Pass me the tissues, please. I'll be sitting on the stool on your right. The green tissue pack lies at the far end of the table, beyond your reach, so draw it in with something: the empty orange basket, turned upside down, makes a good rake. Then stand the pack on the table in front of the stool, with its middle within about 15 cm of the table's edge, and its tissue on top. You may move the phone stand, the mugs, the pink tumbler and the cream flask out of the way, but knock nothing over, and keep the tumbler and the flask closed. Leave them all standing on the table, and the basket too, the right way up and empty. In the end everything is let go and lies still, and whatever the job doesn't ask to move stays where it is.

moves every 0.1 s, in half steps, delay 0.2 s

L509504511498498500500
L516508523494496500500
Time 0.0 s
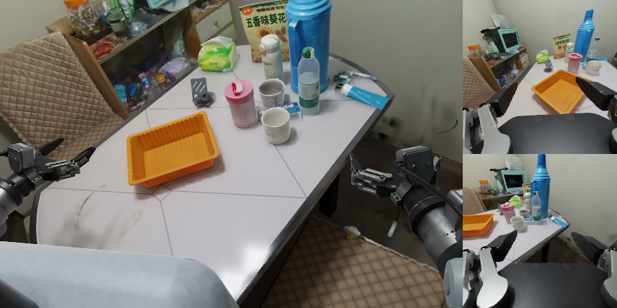C548 R546623352490527596600501510101e530629196 L387617381542526587590501456100e349631230

L540512547488496503500e447498572
L557516568484492505500e416484613
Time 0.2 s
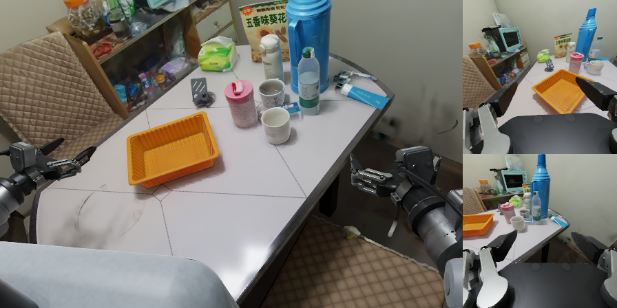C548 R546623352490527596600501510101e530629196 L387618382540527587591501458100e348632232

L577526584481492508493
L586530596476492506493
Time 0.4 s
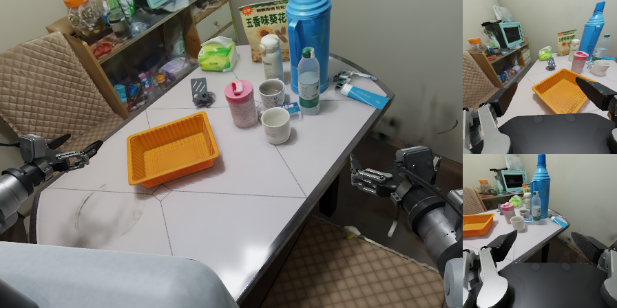C548 R546623352490527596600501510101e530629196 L390620388536532588592500462100e342631241

L586534600475492510491e423418728
L582534602477490512495e477434726
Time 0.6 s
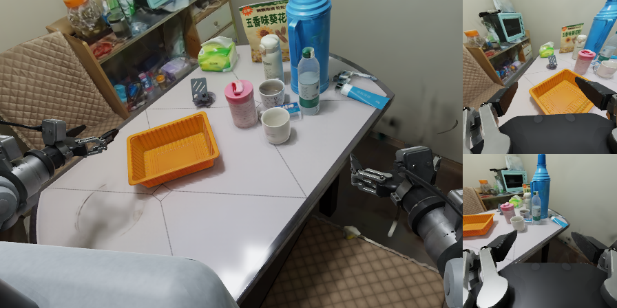C548 R546623352490527596600501510101e530629196 L397622398532539586594498466097e332627258

L580530604477490510494
L580528608477490508500
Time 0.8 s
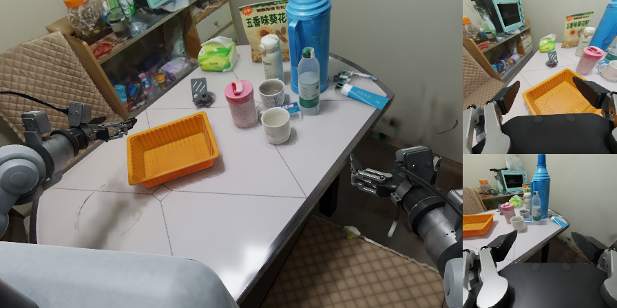C548 R546623352490527596600501510101e530629196 L405626408527548583596497471092e326620281

L578522608481490508495e575464673
L572526605483488507500
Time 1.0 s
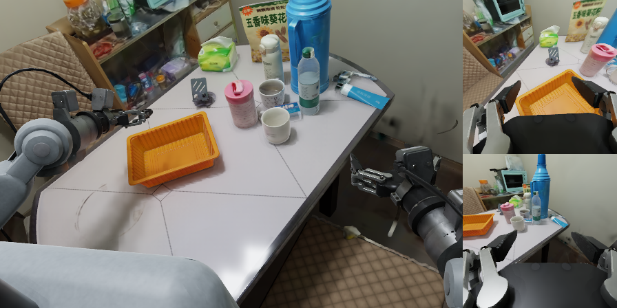C548 R546623352490527596600501510101e530629196 L413630418522557579597497475089e329616301

L564528599485490507500
L561532594486494505500e582468596
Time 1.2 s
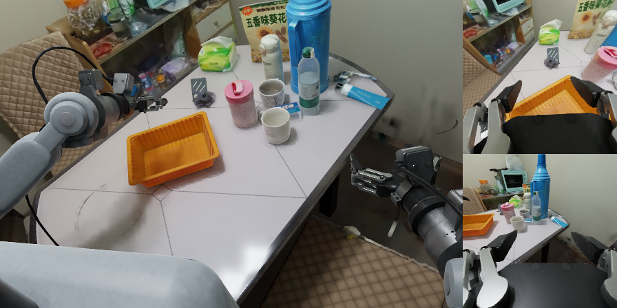C548 R546623352490527596600501510101e530629196 L421633428517563576598498480086e338613317

L549532593490494505500
L547534589492494503500
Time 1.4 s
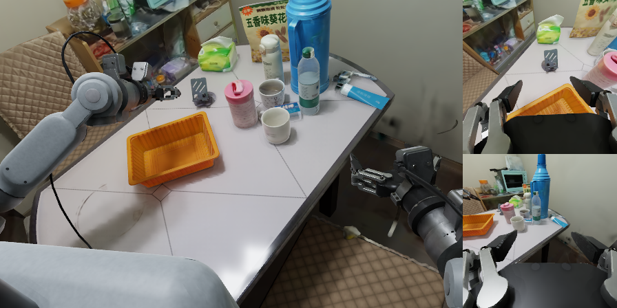C548 R546623352490527596600501510101e530629196 L428636438514567573598498482085e347612329

L542534577494496502500
L535532568494496502500e558462550
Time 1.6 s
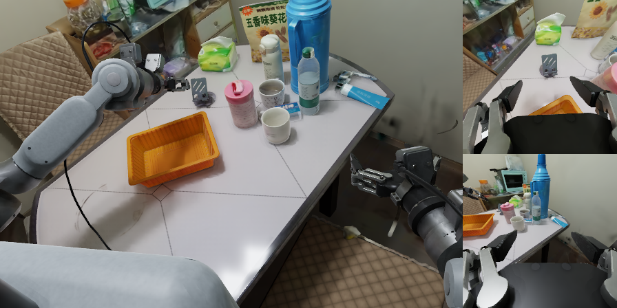C548 R546623352490527596600501510101e530629196 L434638447512569571599499484085e355609336

L524524546494496502500e537454539
L511512533
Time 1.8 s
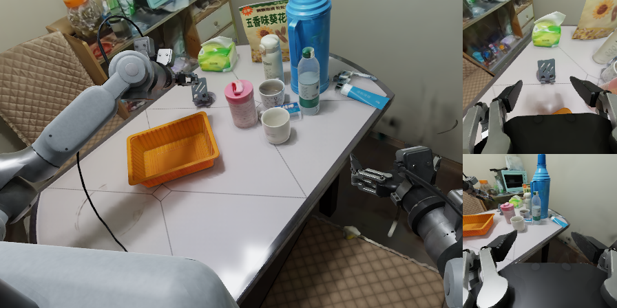C548 R546623352490527596600501510101e530629196 L438642454512571570599498485085e362608341

L503506518
L500504506
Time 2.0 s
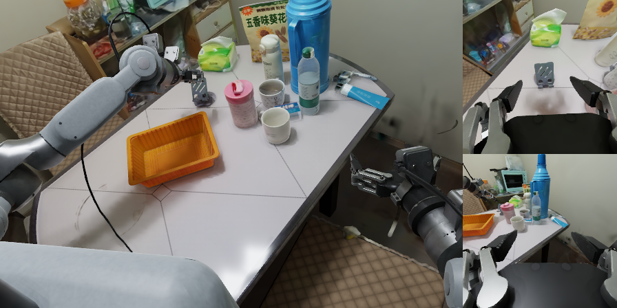C548 R546623352490527596600501510101e530629196 L441644458510572569599499486085e366604344

hold
hold
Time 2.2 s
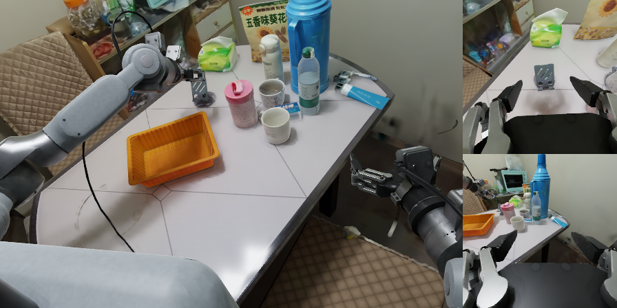C548 R546623352490527596600501510101e530629196 L441644460510572569599499486085e367603345

hold
L503510510
L506520520500498500500
L506540532
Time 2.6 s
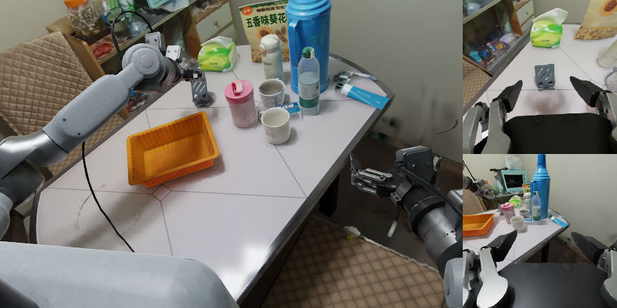C548 R546623352490527596600501510101e530629196 L441644460510572569599499486085e367603345

L507550542498496500500e532474522
L501552542e530468524
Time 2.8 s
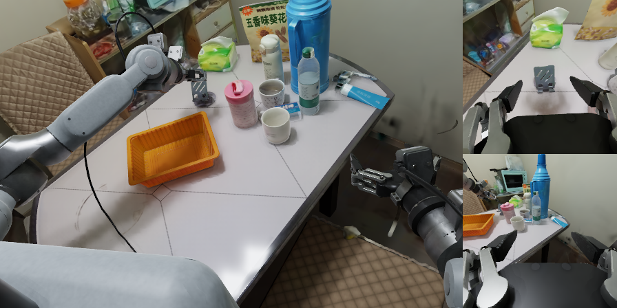C548 R546623352490527596600501510101e530629196 L442647463510572569599499487085e369603346

L493542545
L495534535
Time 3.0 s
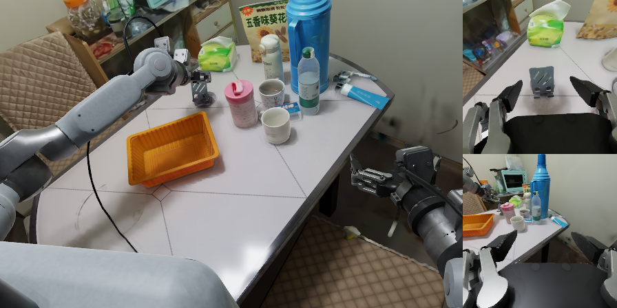C548 R546623352490527596600501510101e530629196 L444652467510572568599498488085e373601348

L494528523
L495512512500498502460e507480508
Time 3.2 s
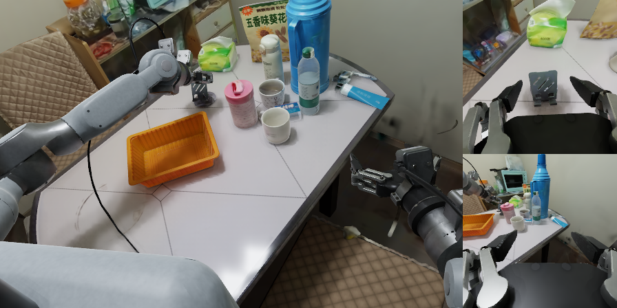C548 R546623352490527596600501510101e530629196 L444656471509572568599499488085e376599350

L496504504500498502460e499476508
L496496502502500502460
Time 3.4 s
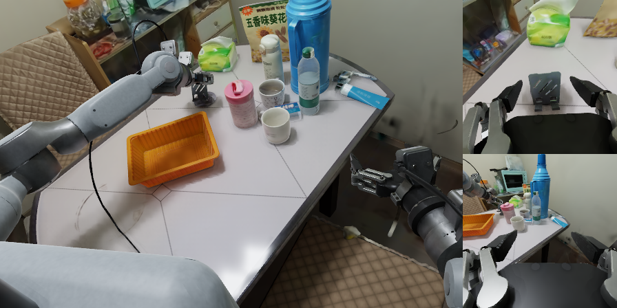C548 R546623352490527596600501510101e530629196 L444658473509573568599499488080e378598350

L494500500500500500460
L496494500500500500460
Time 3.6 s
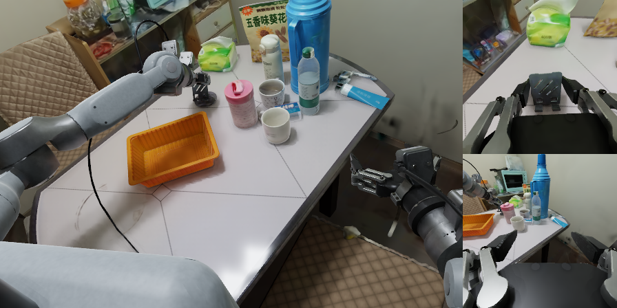C548 R546623352490527596600501510101e530629196 L444658473508572569599500489055e378596351

L500486498500500500460e494476506
L500466500500500500460e491466509
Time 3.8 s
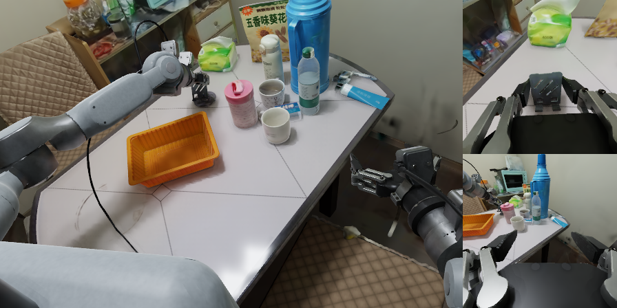C548 R546623352490527596600501510101e530629196 L443658473508572569599500489054e377596351

L496450504
L500458502
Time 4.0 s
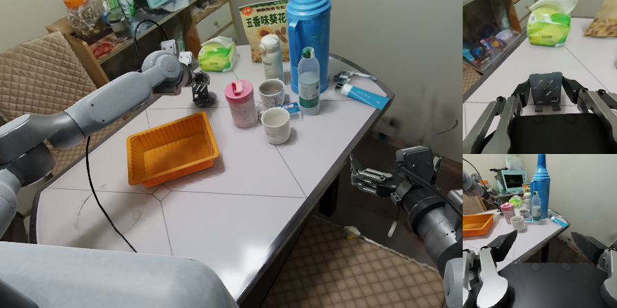C548 R546623352490527596600501510101e530629196 L443657473508573568599499489054e377594352

L502472500
L500484500
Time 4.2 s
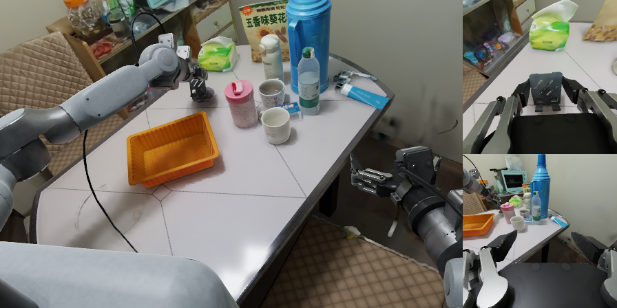C548 R546623352490527596600501510101e530629196 L443652473508572569599500489054e376591352

L498490502e494484502
L498496500e496486502
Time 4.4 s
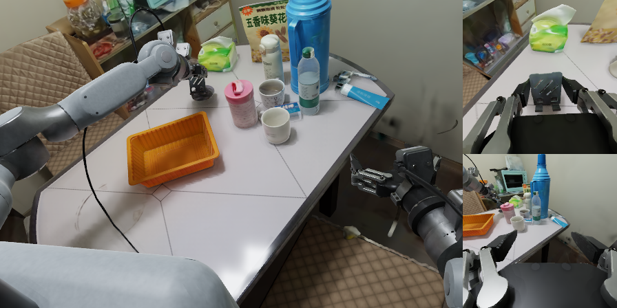C548 R546623352490527596600501510101e530629196 L443651473508572569599500489054e376590353

L498496502
hold
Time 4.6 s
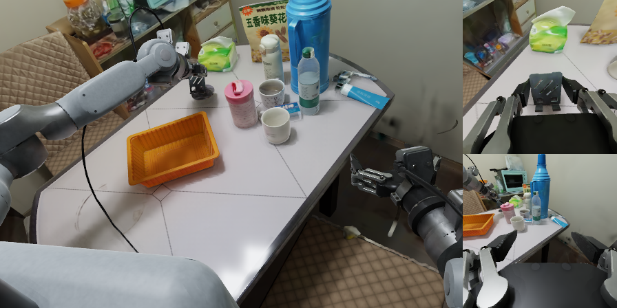C548 R546623352490527596600501510101e530629196 L443650473508572568599500489054e376589353

hold
hold
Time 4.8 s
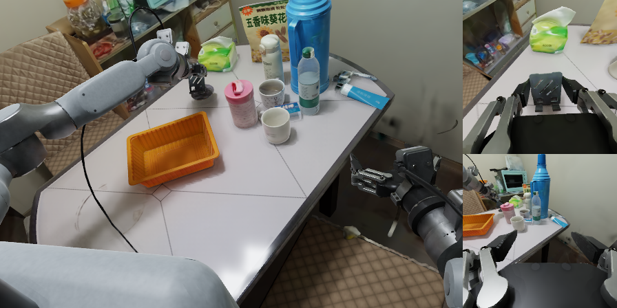C548 R546623352490527596600501510101e530629196 L443650473508572569599500489054e375589353

L486496495500504500490
L471496488500508500490
L430494475500518500490
L411494461500528500490
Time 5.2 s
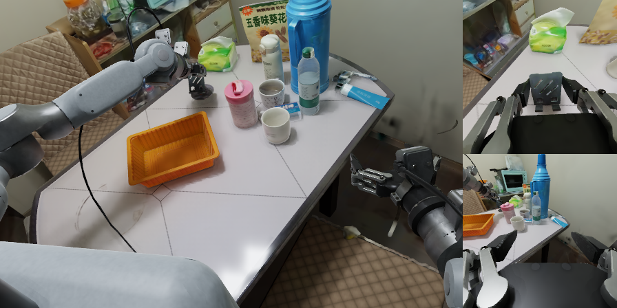C548 R546623352490527596600501510101e530629196 L442649472510572568599499487054e372588352

L380496455500530502490e367456442
L382498447500534502490e377448433
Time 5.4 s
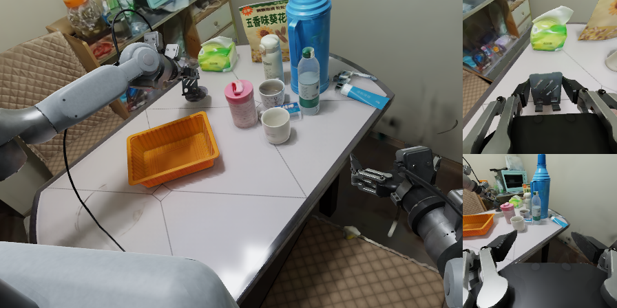C548 R546623352490527596600501510101e530629196 L435649469516572567598499478054e363587349

L375504445500536504490
L374512447500534502490
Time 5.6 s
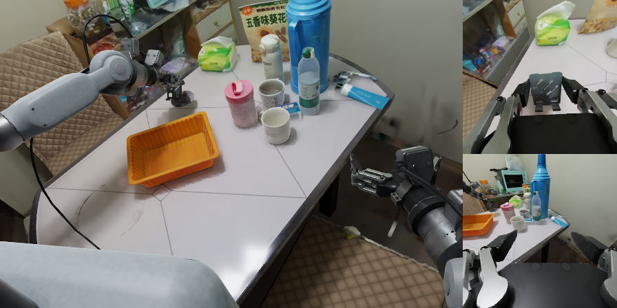C548 R546623352490527596600501510101e530629196 L423648465524572565594499467054e350583343

L392528456498528502490
L405540463498524502490
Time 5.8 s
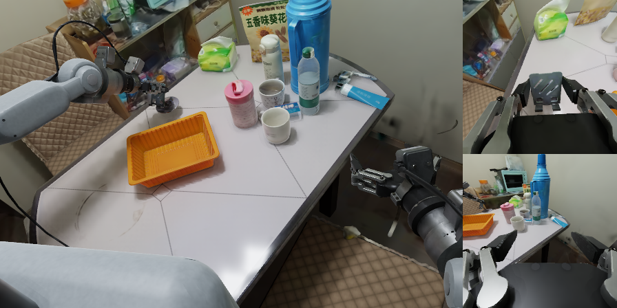C548 R546623352490527596600501510101e530629196 L411648459533572562589500454054e339578335

L436544477500514500490
L449546488500504500490
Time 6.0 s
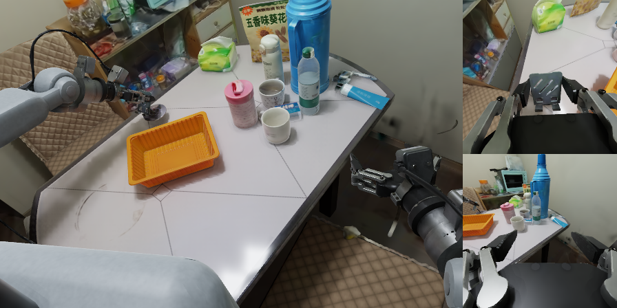C548 R546623352490527596600501510101e530629196 L401651455539572558583500444054e333577330

L481538489
L490526495
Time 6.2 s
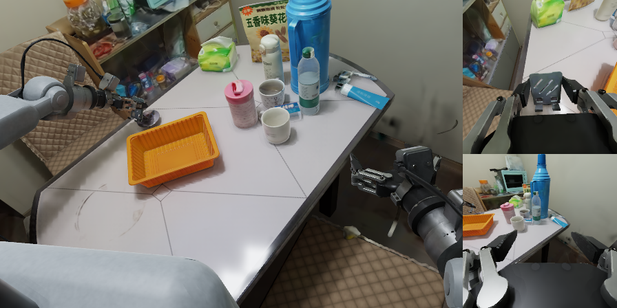C548 R546623352490527596600501510101e530629196 L395654453541571556581500441054e331577328

L494512498498500502530
L498508498498500502530
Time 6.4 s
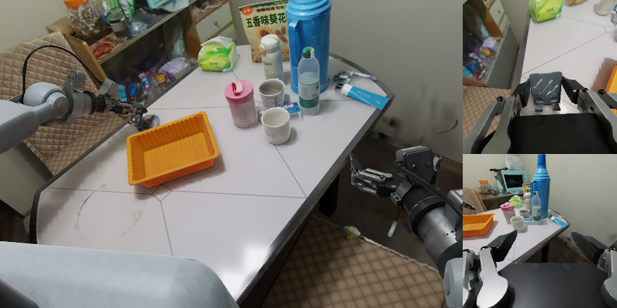C548 R546623352490527596600501510101e530629196 L394657452542572556580500440054e331578327

L500504500500500500526
L500504500500500500509
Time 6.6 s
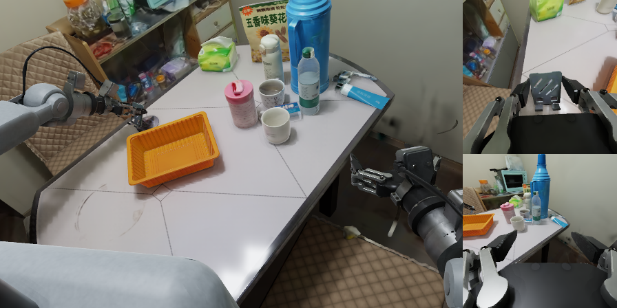C548 R546623352490527596600501510101e530629196 L393658452542572556580500440066e331578327

L500504498e502490504
L498506498e502490504
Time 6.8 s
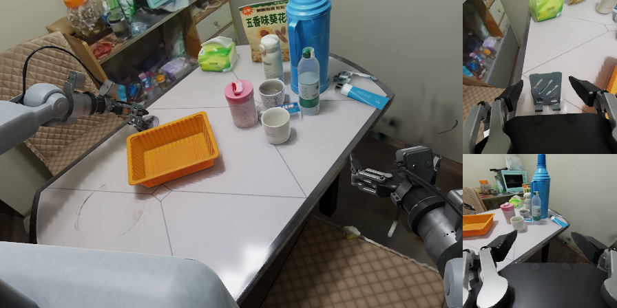C548 R546623352490527596600501510101e530629196 L393658452542572556580500440082e331578328

hold
hold
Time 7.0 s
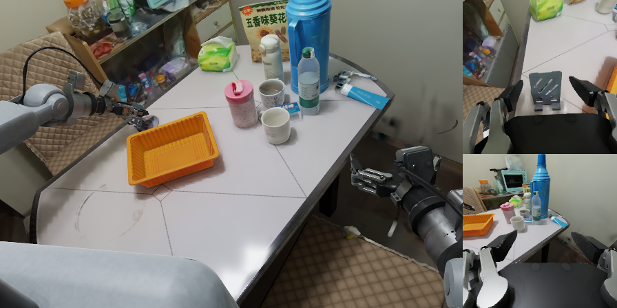C548 R546623352490527596600501510101e530629196 L393658452542572556580500440083e331577328

hold
hold
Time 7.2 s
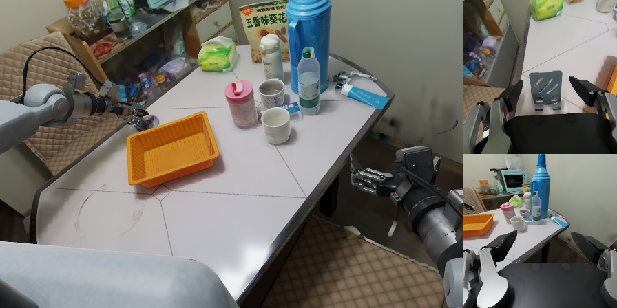C548 R546623352490527596600501510101e530629196 L393658452541572556580500440083e331577328

L498494494
L493486490
L484472477
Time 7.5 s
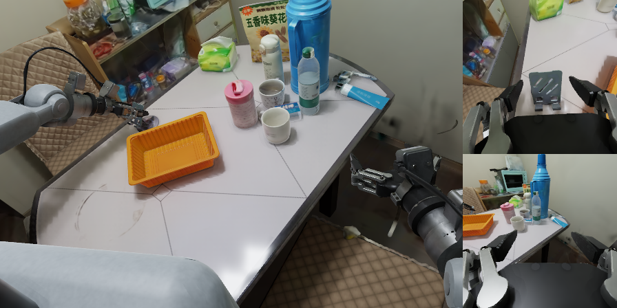C548 R546623352490527596600501510101e530629196 L393658452542572556580500440083e331577328

L477462466498498498500
L476458448495494488500
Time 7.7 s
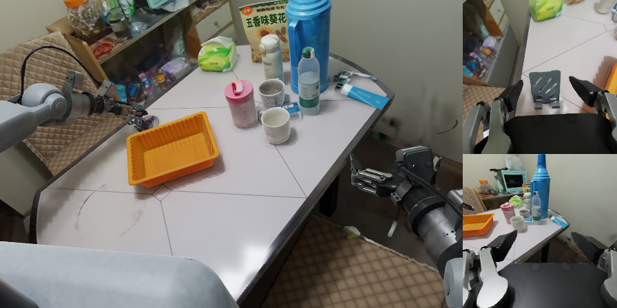C548 R546623352490527596600501510101e530629196 L392657450542572555580500440083e329576326

L481458435492490479500
L484474421487486467490
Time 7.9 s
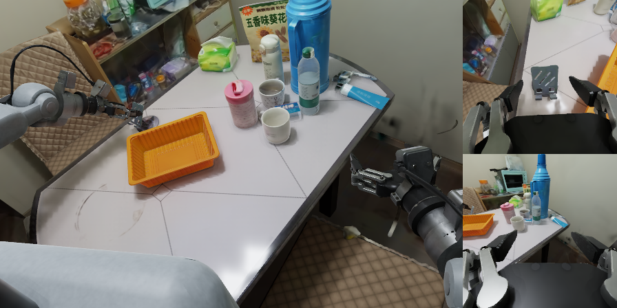C548 R546623352490527596600501510101e530629196 L389653446542572555581497441083e326574322

L493486414483482457490
L493500406478480454485
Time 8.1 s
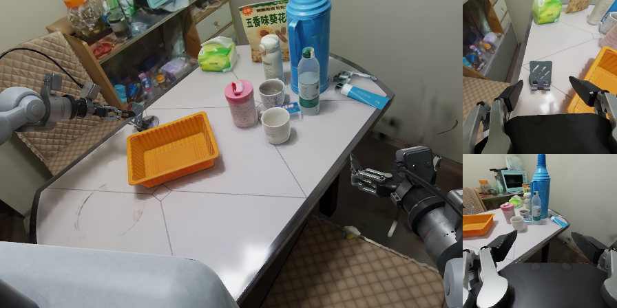C548 R546623352490527596600501510101e530629196 L387649440547570555583487446082e321573315

L495502404478480452490
L495502402480480451486
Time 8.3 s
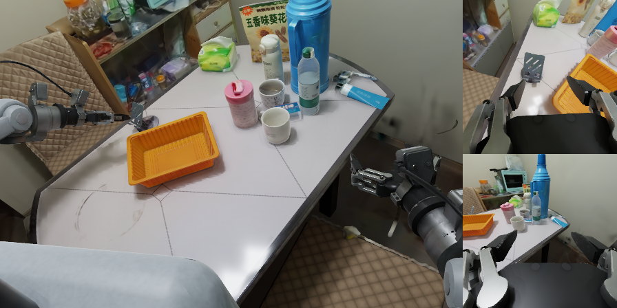C548 R546623352490527596600501510101e530629196 L387648431554565554583470453074e317573307

L494506400478480452490
L496510398476480452487
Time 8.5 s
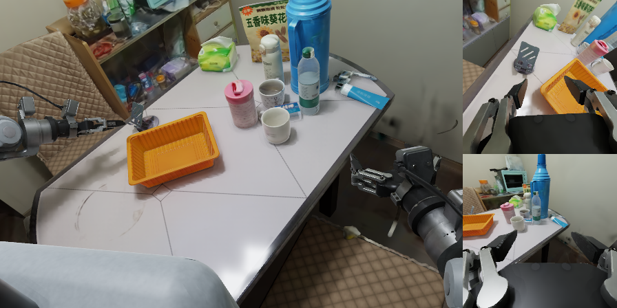C548 R546623352490527596600501510101e530629196 L386647422561558554579451462066e314573299

L496508400476478452491
L499512402478480454489
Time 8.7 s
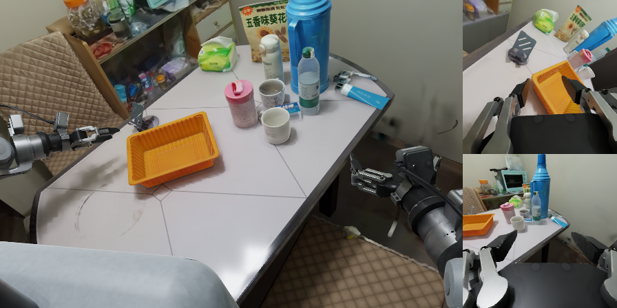C548 R546623352490527596600501510101e530629196 L385646413567550555571435473058e311571291

L503516402479482457493
L507522403479484461494
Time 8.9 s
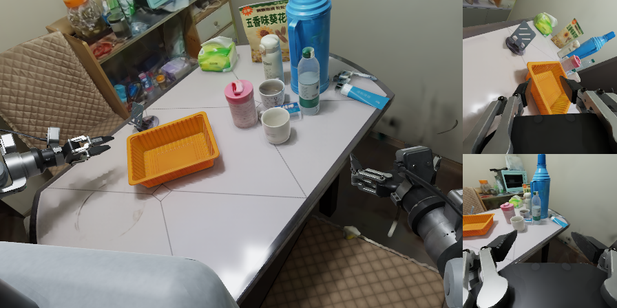C548 R546623352490527596600501510101e530629196 L385646404571541557559421483051e310569284

L511524407481484463500
L514526419484486469500
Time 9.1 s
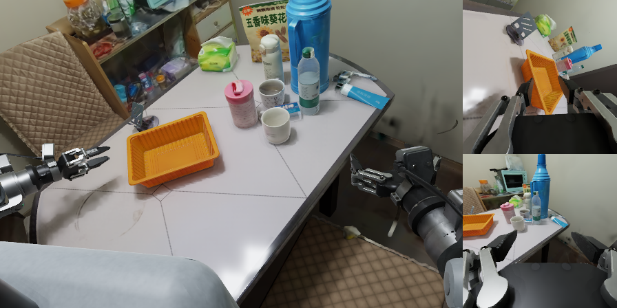C548 R546623352490527596600501510101e530629196 L385647395573534559547412492046e309567279

L515528429486490475500
L512518451491494483500e500488506
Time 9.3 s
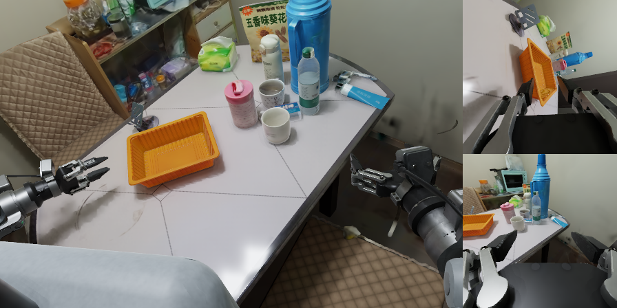C548 R546623352490527596600501510101e530629196 L386648386573528562536407500044e309565276

L507514465493496490500e501490508
L505506484
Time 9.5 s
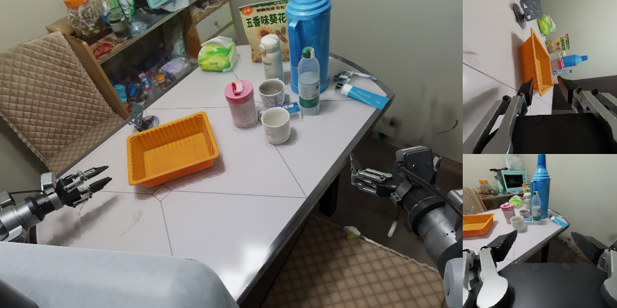C548 R546623352490527596600501510101e530629196 L387650380573524563528404504044e309564276

L504502494
hold
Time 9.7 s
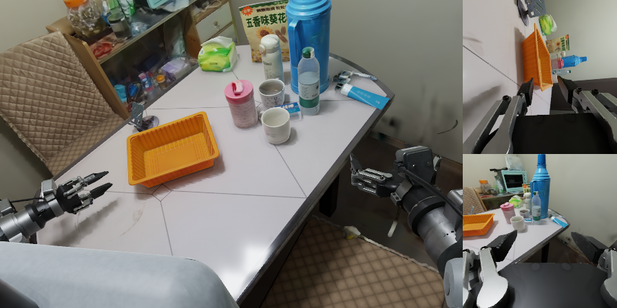C548 R546623352490527596600501510101e530629196 L387652378573524564526404506044e309563277

hold
hold
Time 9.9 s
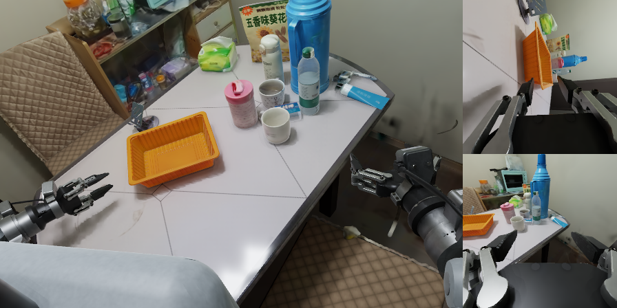C548 R546623352490527596600501510101e530629196 L387652377573524564525403507044e309563277

hold
L510502505
L519504513
L532506524500498500500
L539508533
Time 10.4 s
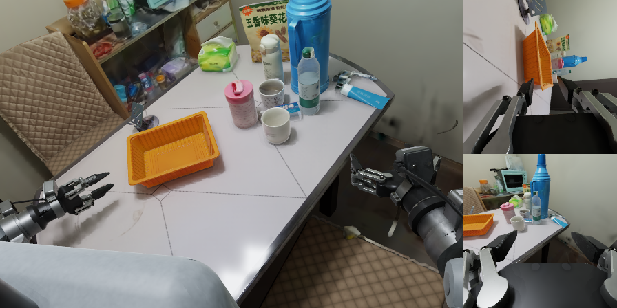C548 R546623352490527596600501510101e530629196 L388652378573524564525403507044e309564278

L542506531
L534506529
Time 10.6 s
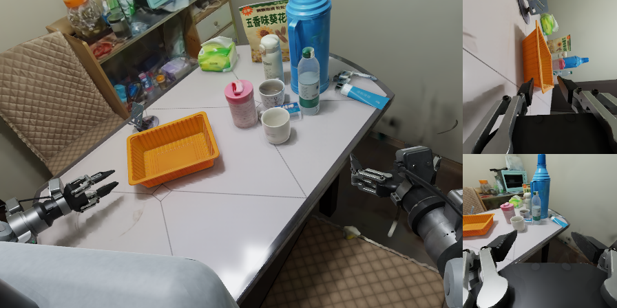C548 R546623352490527596600501510101e530629196 L391653381572524565525404507044e309566280

L520506523
L513504517
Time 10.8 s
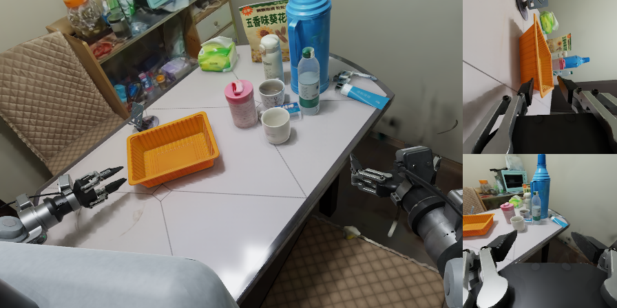C548 R546623352490527596600501510101e530629196 L396654383573524564525403507044e310568283

L505502510502498500460
L500498506502498500460
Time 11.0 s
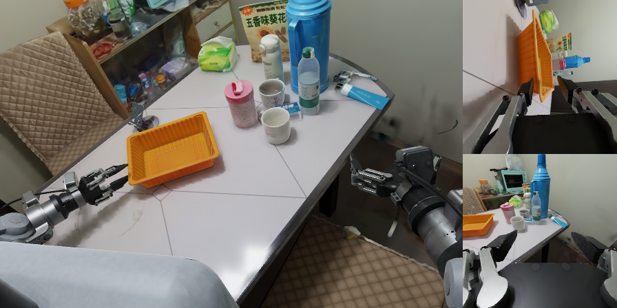C548 R546623352490527596600501510101e530629196 L398655385573524564525403507044e310570285

L496500502500500500468
L498502500500500500487
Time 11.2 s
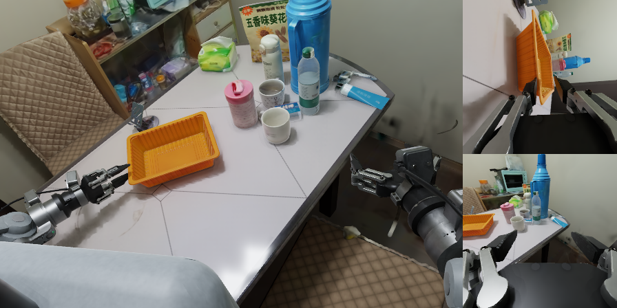C548 R546623352490527596600501510101e530629196 L399655386573523565525403507022e310570286

L496490494502496496495
L493480488503494490495
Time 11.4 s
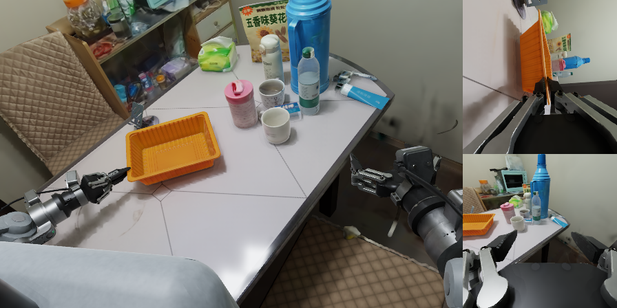C548 R546623352490527596600501510101e530629196 L399654386573523565525403507005e310570286

L490460471504490480500
L487442463508484473496
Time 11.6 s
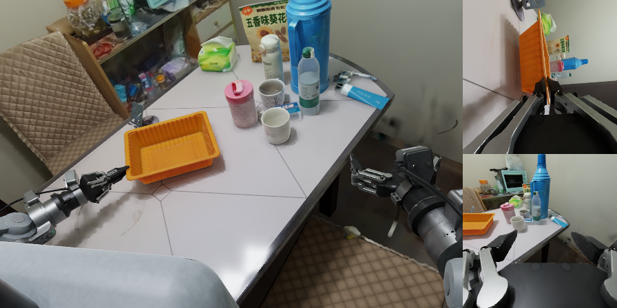C548 R546623352490527596600501510101e530629196 L398652386572520566522403505004e310570286

L481434455508482473500
L477430456506484477500
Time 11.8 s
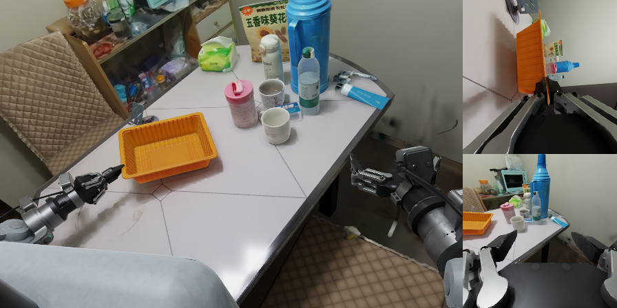C548 R546623352490527596600501510101e530629196 L397647384570512570513401503003e310569284

L461426463503484488500
L453420467500484494497
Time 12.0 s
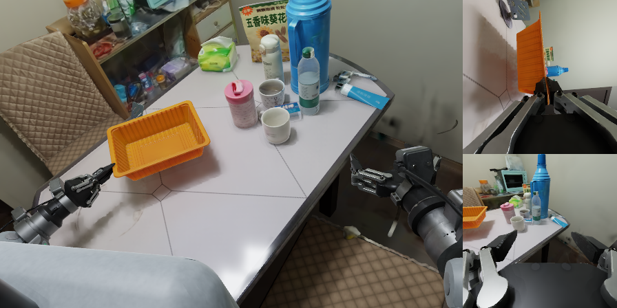C548 R546623352490527596600501510101e530629196 L394640380566503575504400500003e309566280

L462434477500486498497
L479450486502492498497e507456463
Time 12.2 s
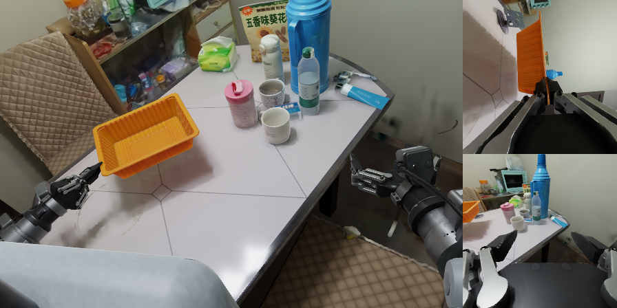C548 R546623352490527596600501510101e530629196 L390632376562501579501400500003e309561274

L492474495e505476490
L498492498
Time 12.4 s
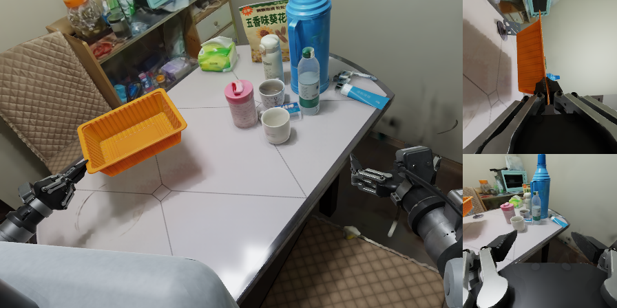C548 R546623352490527596600501510101e530629196 L386626374558500582500400500003e310555268

hold
hold
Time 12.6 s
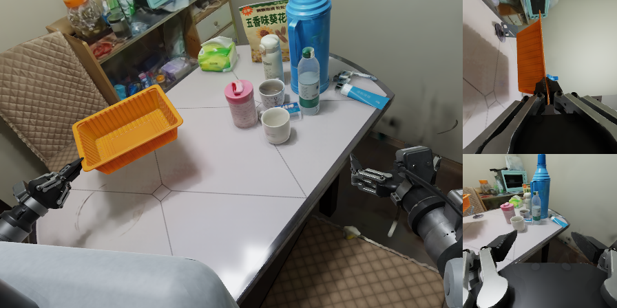C548 R546623352490527596600501510101e530629196 L385625374557500582500400500003e310553267

hold
hold
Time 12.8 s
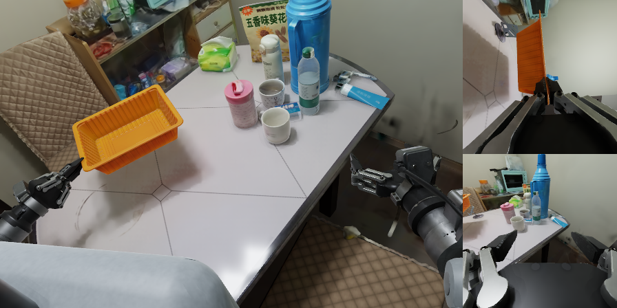C548 R546623352490527596600501510101e530629196 L385624374557500582500400500003e310553267

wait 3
L500496504505500508497
L501492508509500513497
L501480518518500529497
L502470526527500542497
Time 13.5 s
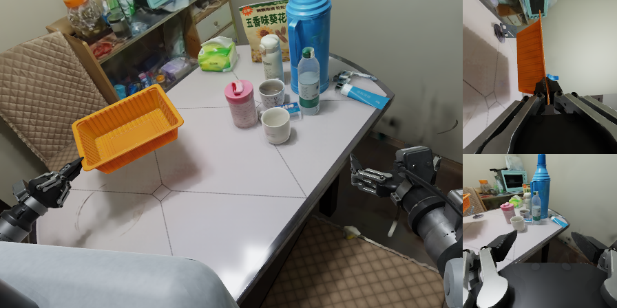C548 R546623352490527596600501510101e530629196 L385624374557500582503400498003e310553267

L501458534534500550497
L503456538538500555497
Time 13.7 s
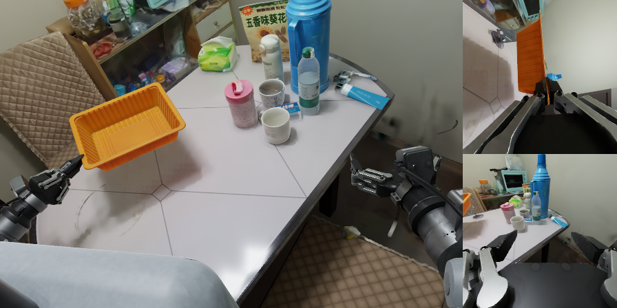C548 R546623352490527596600501510101e530629196 L386622376557501582516402490003e310553266

L501452540540500557497
L503452538538500557497
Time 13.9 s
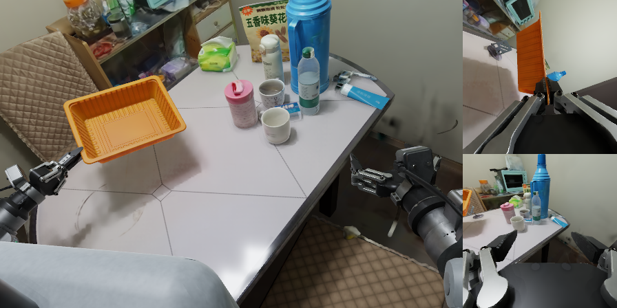C548 R546623352490527596600501510101e530629196 L386619379557502582535409478003e310552265

L501452540540500557497
L501452540540502557497
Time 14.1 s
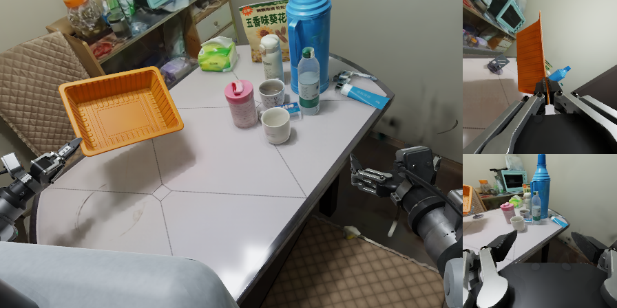C548 R546623352490527596600501510101e530629196 L386615383557503582553422466003e311552264

L499456540538500557497
L497454540540498557497
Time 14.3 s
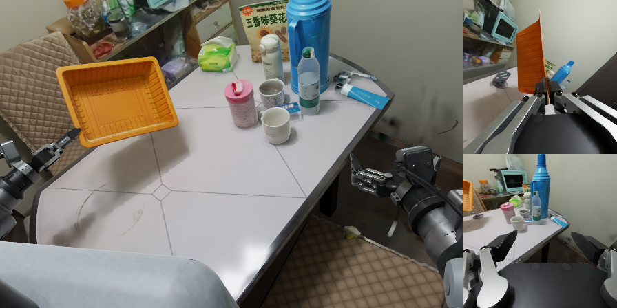C548 R546623352490527596600501510101e530629196 L387610386557504582568441455003e311551264

L503458546540500557497
L508466552538502557497
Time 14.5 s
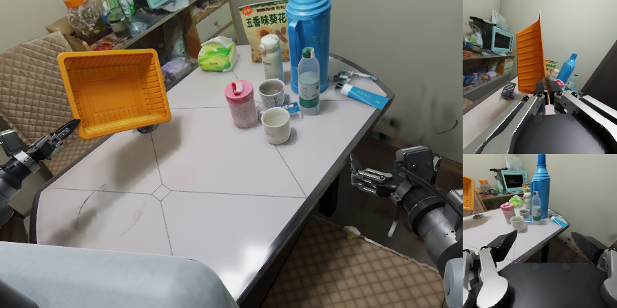C548 R546623352490527596600501510101e530629196 L387606390556504582578464448003e311551264

L521478567536504557497
L528486578535504560497
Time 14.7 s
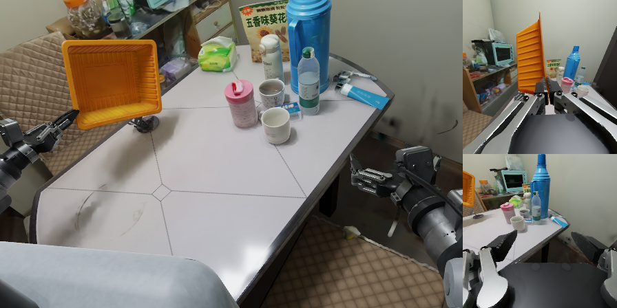C548 R546623352490527596600501510101e530629196 L388603395556505583583490445003e310552265

L537488587535506560497
L539490595537506559497
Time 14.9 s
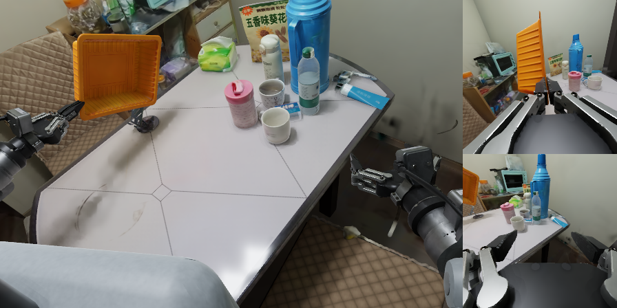C548 R546623352490527596600501510101e530629196 L391603401556508582581516443003e310556269

L540492597536506557497
L540492597534506558497
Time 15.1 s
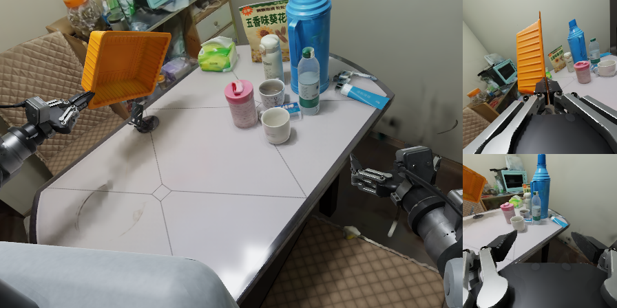C548 R546623352490527596600501510101e530629196 L395603410557511582572541444003e309562276

L540492599535506560497
L542492599535508560497
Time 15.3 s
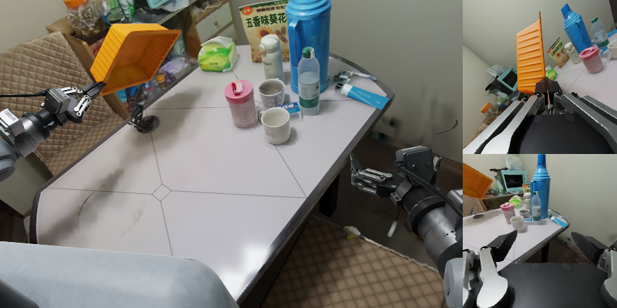C548 R546623352490527596600501510101e530629196 L400604419557513581559563449003e310569284

L541494597532506556497
L540494599532506556497e545568587
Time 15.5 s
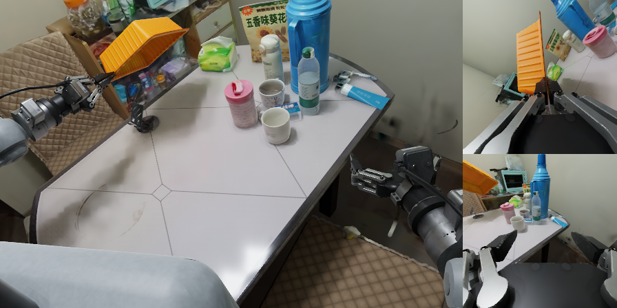C548 R546623352490527596600501510101e530629196 L405605428556517581540580456003e312576293

L545500595523506544497e553564588
L543504595514502531497
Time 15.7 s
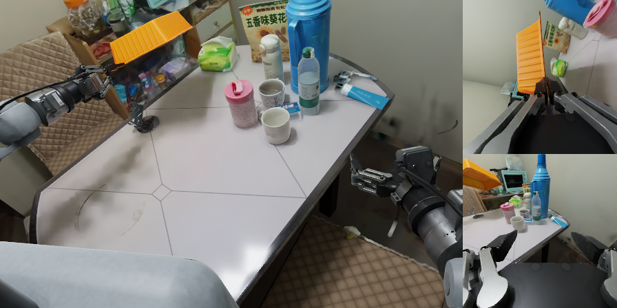C548 R546623352490527596600501510101e530629196 L409605438554519582519592465003e316582302

L547512593504500520497
L553516590497500508497
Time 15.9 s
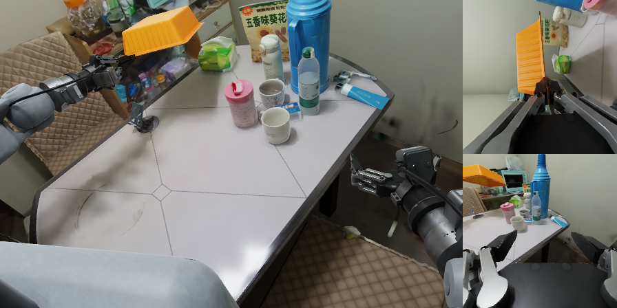C548 R546623352490527596600501510101e530629196 L414606447553522582504596472003e321588311

L553522590492500505497
L551526590488500503497
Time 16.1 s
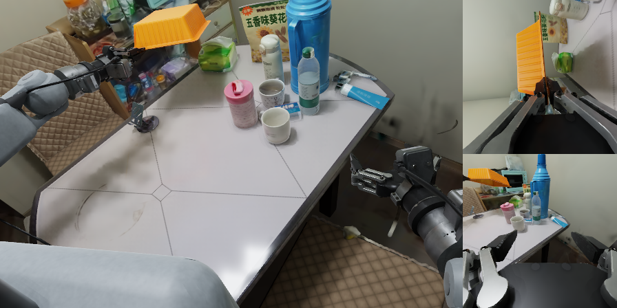C548 R546623352490527596600501510101e530629196 L420607456552524582499596472003e328591320

L544520583490498501497e582518570
L540518575492498501497e579516560
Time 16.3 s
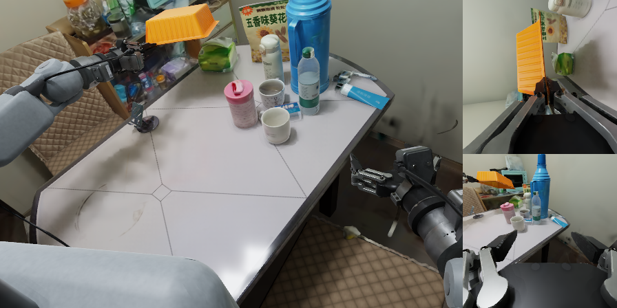C548 R546623352490527596600501510101e530629196 L426610464552528580497595468003e336593328

L526510552494498498497
L513502537496498500497
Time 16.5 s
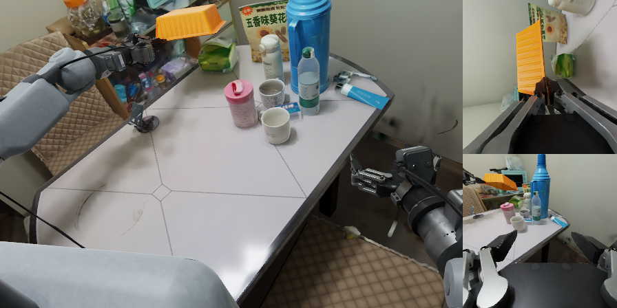C548 R546623352490527596600501510101e530629196 L431613472552532579496594465003e343594335

L502498520
L503498508
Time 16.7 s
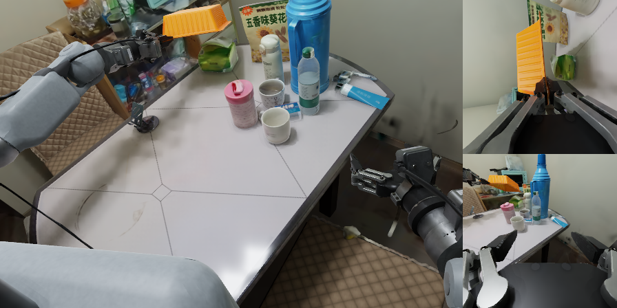C548 R546623352490527596600501510101e530629196 L434614476552533579497593463003e349595339

hold
hold
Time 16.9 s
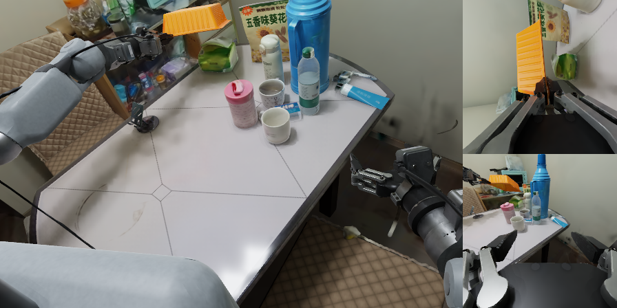C548 R546623352490527596600501510101e530629196 L434614478551534579497593462003e350595340

hold
hold
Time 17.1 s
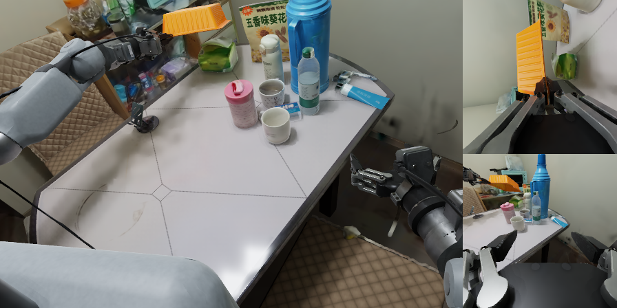C548 R546623352490527596600501510101e530629196 L434614478551534579497593462003e350595340

hold
hold
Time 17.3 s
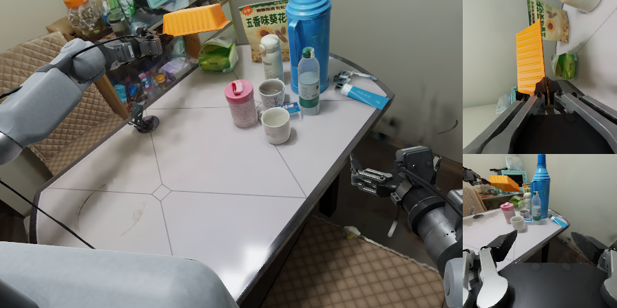C548 R546623352490527596600501510101e530629196 L434614478551534579497593462003e350595340

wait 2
L503504508
L505510516498500500497
L511524533494502500497
L513534545492502501497
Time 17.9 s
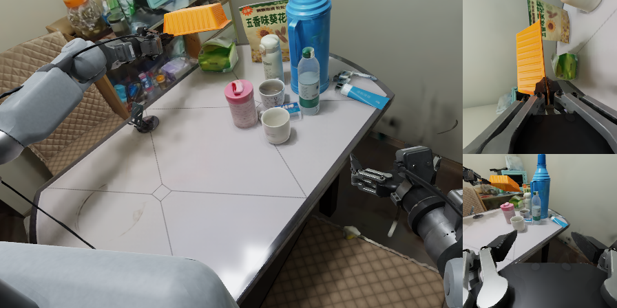C548 R546623352490527596600501510101e530629196 L434615479551534579497593462003e352595341

L505550546492500501497
L501562538492500501497
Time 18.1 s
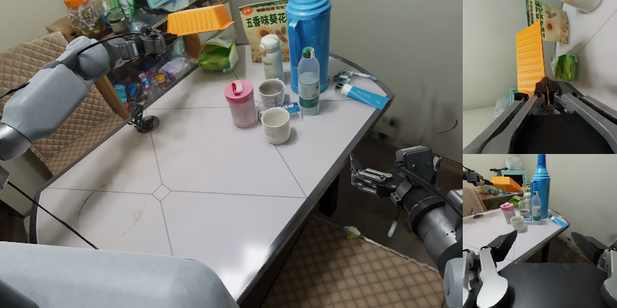C548 R546623352490527596600501510101e530629196 L437617482553535577496592461003e356594343

L492574527492498501497
L491576519492498501497
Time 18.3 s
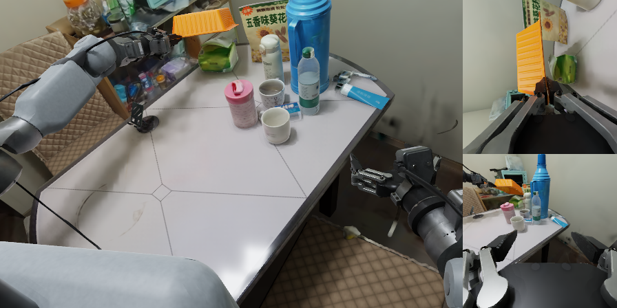C548 R546623352490527596600501510101e530629196 L438622486554537576495591458003e362594346

L490570503492498503497
L491560493494498502497
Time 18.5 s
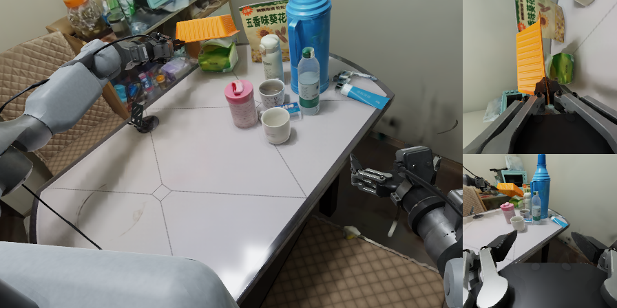C548 R546623352490527596600501510101e530629196 L438628489553539575496590456003e366595348

L490534475
L489518463496500500497
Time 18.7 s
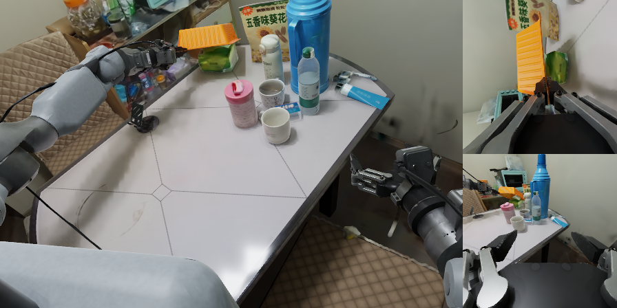C548 R546623352490527596600501510101e530629196 L438635489553541574495589454003e367596348

L488504453
L492496448498504498497
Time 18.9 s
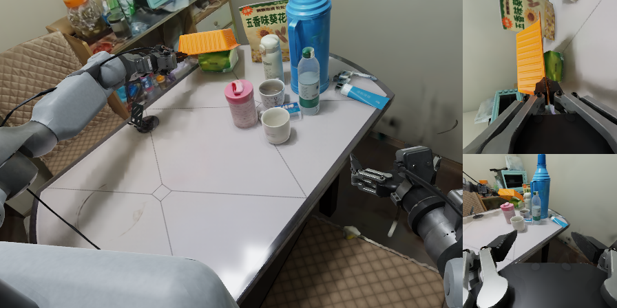C548 R546623352490527596600501510101e530629196 L436638486552542574495588453003e365598346

L489496439496506500497
L485494433496506500497e441516458
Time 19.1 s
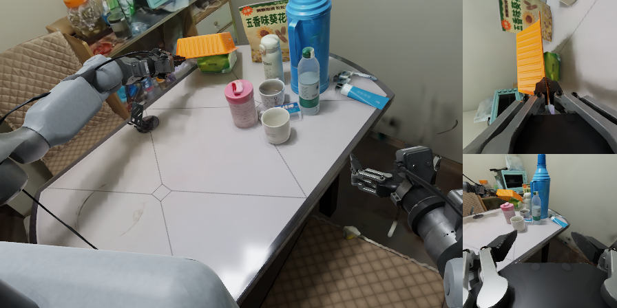C548 R546623352490527596600501510101e530629196 L435638482553543574495588453003e359599344

L480490419496506498497e434516449
L473490412494506498497
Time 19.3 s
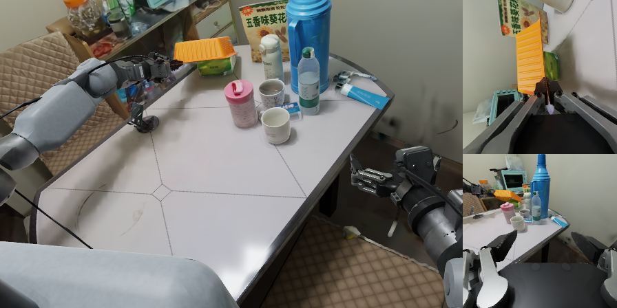C548 R546623352490527596600501510101e530629196 L433637476554544572493587452003e354600340

L471490410496508500497
L473488410496508500497
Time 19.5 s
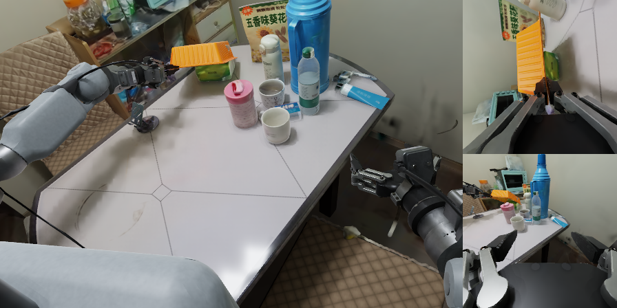C548 R546623352490527596600501510101e530629196 L431637468555545570493586450003e347601335

L471494408496506500497
L471494410498506500497
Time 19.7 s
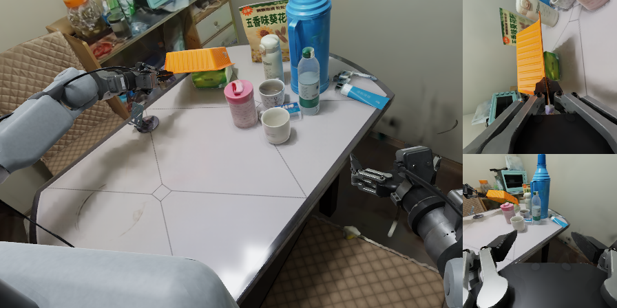C548 R546623352490527596600501510101e530629196 L427636459557546568491586449003e339600329

L471496410496506500497
L471496410496506500497e447486432
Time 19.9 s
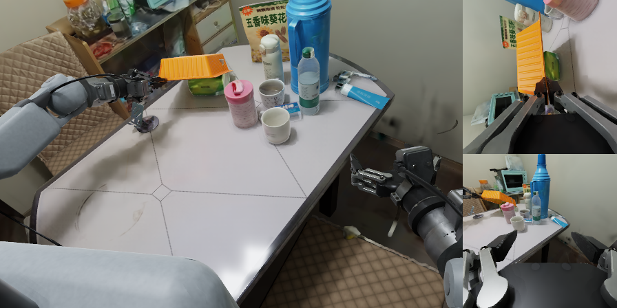C548 R546623352490527596600501510101e530629196 L424635450558547567490585448003e333598323

L471496408e451482430
L475498406498506500497
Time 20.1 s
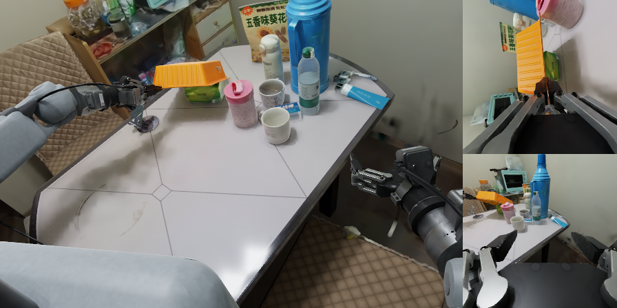C548 R546623352490527596600501510101e530629196 L420634442559548565489584447003e327596316

L477498405498506502497
L477498407
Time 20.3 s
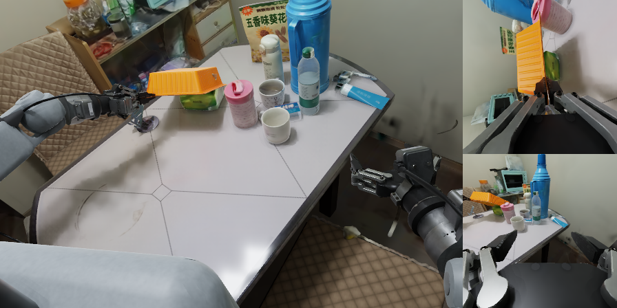C548 R546623352490527596600501510101e530629196 L417634433560548564488584447003e322594309

L479500405498504500497
L481502403498506500497
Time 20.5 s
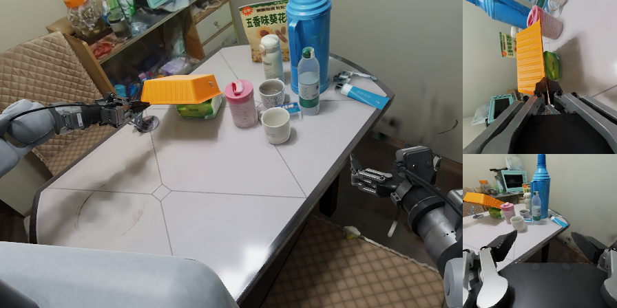C548 R546623352490527596600501510101e530629196 L414634424561549563487584447003e317589302

L481502405498506500497
L485506403496506502497
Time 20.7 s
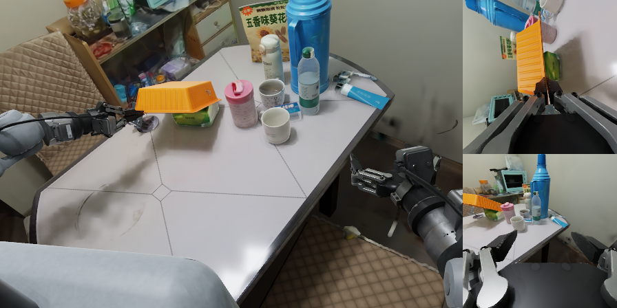C548 R546623352490527596600501510101e530629196 L412633415561548562487584447003e313582295

L487508407496508502497
L491506412496508500497
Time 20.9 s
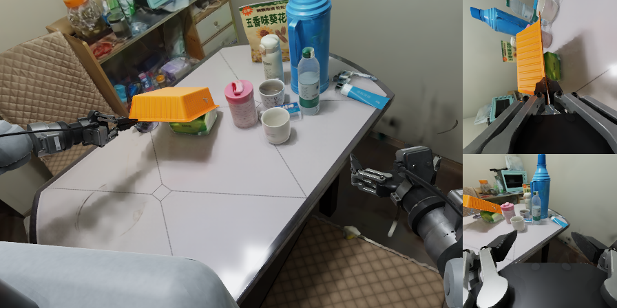C548 R546623352490527596600501510101e530629196 L410632406563548561486584448003e311575289

L493508436
L499506456
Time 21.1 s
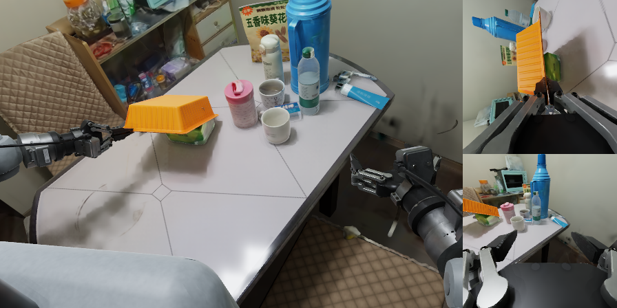C548 R546623352490527596600501510101e530629196 L408632397564549559484584448003e310568283

L502504476
L501504488
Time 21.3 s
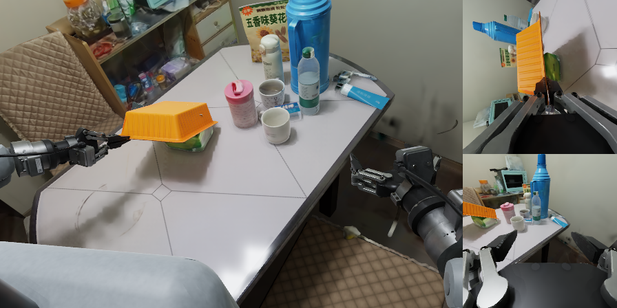C548 R546623352490527596600501510101e530629196 L407633392564549558484583447003e309563280

L500504494
L500502496
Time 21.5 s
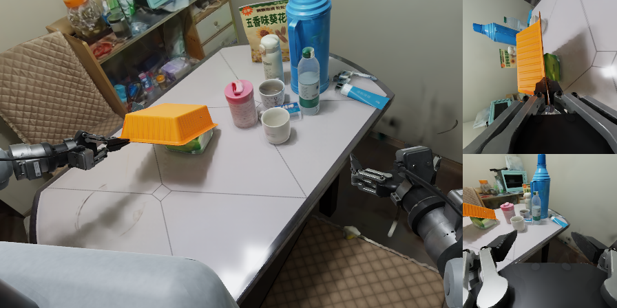C548 R546623352490527596600501510101e530629196 L408633391565550558484583447003e309561279

L500502496
L500502496
L500502496
L502502498
hold
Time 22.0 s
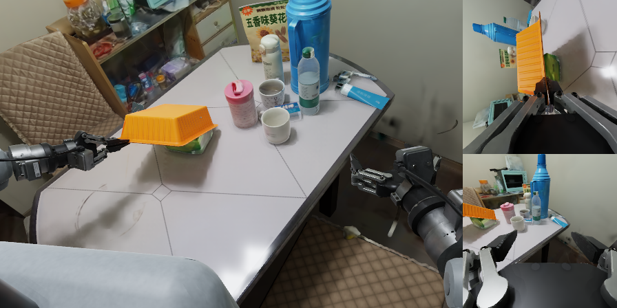C548 R546623352490527596600501510101e530629196 L407633390565550558484583447003e309561279

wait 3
L500488498508500497497
L498476494514500497497
Re521476486 L491454485523500490497
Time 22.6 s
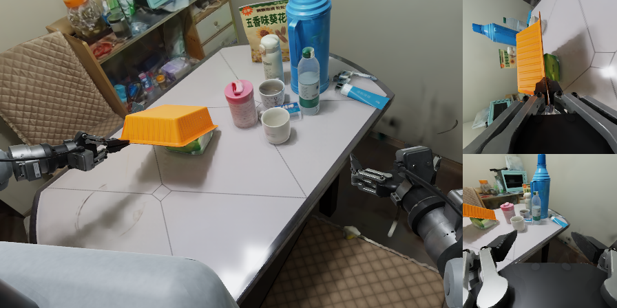C548 R546623352490527596600501510101e530629196 L408632390565549558484584448003e309560278

Re527468484 L490432479533500483497
R498506498 L480438471518494475497
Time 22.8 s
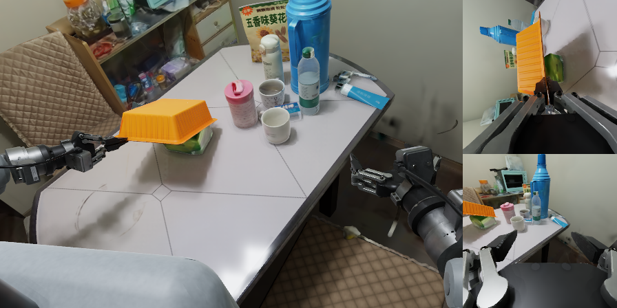C548 R546622352490527596600501510101e530629195 L407628390566543562486588454003e310558277

L473444468503492466497
Re525470486 L462458473483488457497
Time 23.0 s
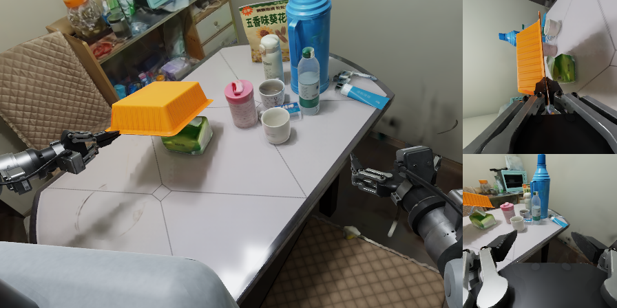C548 R546623352490528596600501510101e532626194 L406621388568530566494593464003e310552273

Re531462484 L456472475466488448497
R498504498 L452474478462488447497
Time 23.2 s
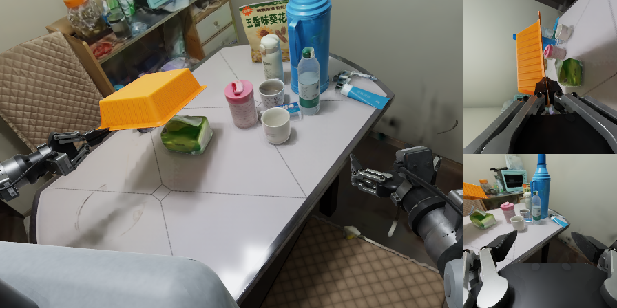C548 R546622352490527596600501510101e533625193 L404615384570521568509592462003e311548270

L448478480460486449497e515452489
L450478480458488449497e517452491
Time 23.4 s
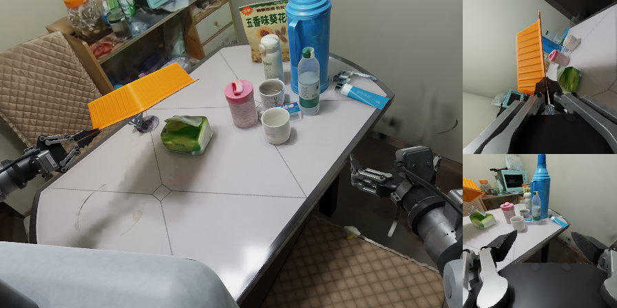C548 R546623352490528596600501510101e535623192 L400611381571516568529582451003e313544268

Re525466488 L452480478458488447497
R489500509498496498500e544462497 L450476478460488447497
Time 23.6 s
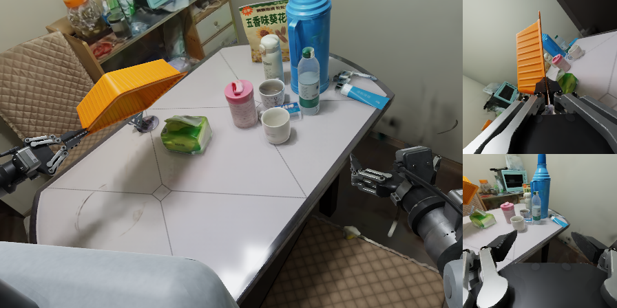C548 R546623352490528596600501510101e536622192 L395608379571512570547566441003e314540266

R477508514494490496500 L452468478462488445497
R450508532491480493500 L452472482462486445497
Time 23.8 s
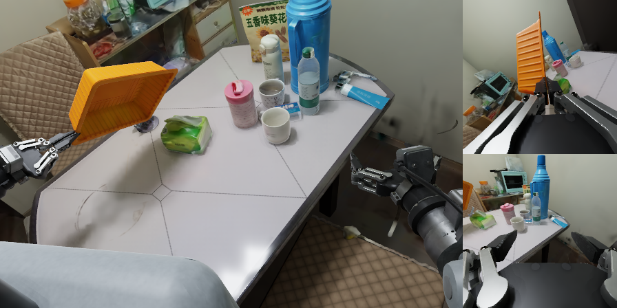C548 R546622352490528596599501510101e538620192 L391606377570510571561544434003e315538262

R429510547489472491500 L454490479458488447497
R411510563487466487500e638438594 L458516475456492447497e504506472
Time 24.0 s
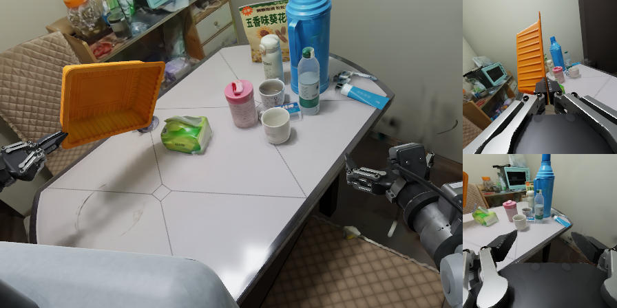C548 R542624354486531594599500515101e544618194 L386603375568505573571520432003e315540256

R401514570483462485500e654406625 L456532475456494447497e496522474
R395518570481458483500 L452542480456494447497
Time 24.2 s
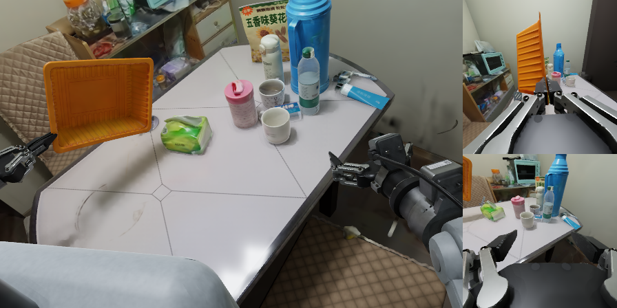C548 R534625359477536591597497526101e554614201 L382602372567504574574493433003e316538254

R397520572483458483500 L452550482456494449497
R403520574483460483500 L454554479456494447498
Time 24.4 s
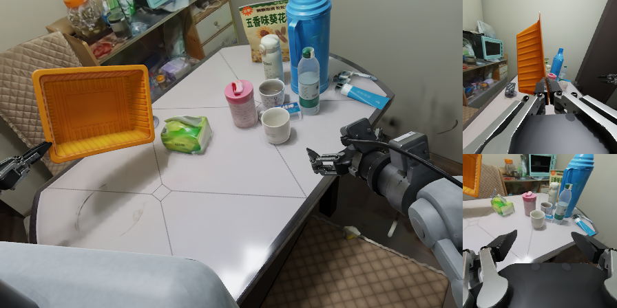C548 R523626366466543584591494540101e570604215 L377605370566503575571467438003e316540252

R407524575481460481500e506564686 L454554479456494447498
R384518589479454482500e495556721 L454556479454496447498
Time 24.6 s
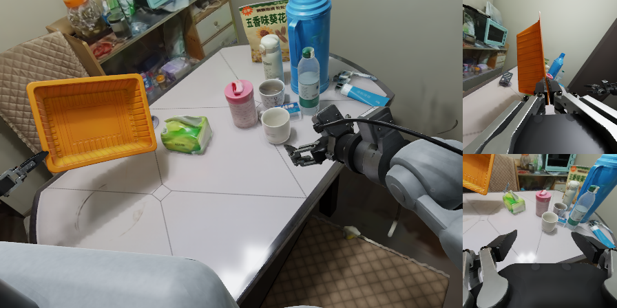C548 R512628372457549576584492553101e580595231 L373610368565502576564444447003e315542253

R362508605478446480500e496484757 L452556480454496447498
R356512607478444474500e487416776 L452558480454494449498
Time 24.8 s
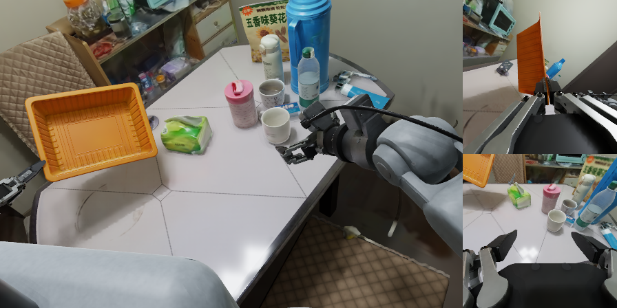C548 R506631376452555568578493562101e581598242 L369615366564501576550424459003e314543254

R358518611476442470500e463394782 L454560477454494449498
R370524610477446468500e436394764 L462566481463496459498
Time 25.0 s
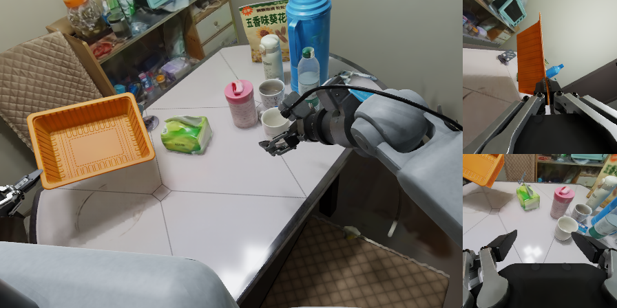C548 R495632383444559559570495572101e580600259 L364620364564501577534410474003e313544257

R390526609482456469500e415404727 L469576484469498468498
R423520596491478481500e416436655 L479588490481498481498
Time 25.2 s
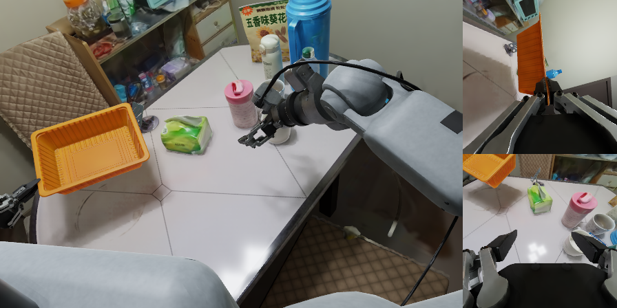C548 R481634390439566543555497584101e576594281 L360626362563502578517402489003e313546260

R444530578493490492500 L485598493489498493498
R439536565494490494500 L494596496494500498498
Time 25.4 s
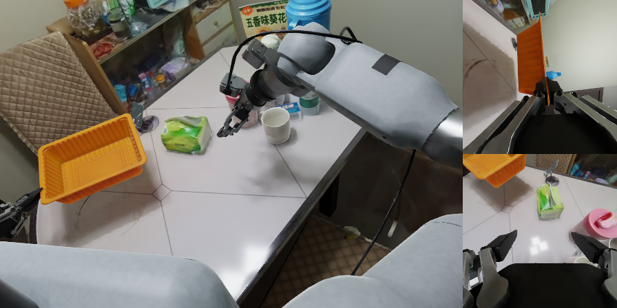C548 R468635399440574530541497591101e567586303 L358634360562502578506400498003e311550265

R435532565494492494500 L494588496
R442526559496494496500 L494568498
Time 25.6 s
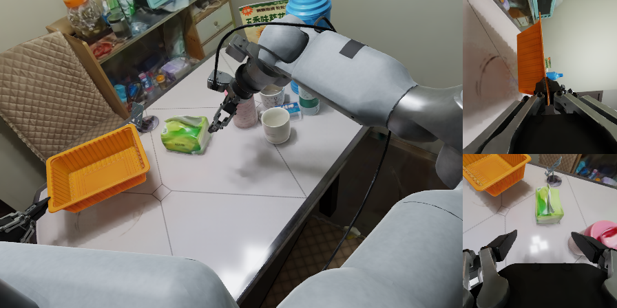C548 R460639406441577525536498593101e559583314 L357643360562503578503400501003e310556271

R454526556496494498500e426476554 L496552498
R473522540e449474536 L496532498
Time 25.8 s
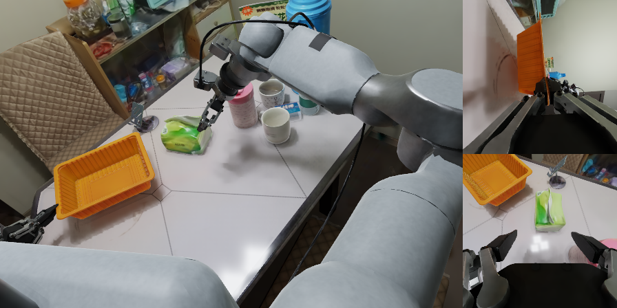C548 R452641411441578520532499595101e550582322 L357651360562503578503400502003e309561277

R492516533500502498500 L498520498
R504510520 L496512498
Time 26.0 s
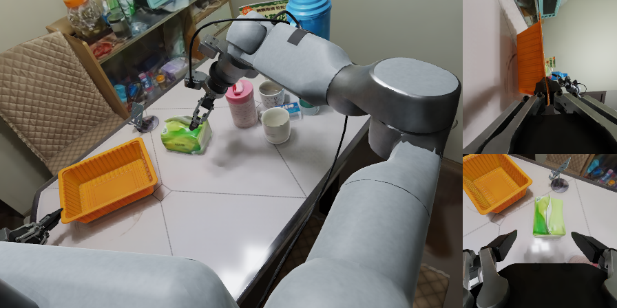C548 R446643415441579517528501596101e543580327 L357655360562504578503400502003e309565280

R505504510 L496508498
R509502507 L496506498
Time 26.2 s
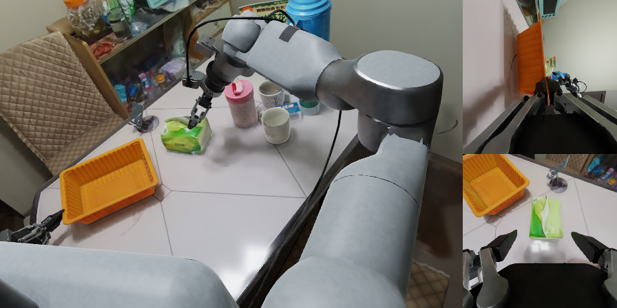C548 R445644417442580517529501596101e539578329 L357656360562503578503400502003e309566281

R508504505 L496506498
R508504505 L496506498
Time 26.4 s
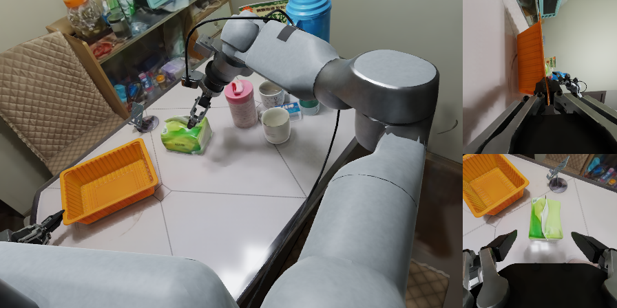C548 R445644418442580517529501596101e539578329 L357656360562503578503400502003e309566281

R506504506 L498504500
R504504502
R502504500
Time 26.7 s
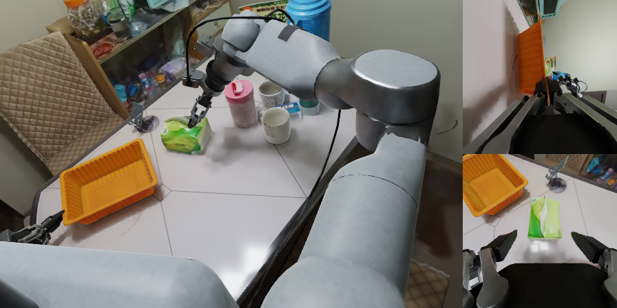C548 R446644418442580517529500596101e539578329 L357657360562504578504400502003e309566281

hold
hold
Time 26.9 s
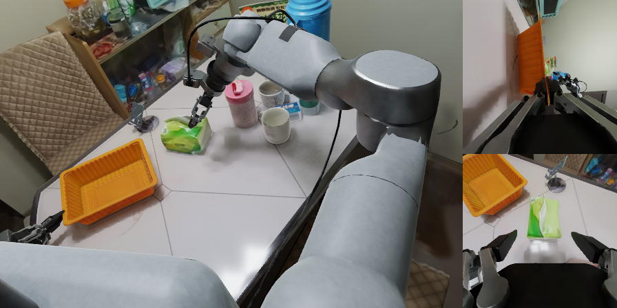C548 R446644418442579518529500596101e539578329 L357657360562504578504400502003e309566281

hold
hold
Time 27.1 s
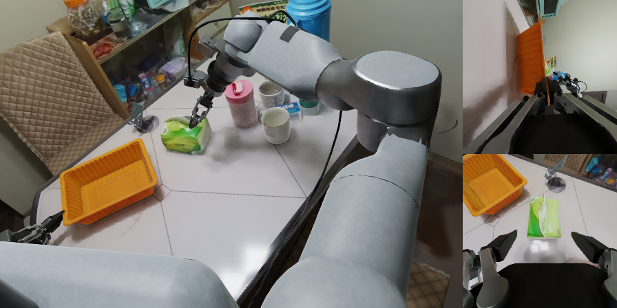C548 R446645418442579518529500596101e539578329 L357657360562504578504400502003e309566281

R496506502 L500500500500500500528
R492510505500498500500 L500498500500500500527
R483522507 L502496500500500500521
R479530512500498500500 L502496500500500500506
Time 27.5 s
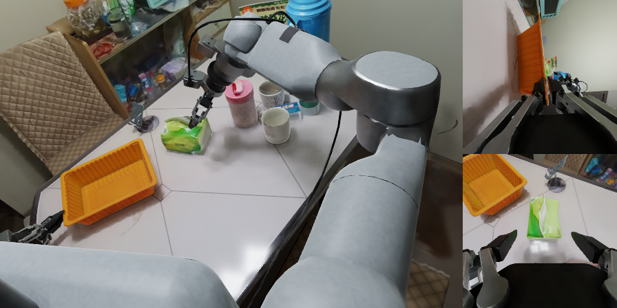C548 R445645418441579517529500596101e539579329 L356657360562505578505400502015e309566281

R475540510e465504515 L496494494
R475544512e465504515 L489496487
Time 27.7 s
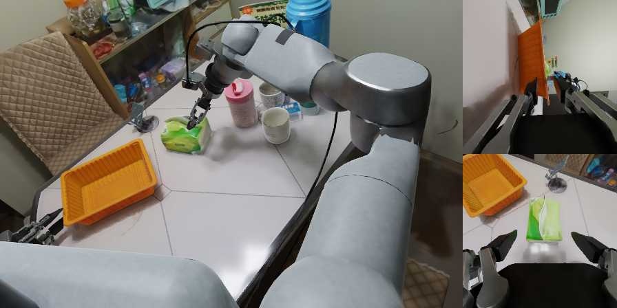C548 R443647419441579517528500596101e537580330 L356657360562505578505400503028e309566281

R475546512 L476492470
R471544512 L464490455
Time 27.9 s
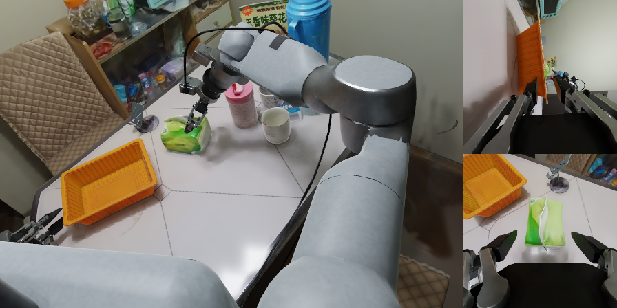C548 R440651420440579517528501596101e533581331 L356657359562504578504400502029e309565281

R471546510 L460476451
R473546510 L462466453
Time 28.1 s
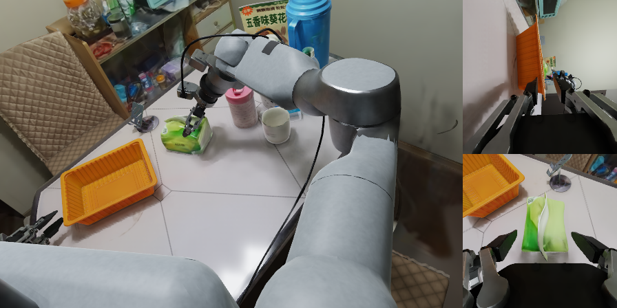C548 R437656421441579517528500596101e530582333 L354655356562504578504400501029e309564280

R481536509 L471468466
R486528507 L482478477
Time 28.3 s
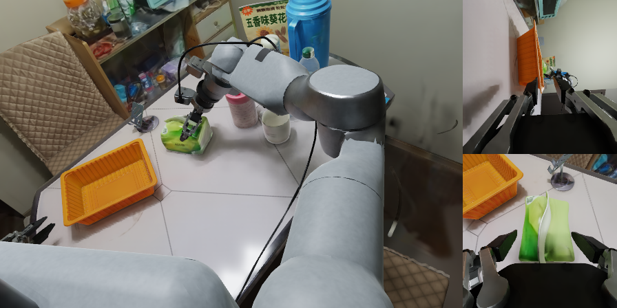C548 R434660422441579516528501596101e526584334 L350653351562504578505400502029e309561277

R496514506500500498460 L495488490
R500504502500500498460 L498496496e500498480
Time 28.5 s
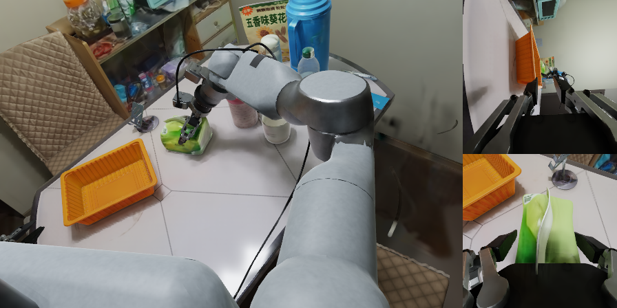C548 R431663423441579516528501596101e523586334 L347650348562505578505400502029e309558275

R502500502500500498460 Le498502478
R502502500500500498460
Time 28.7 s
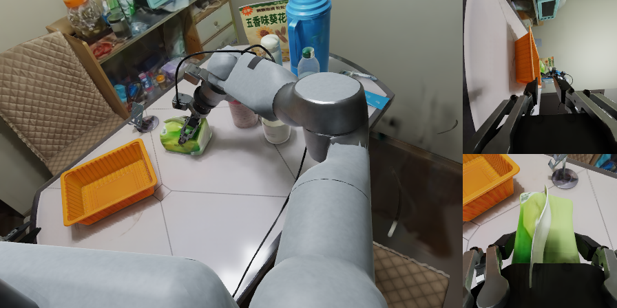C548 R431664423441579516528501596090e522586334 L346649347562505578505400502029e310557273

R502494502500500500460
R502486502500500500460
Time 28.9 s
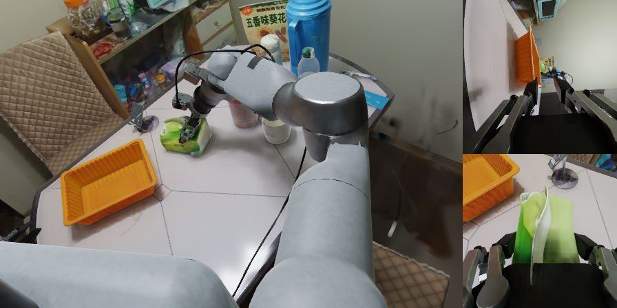C548 R431664423441579516528501596088e522586335 L346649347562505578505400502029e309557272

R502468502
R500452502
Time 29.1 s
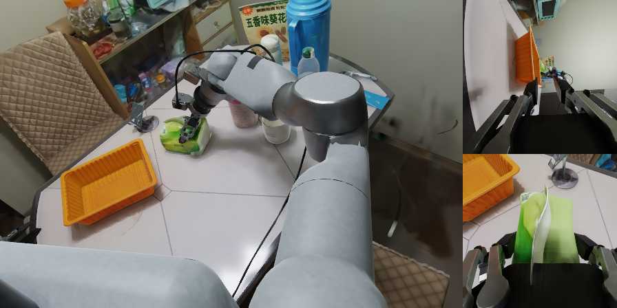C548 R431664423441579516528501596087e522586335 L346649347562505578505400502029e309557272

R496452502 Le500504478
R494464502 Le500504474
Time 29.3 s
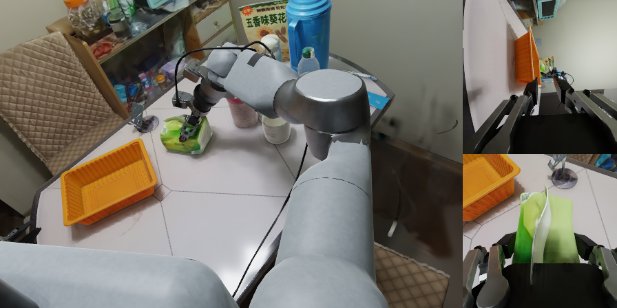C548 R432662423442580516528501596087e522585335 L346649347562505578505400502029e309557271

R496480500
R498486502e500486502
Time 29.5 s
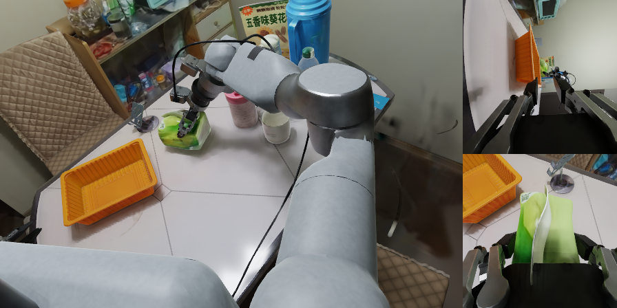C548 R432658423442580516528501596087e523583335 L346649347562505578505400503029e309558270

R498490502e498486502
R500494504
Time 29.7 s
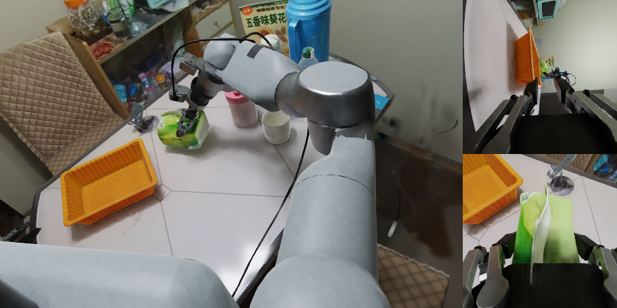C548 R431657423441579516528501596087e523582335 L346649347562505579505400502029e309558269

R498494502
R496494502
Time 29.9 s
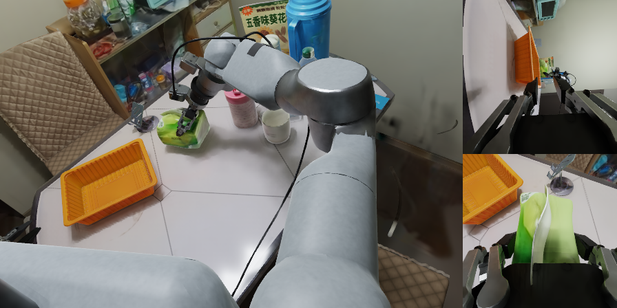C548 R432657423441579516528501596087e524581335 L346649347562505578505400502029e309558269

R496494502
R498496502
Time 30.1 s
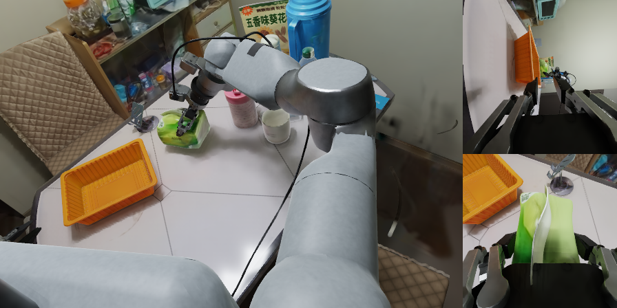C548 R432657423441579516528501596087e524581335 L347649347562505578505400502029e309558269

hold
hold
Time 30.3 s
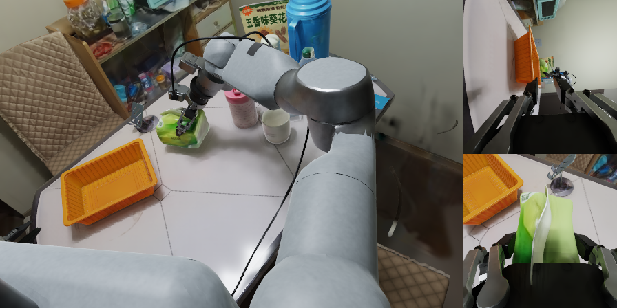C548 R431656423441579516527501596087e523581335 L346649347562505578505400502029e309558268

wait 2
R509498489500502500490
R518496479
R539494455500508500490
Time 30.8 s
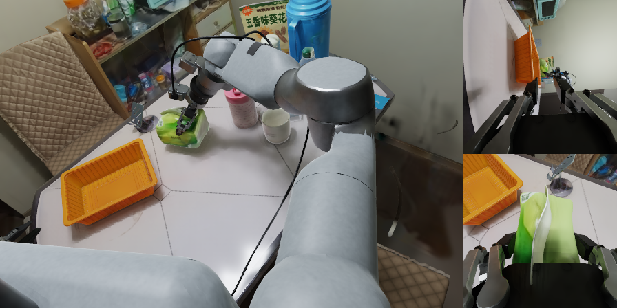C548 R432656423441579517528501596087e524581335 L346649347562505578505400502029e309558268

R549490436500512500490
R560490413500512500490
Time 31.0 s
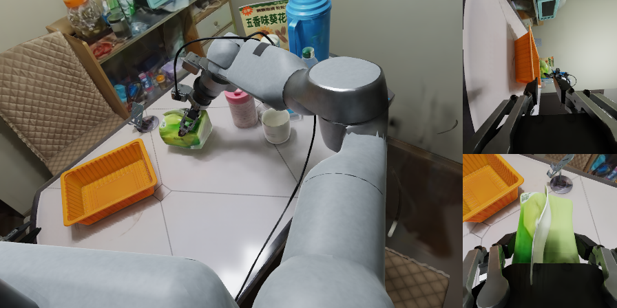C548 R435656421442579518530500595087e530581333 L346649347562505578505400502029e309558268

R559488401498512502490e613488431
R562488395498512502490e607480424
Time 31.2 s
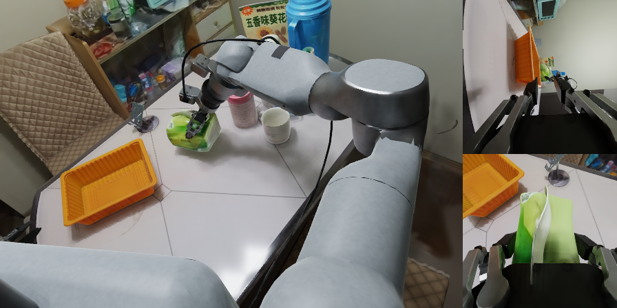C548 R442655415444580522536500593087e541581327 L346649347562505578505400502029e309558268

R568492399500512498490
R566498399500512500490
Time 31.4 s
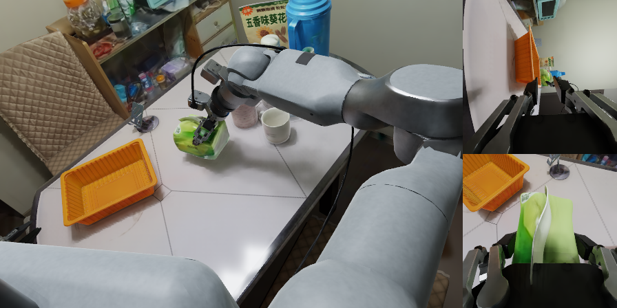C548 R449653406444579525542501591087e552580320 L346649347562505578505400502029e309558268

R564502399500512500490
R566510399498514500490e573486402
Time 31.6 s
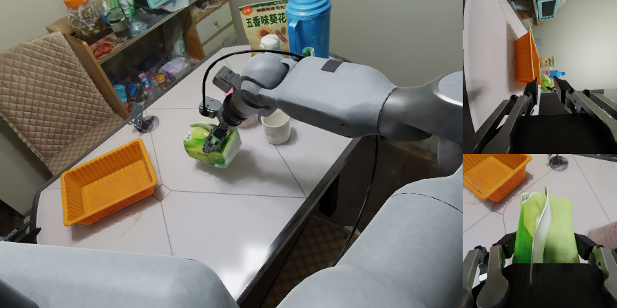C548 R458652397446579528547500588087e562579311 L346649347562505578505400502029e309558268

R565510401500516502490e564480399
R567516405500514500490
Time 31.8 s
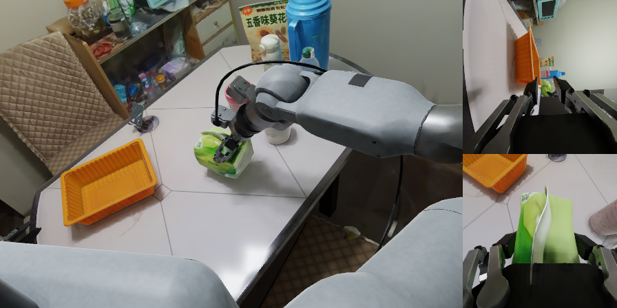C548 R466653388448579532552500585087e570579301 L346649347562505578505400502029e309558268

R565520405498514500490
R552530420498510500490
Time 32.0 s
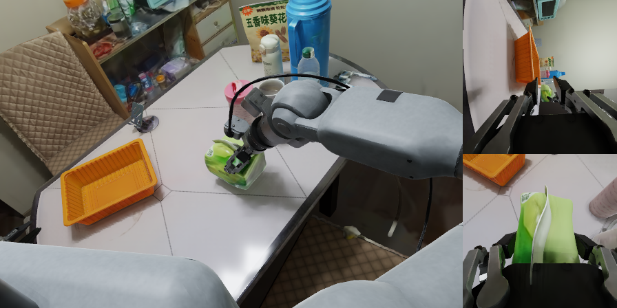C548 R473654379450579535558500582087e577577291 L346649347562505578505400502029e309558268

R541538433498506500490
R525540456e511488465
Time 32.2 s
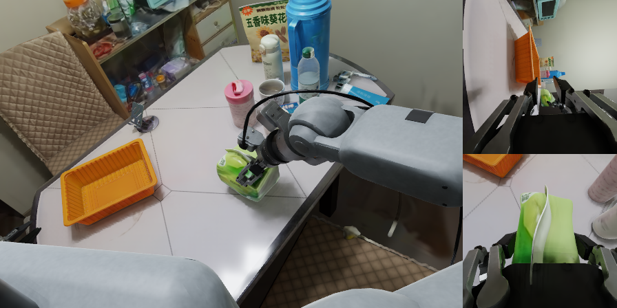C548 R480656371452579538562500578087e581577280 L346649347562505578505400502029e309558268

R514540473e505486488
R507526487
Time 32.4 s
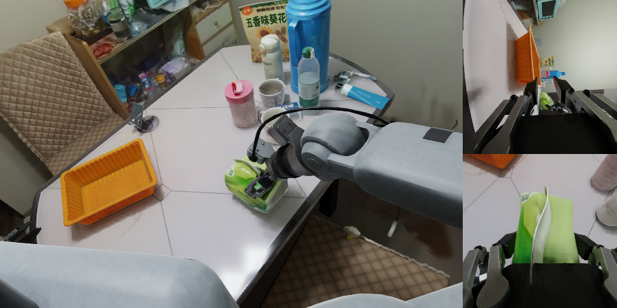C548 R484659365452579539563501577087e583576274 L346649347562505578505400502029e309558268

R506514496
R502506500500502500514
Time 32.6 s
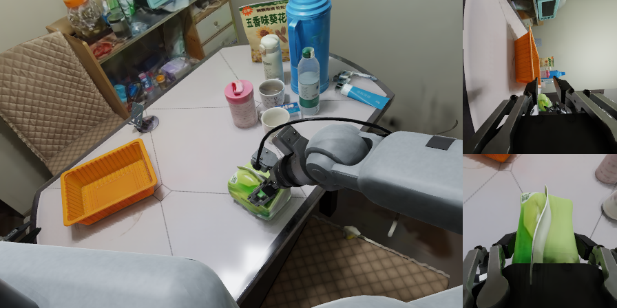C548 R485663363452579538563501577087e583575273 L346649347562505578505400502029e309558268

R502504498500502500514
R500504496500500500512e498486506
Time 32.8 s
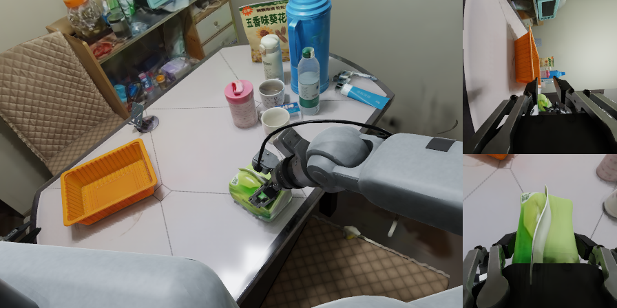C548 R485663363452579538564501577088e583575273 L346649347562505578505400502029e309558268

R500504496e498486506
R502504496
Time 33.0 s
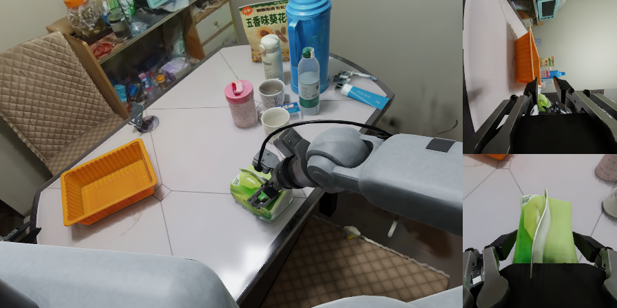C548 R485663364452579539564501577098e583575273 L346649347562505578505400502029e309558268

R502504496
R500502498
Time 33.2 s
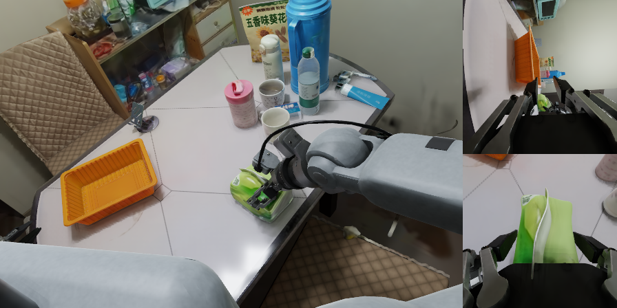C548 R485663363452579539564501577100e583574274 L346649347562505578505400502029e309558268

hold
hold
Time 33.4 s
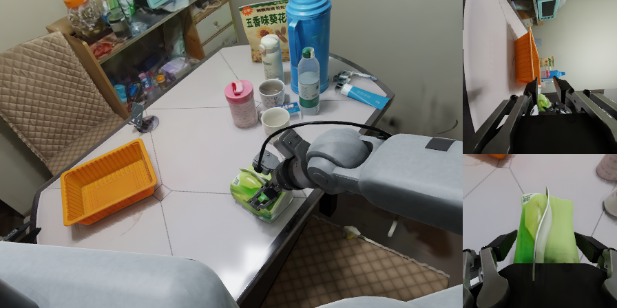C548 R485664363453579539564501577100e583574274 L346649347562505578505400502029e309558268

hold
hold
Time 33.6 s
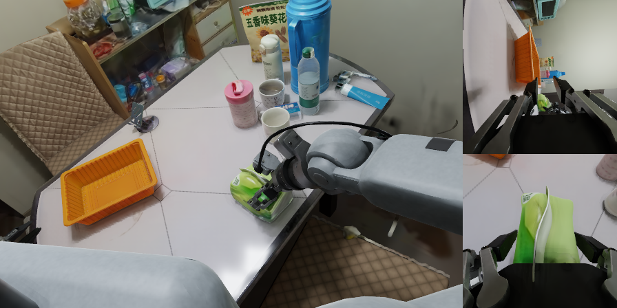C548 R485664363453579539564501577100e583574274 L346649347562505578505400502029e309558268

R504492496
R509484491
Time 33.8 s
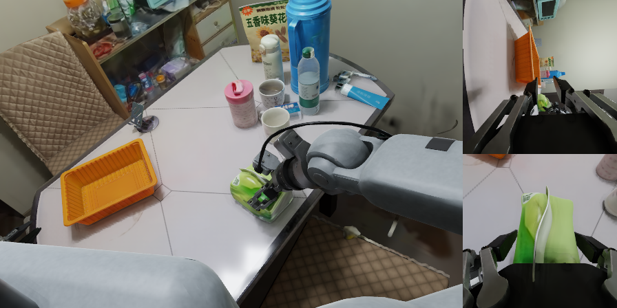C548 R485664363453579539564501577100e583573274 L346649347562505578505400502029e309558268

R521464484
R528448478
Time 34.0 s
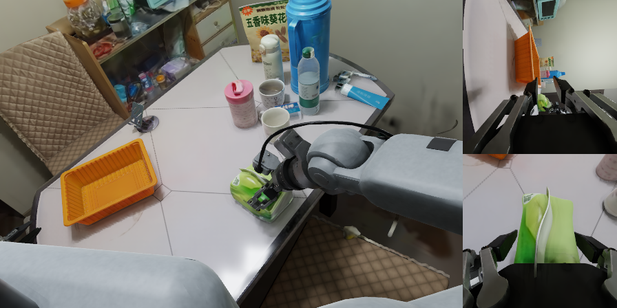C548 R486663362452579539564501577100e584573272 L346649347562505578505400502029e309558268

R536432475504502502500
R540424471508504505500
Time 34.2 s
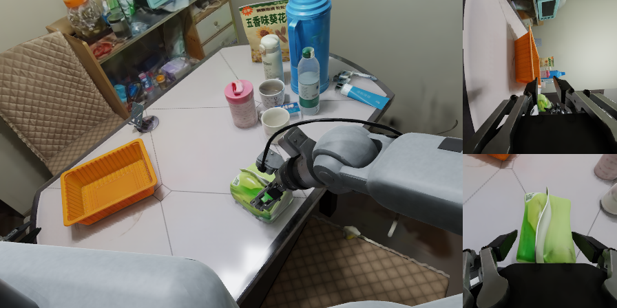C548 R488659360452579538564502577100e585572268 L346649347562505578505400502029e309558268

R544420469513508511500
R542420467513510513500
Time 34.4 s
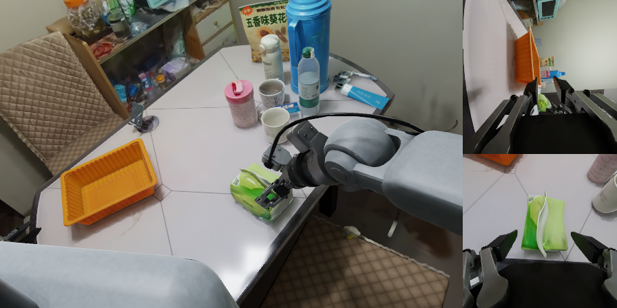C548 R492652357452578540565501576100e586570259 L346649347562505578505400502029e309558268

R530442476511508509500
R519460487509504507500
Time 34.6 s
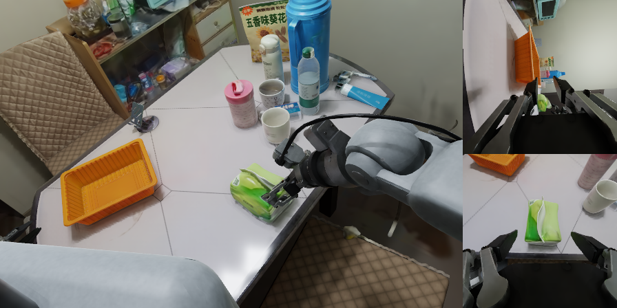C548 R497645353450574544567501574100e586570247 L346649347562505578505400502029e309558268

R510482493
R506494500
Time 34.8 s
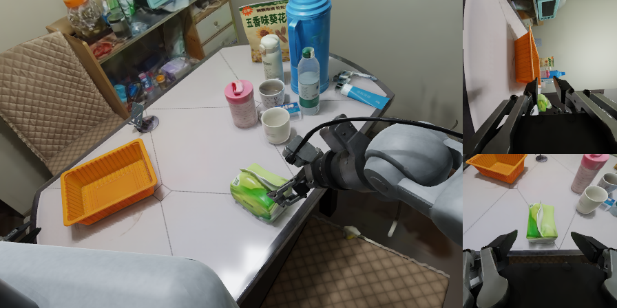C548 R499639351448571548569501573100e585570238 L346649347562505578505400502029e309558268

hold
hold
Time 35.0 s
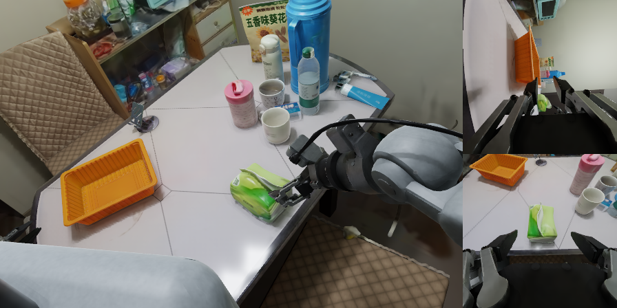C548 R500638350448570549569501572100e585570235 L346649347562505578505400502029e309558268

hold
hold
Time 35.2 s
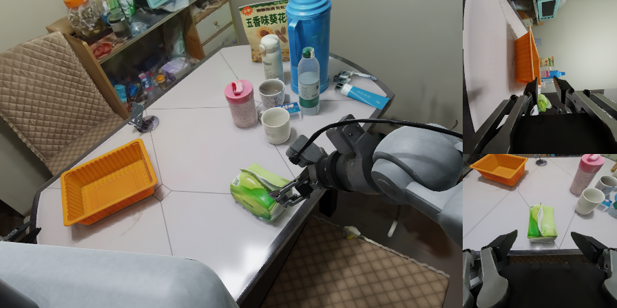C548 R500638350448570549569501572100e585570235 L346649347562505578505400502029e309558268

hold
hold
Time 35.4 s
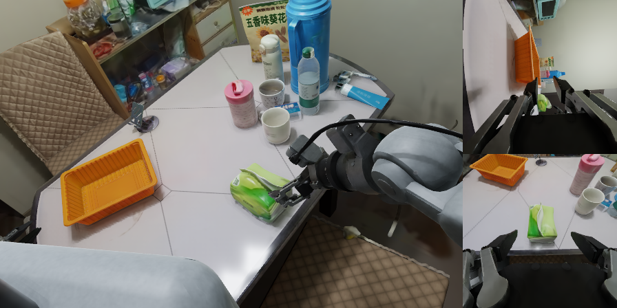C548 R500638350448570549569501572100e585570235 L346649347562505578505400502029e309558268

hold
hold
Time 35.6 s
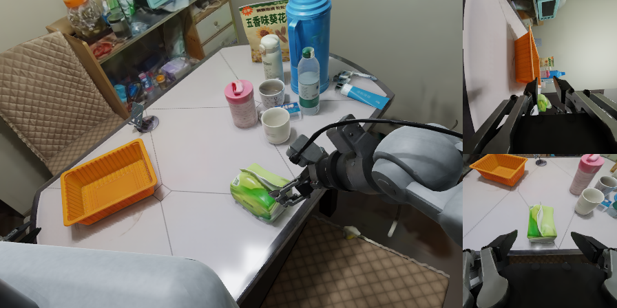C548 R500638350448570549569501572100e585570235 L346649347562505578505400502029e309558268

hold
hold
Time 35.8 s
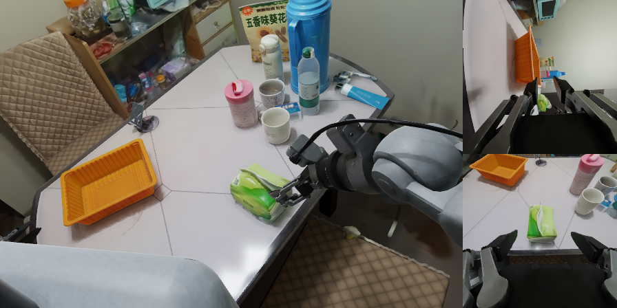C548 R500638350448570549569501572100e585570235 L346649347562505578505400502029e309558268

hold
hold
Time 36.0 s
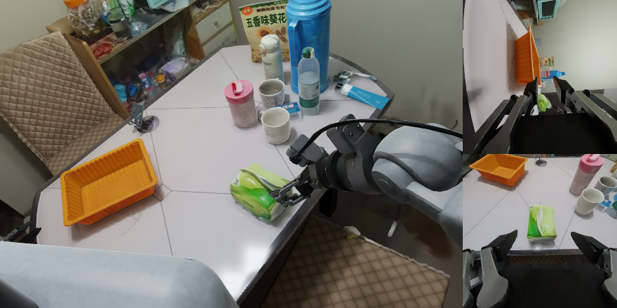C548 R500638351448570549569501572100e585570235 L346649347562505578505400502029e309558268

hold
hold
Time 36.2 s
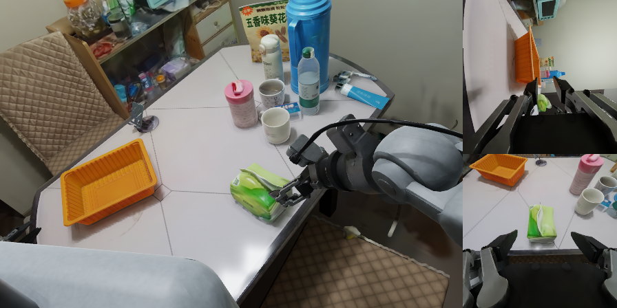C548 R500638351448570549569501572100e585570235 L346649347562505578505400502029e309558268

done
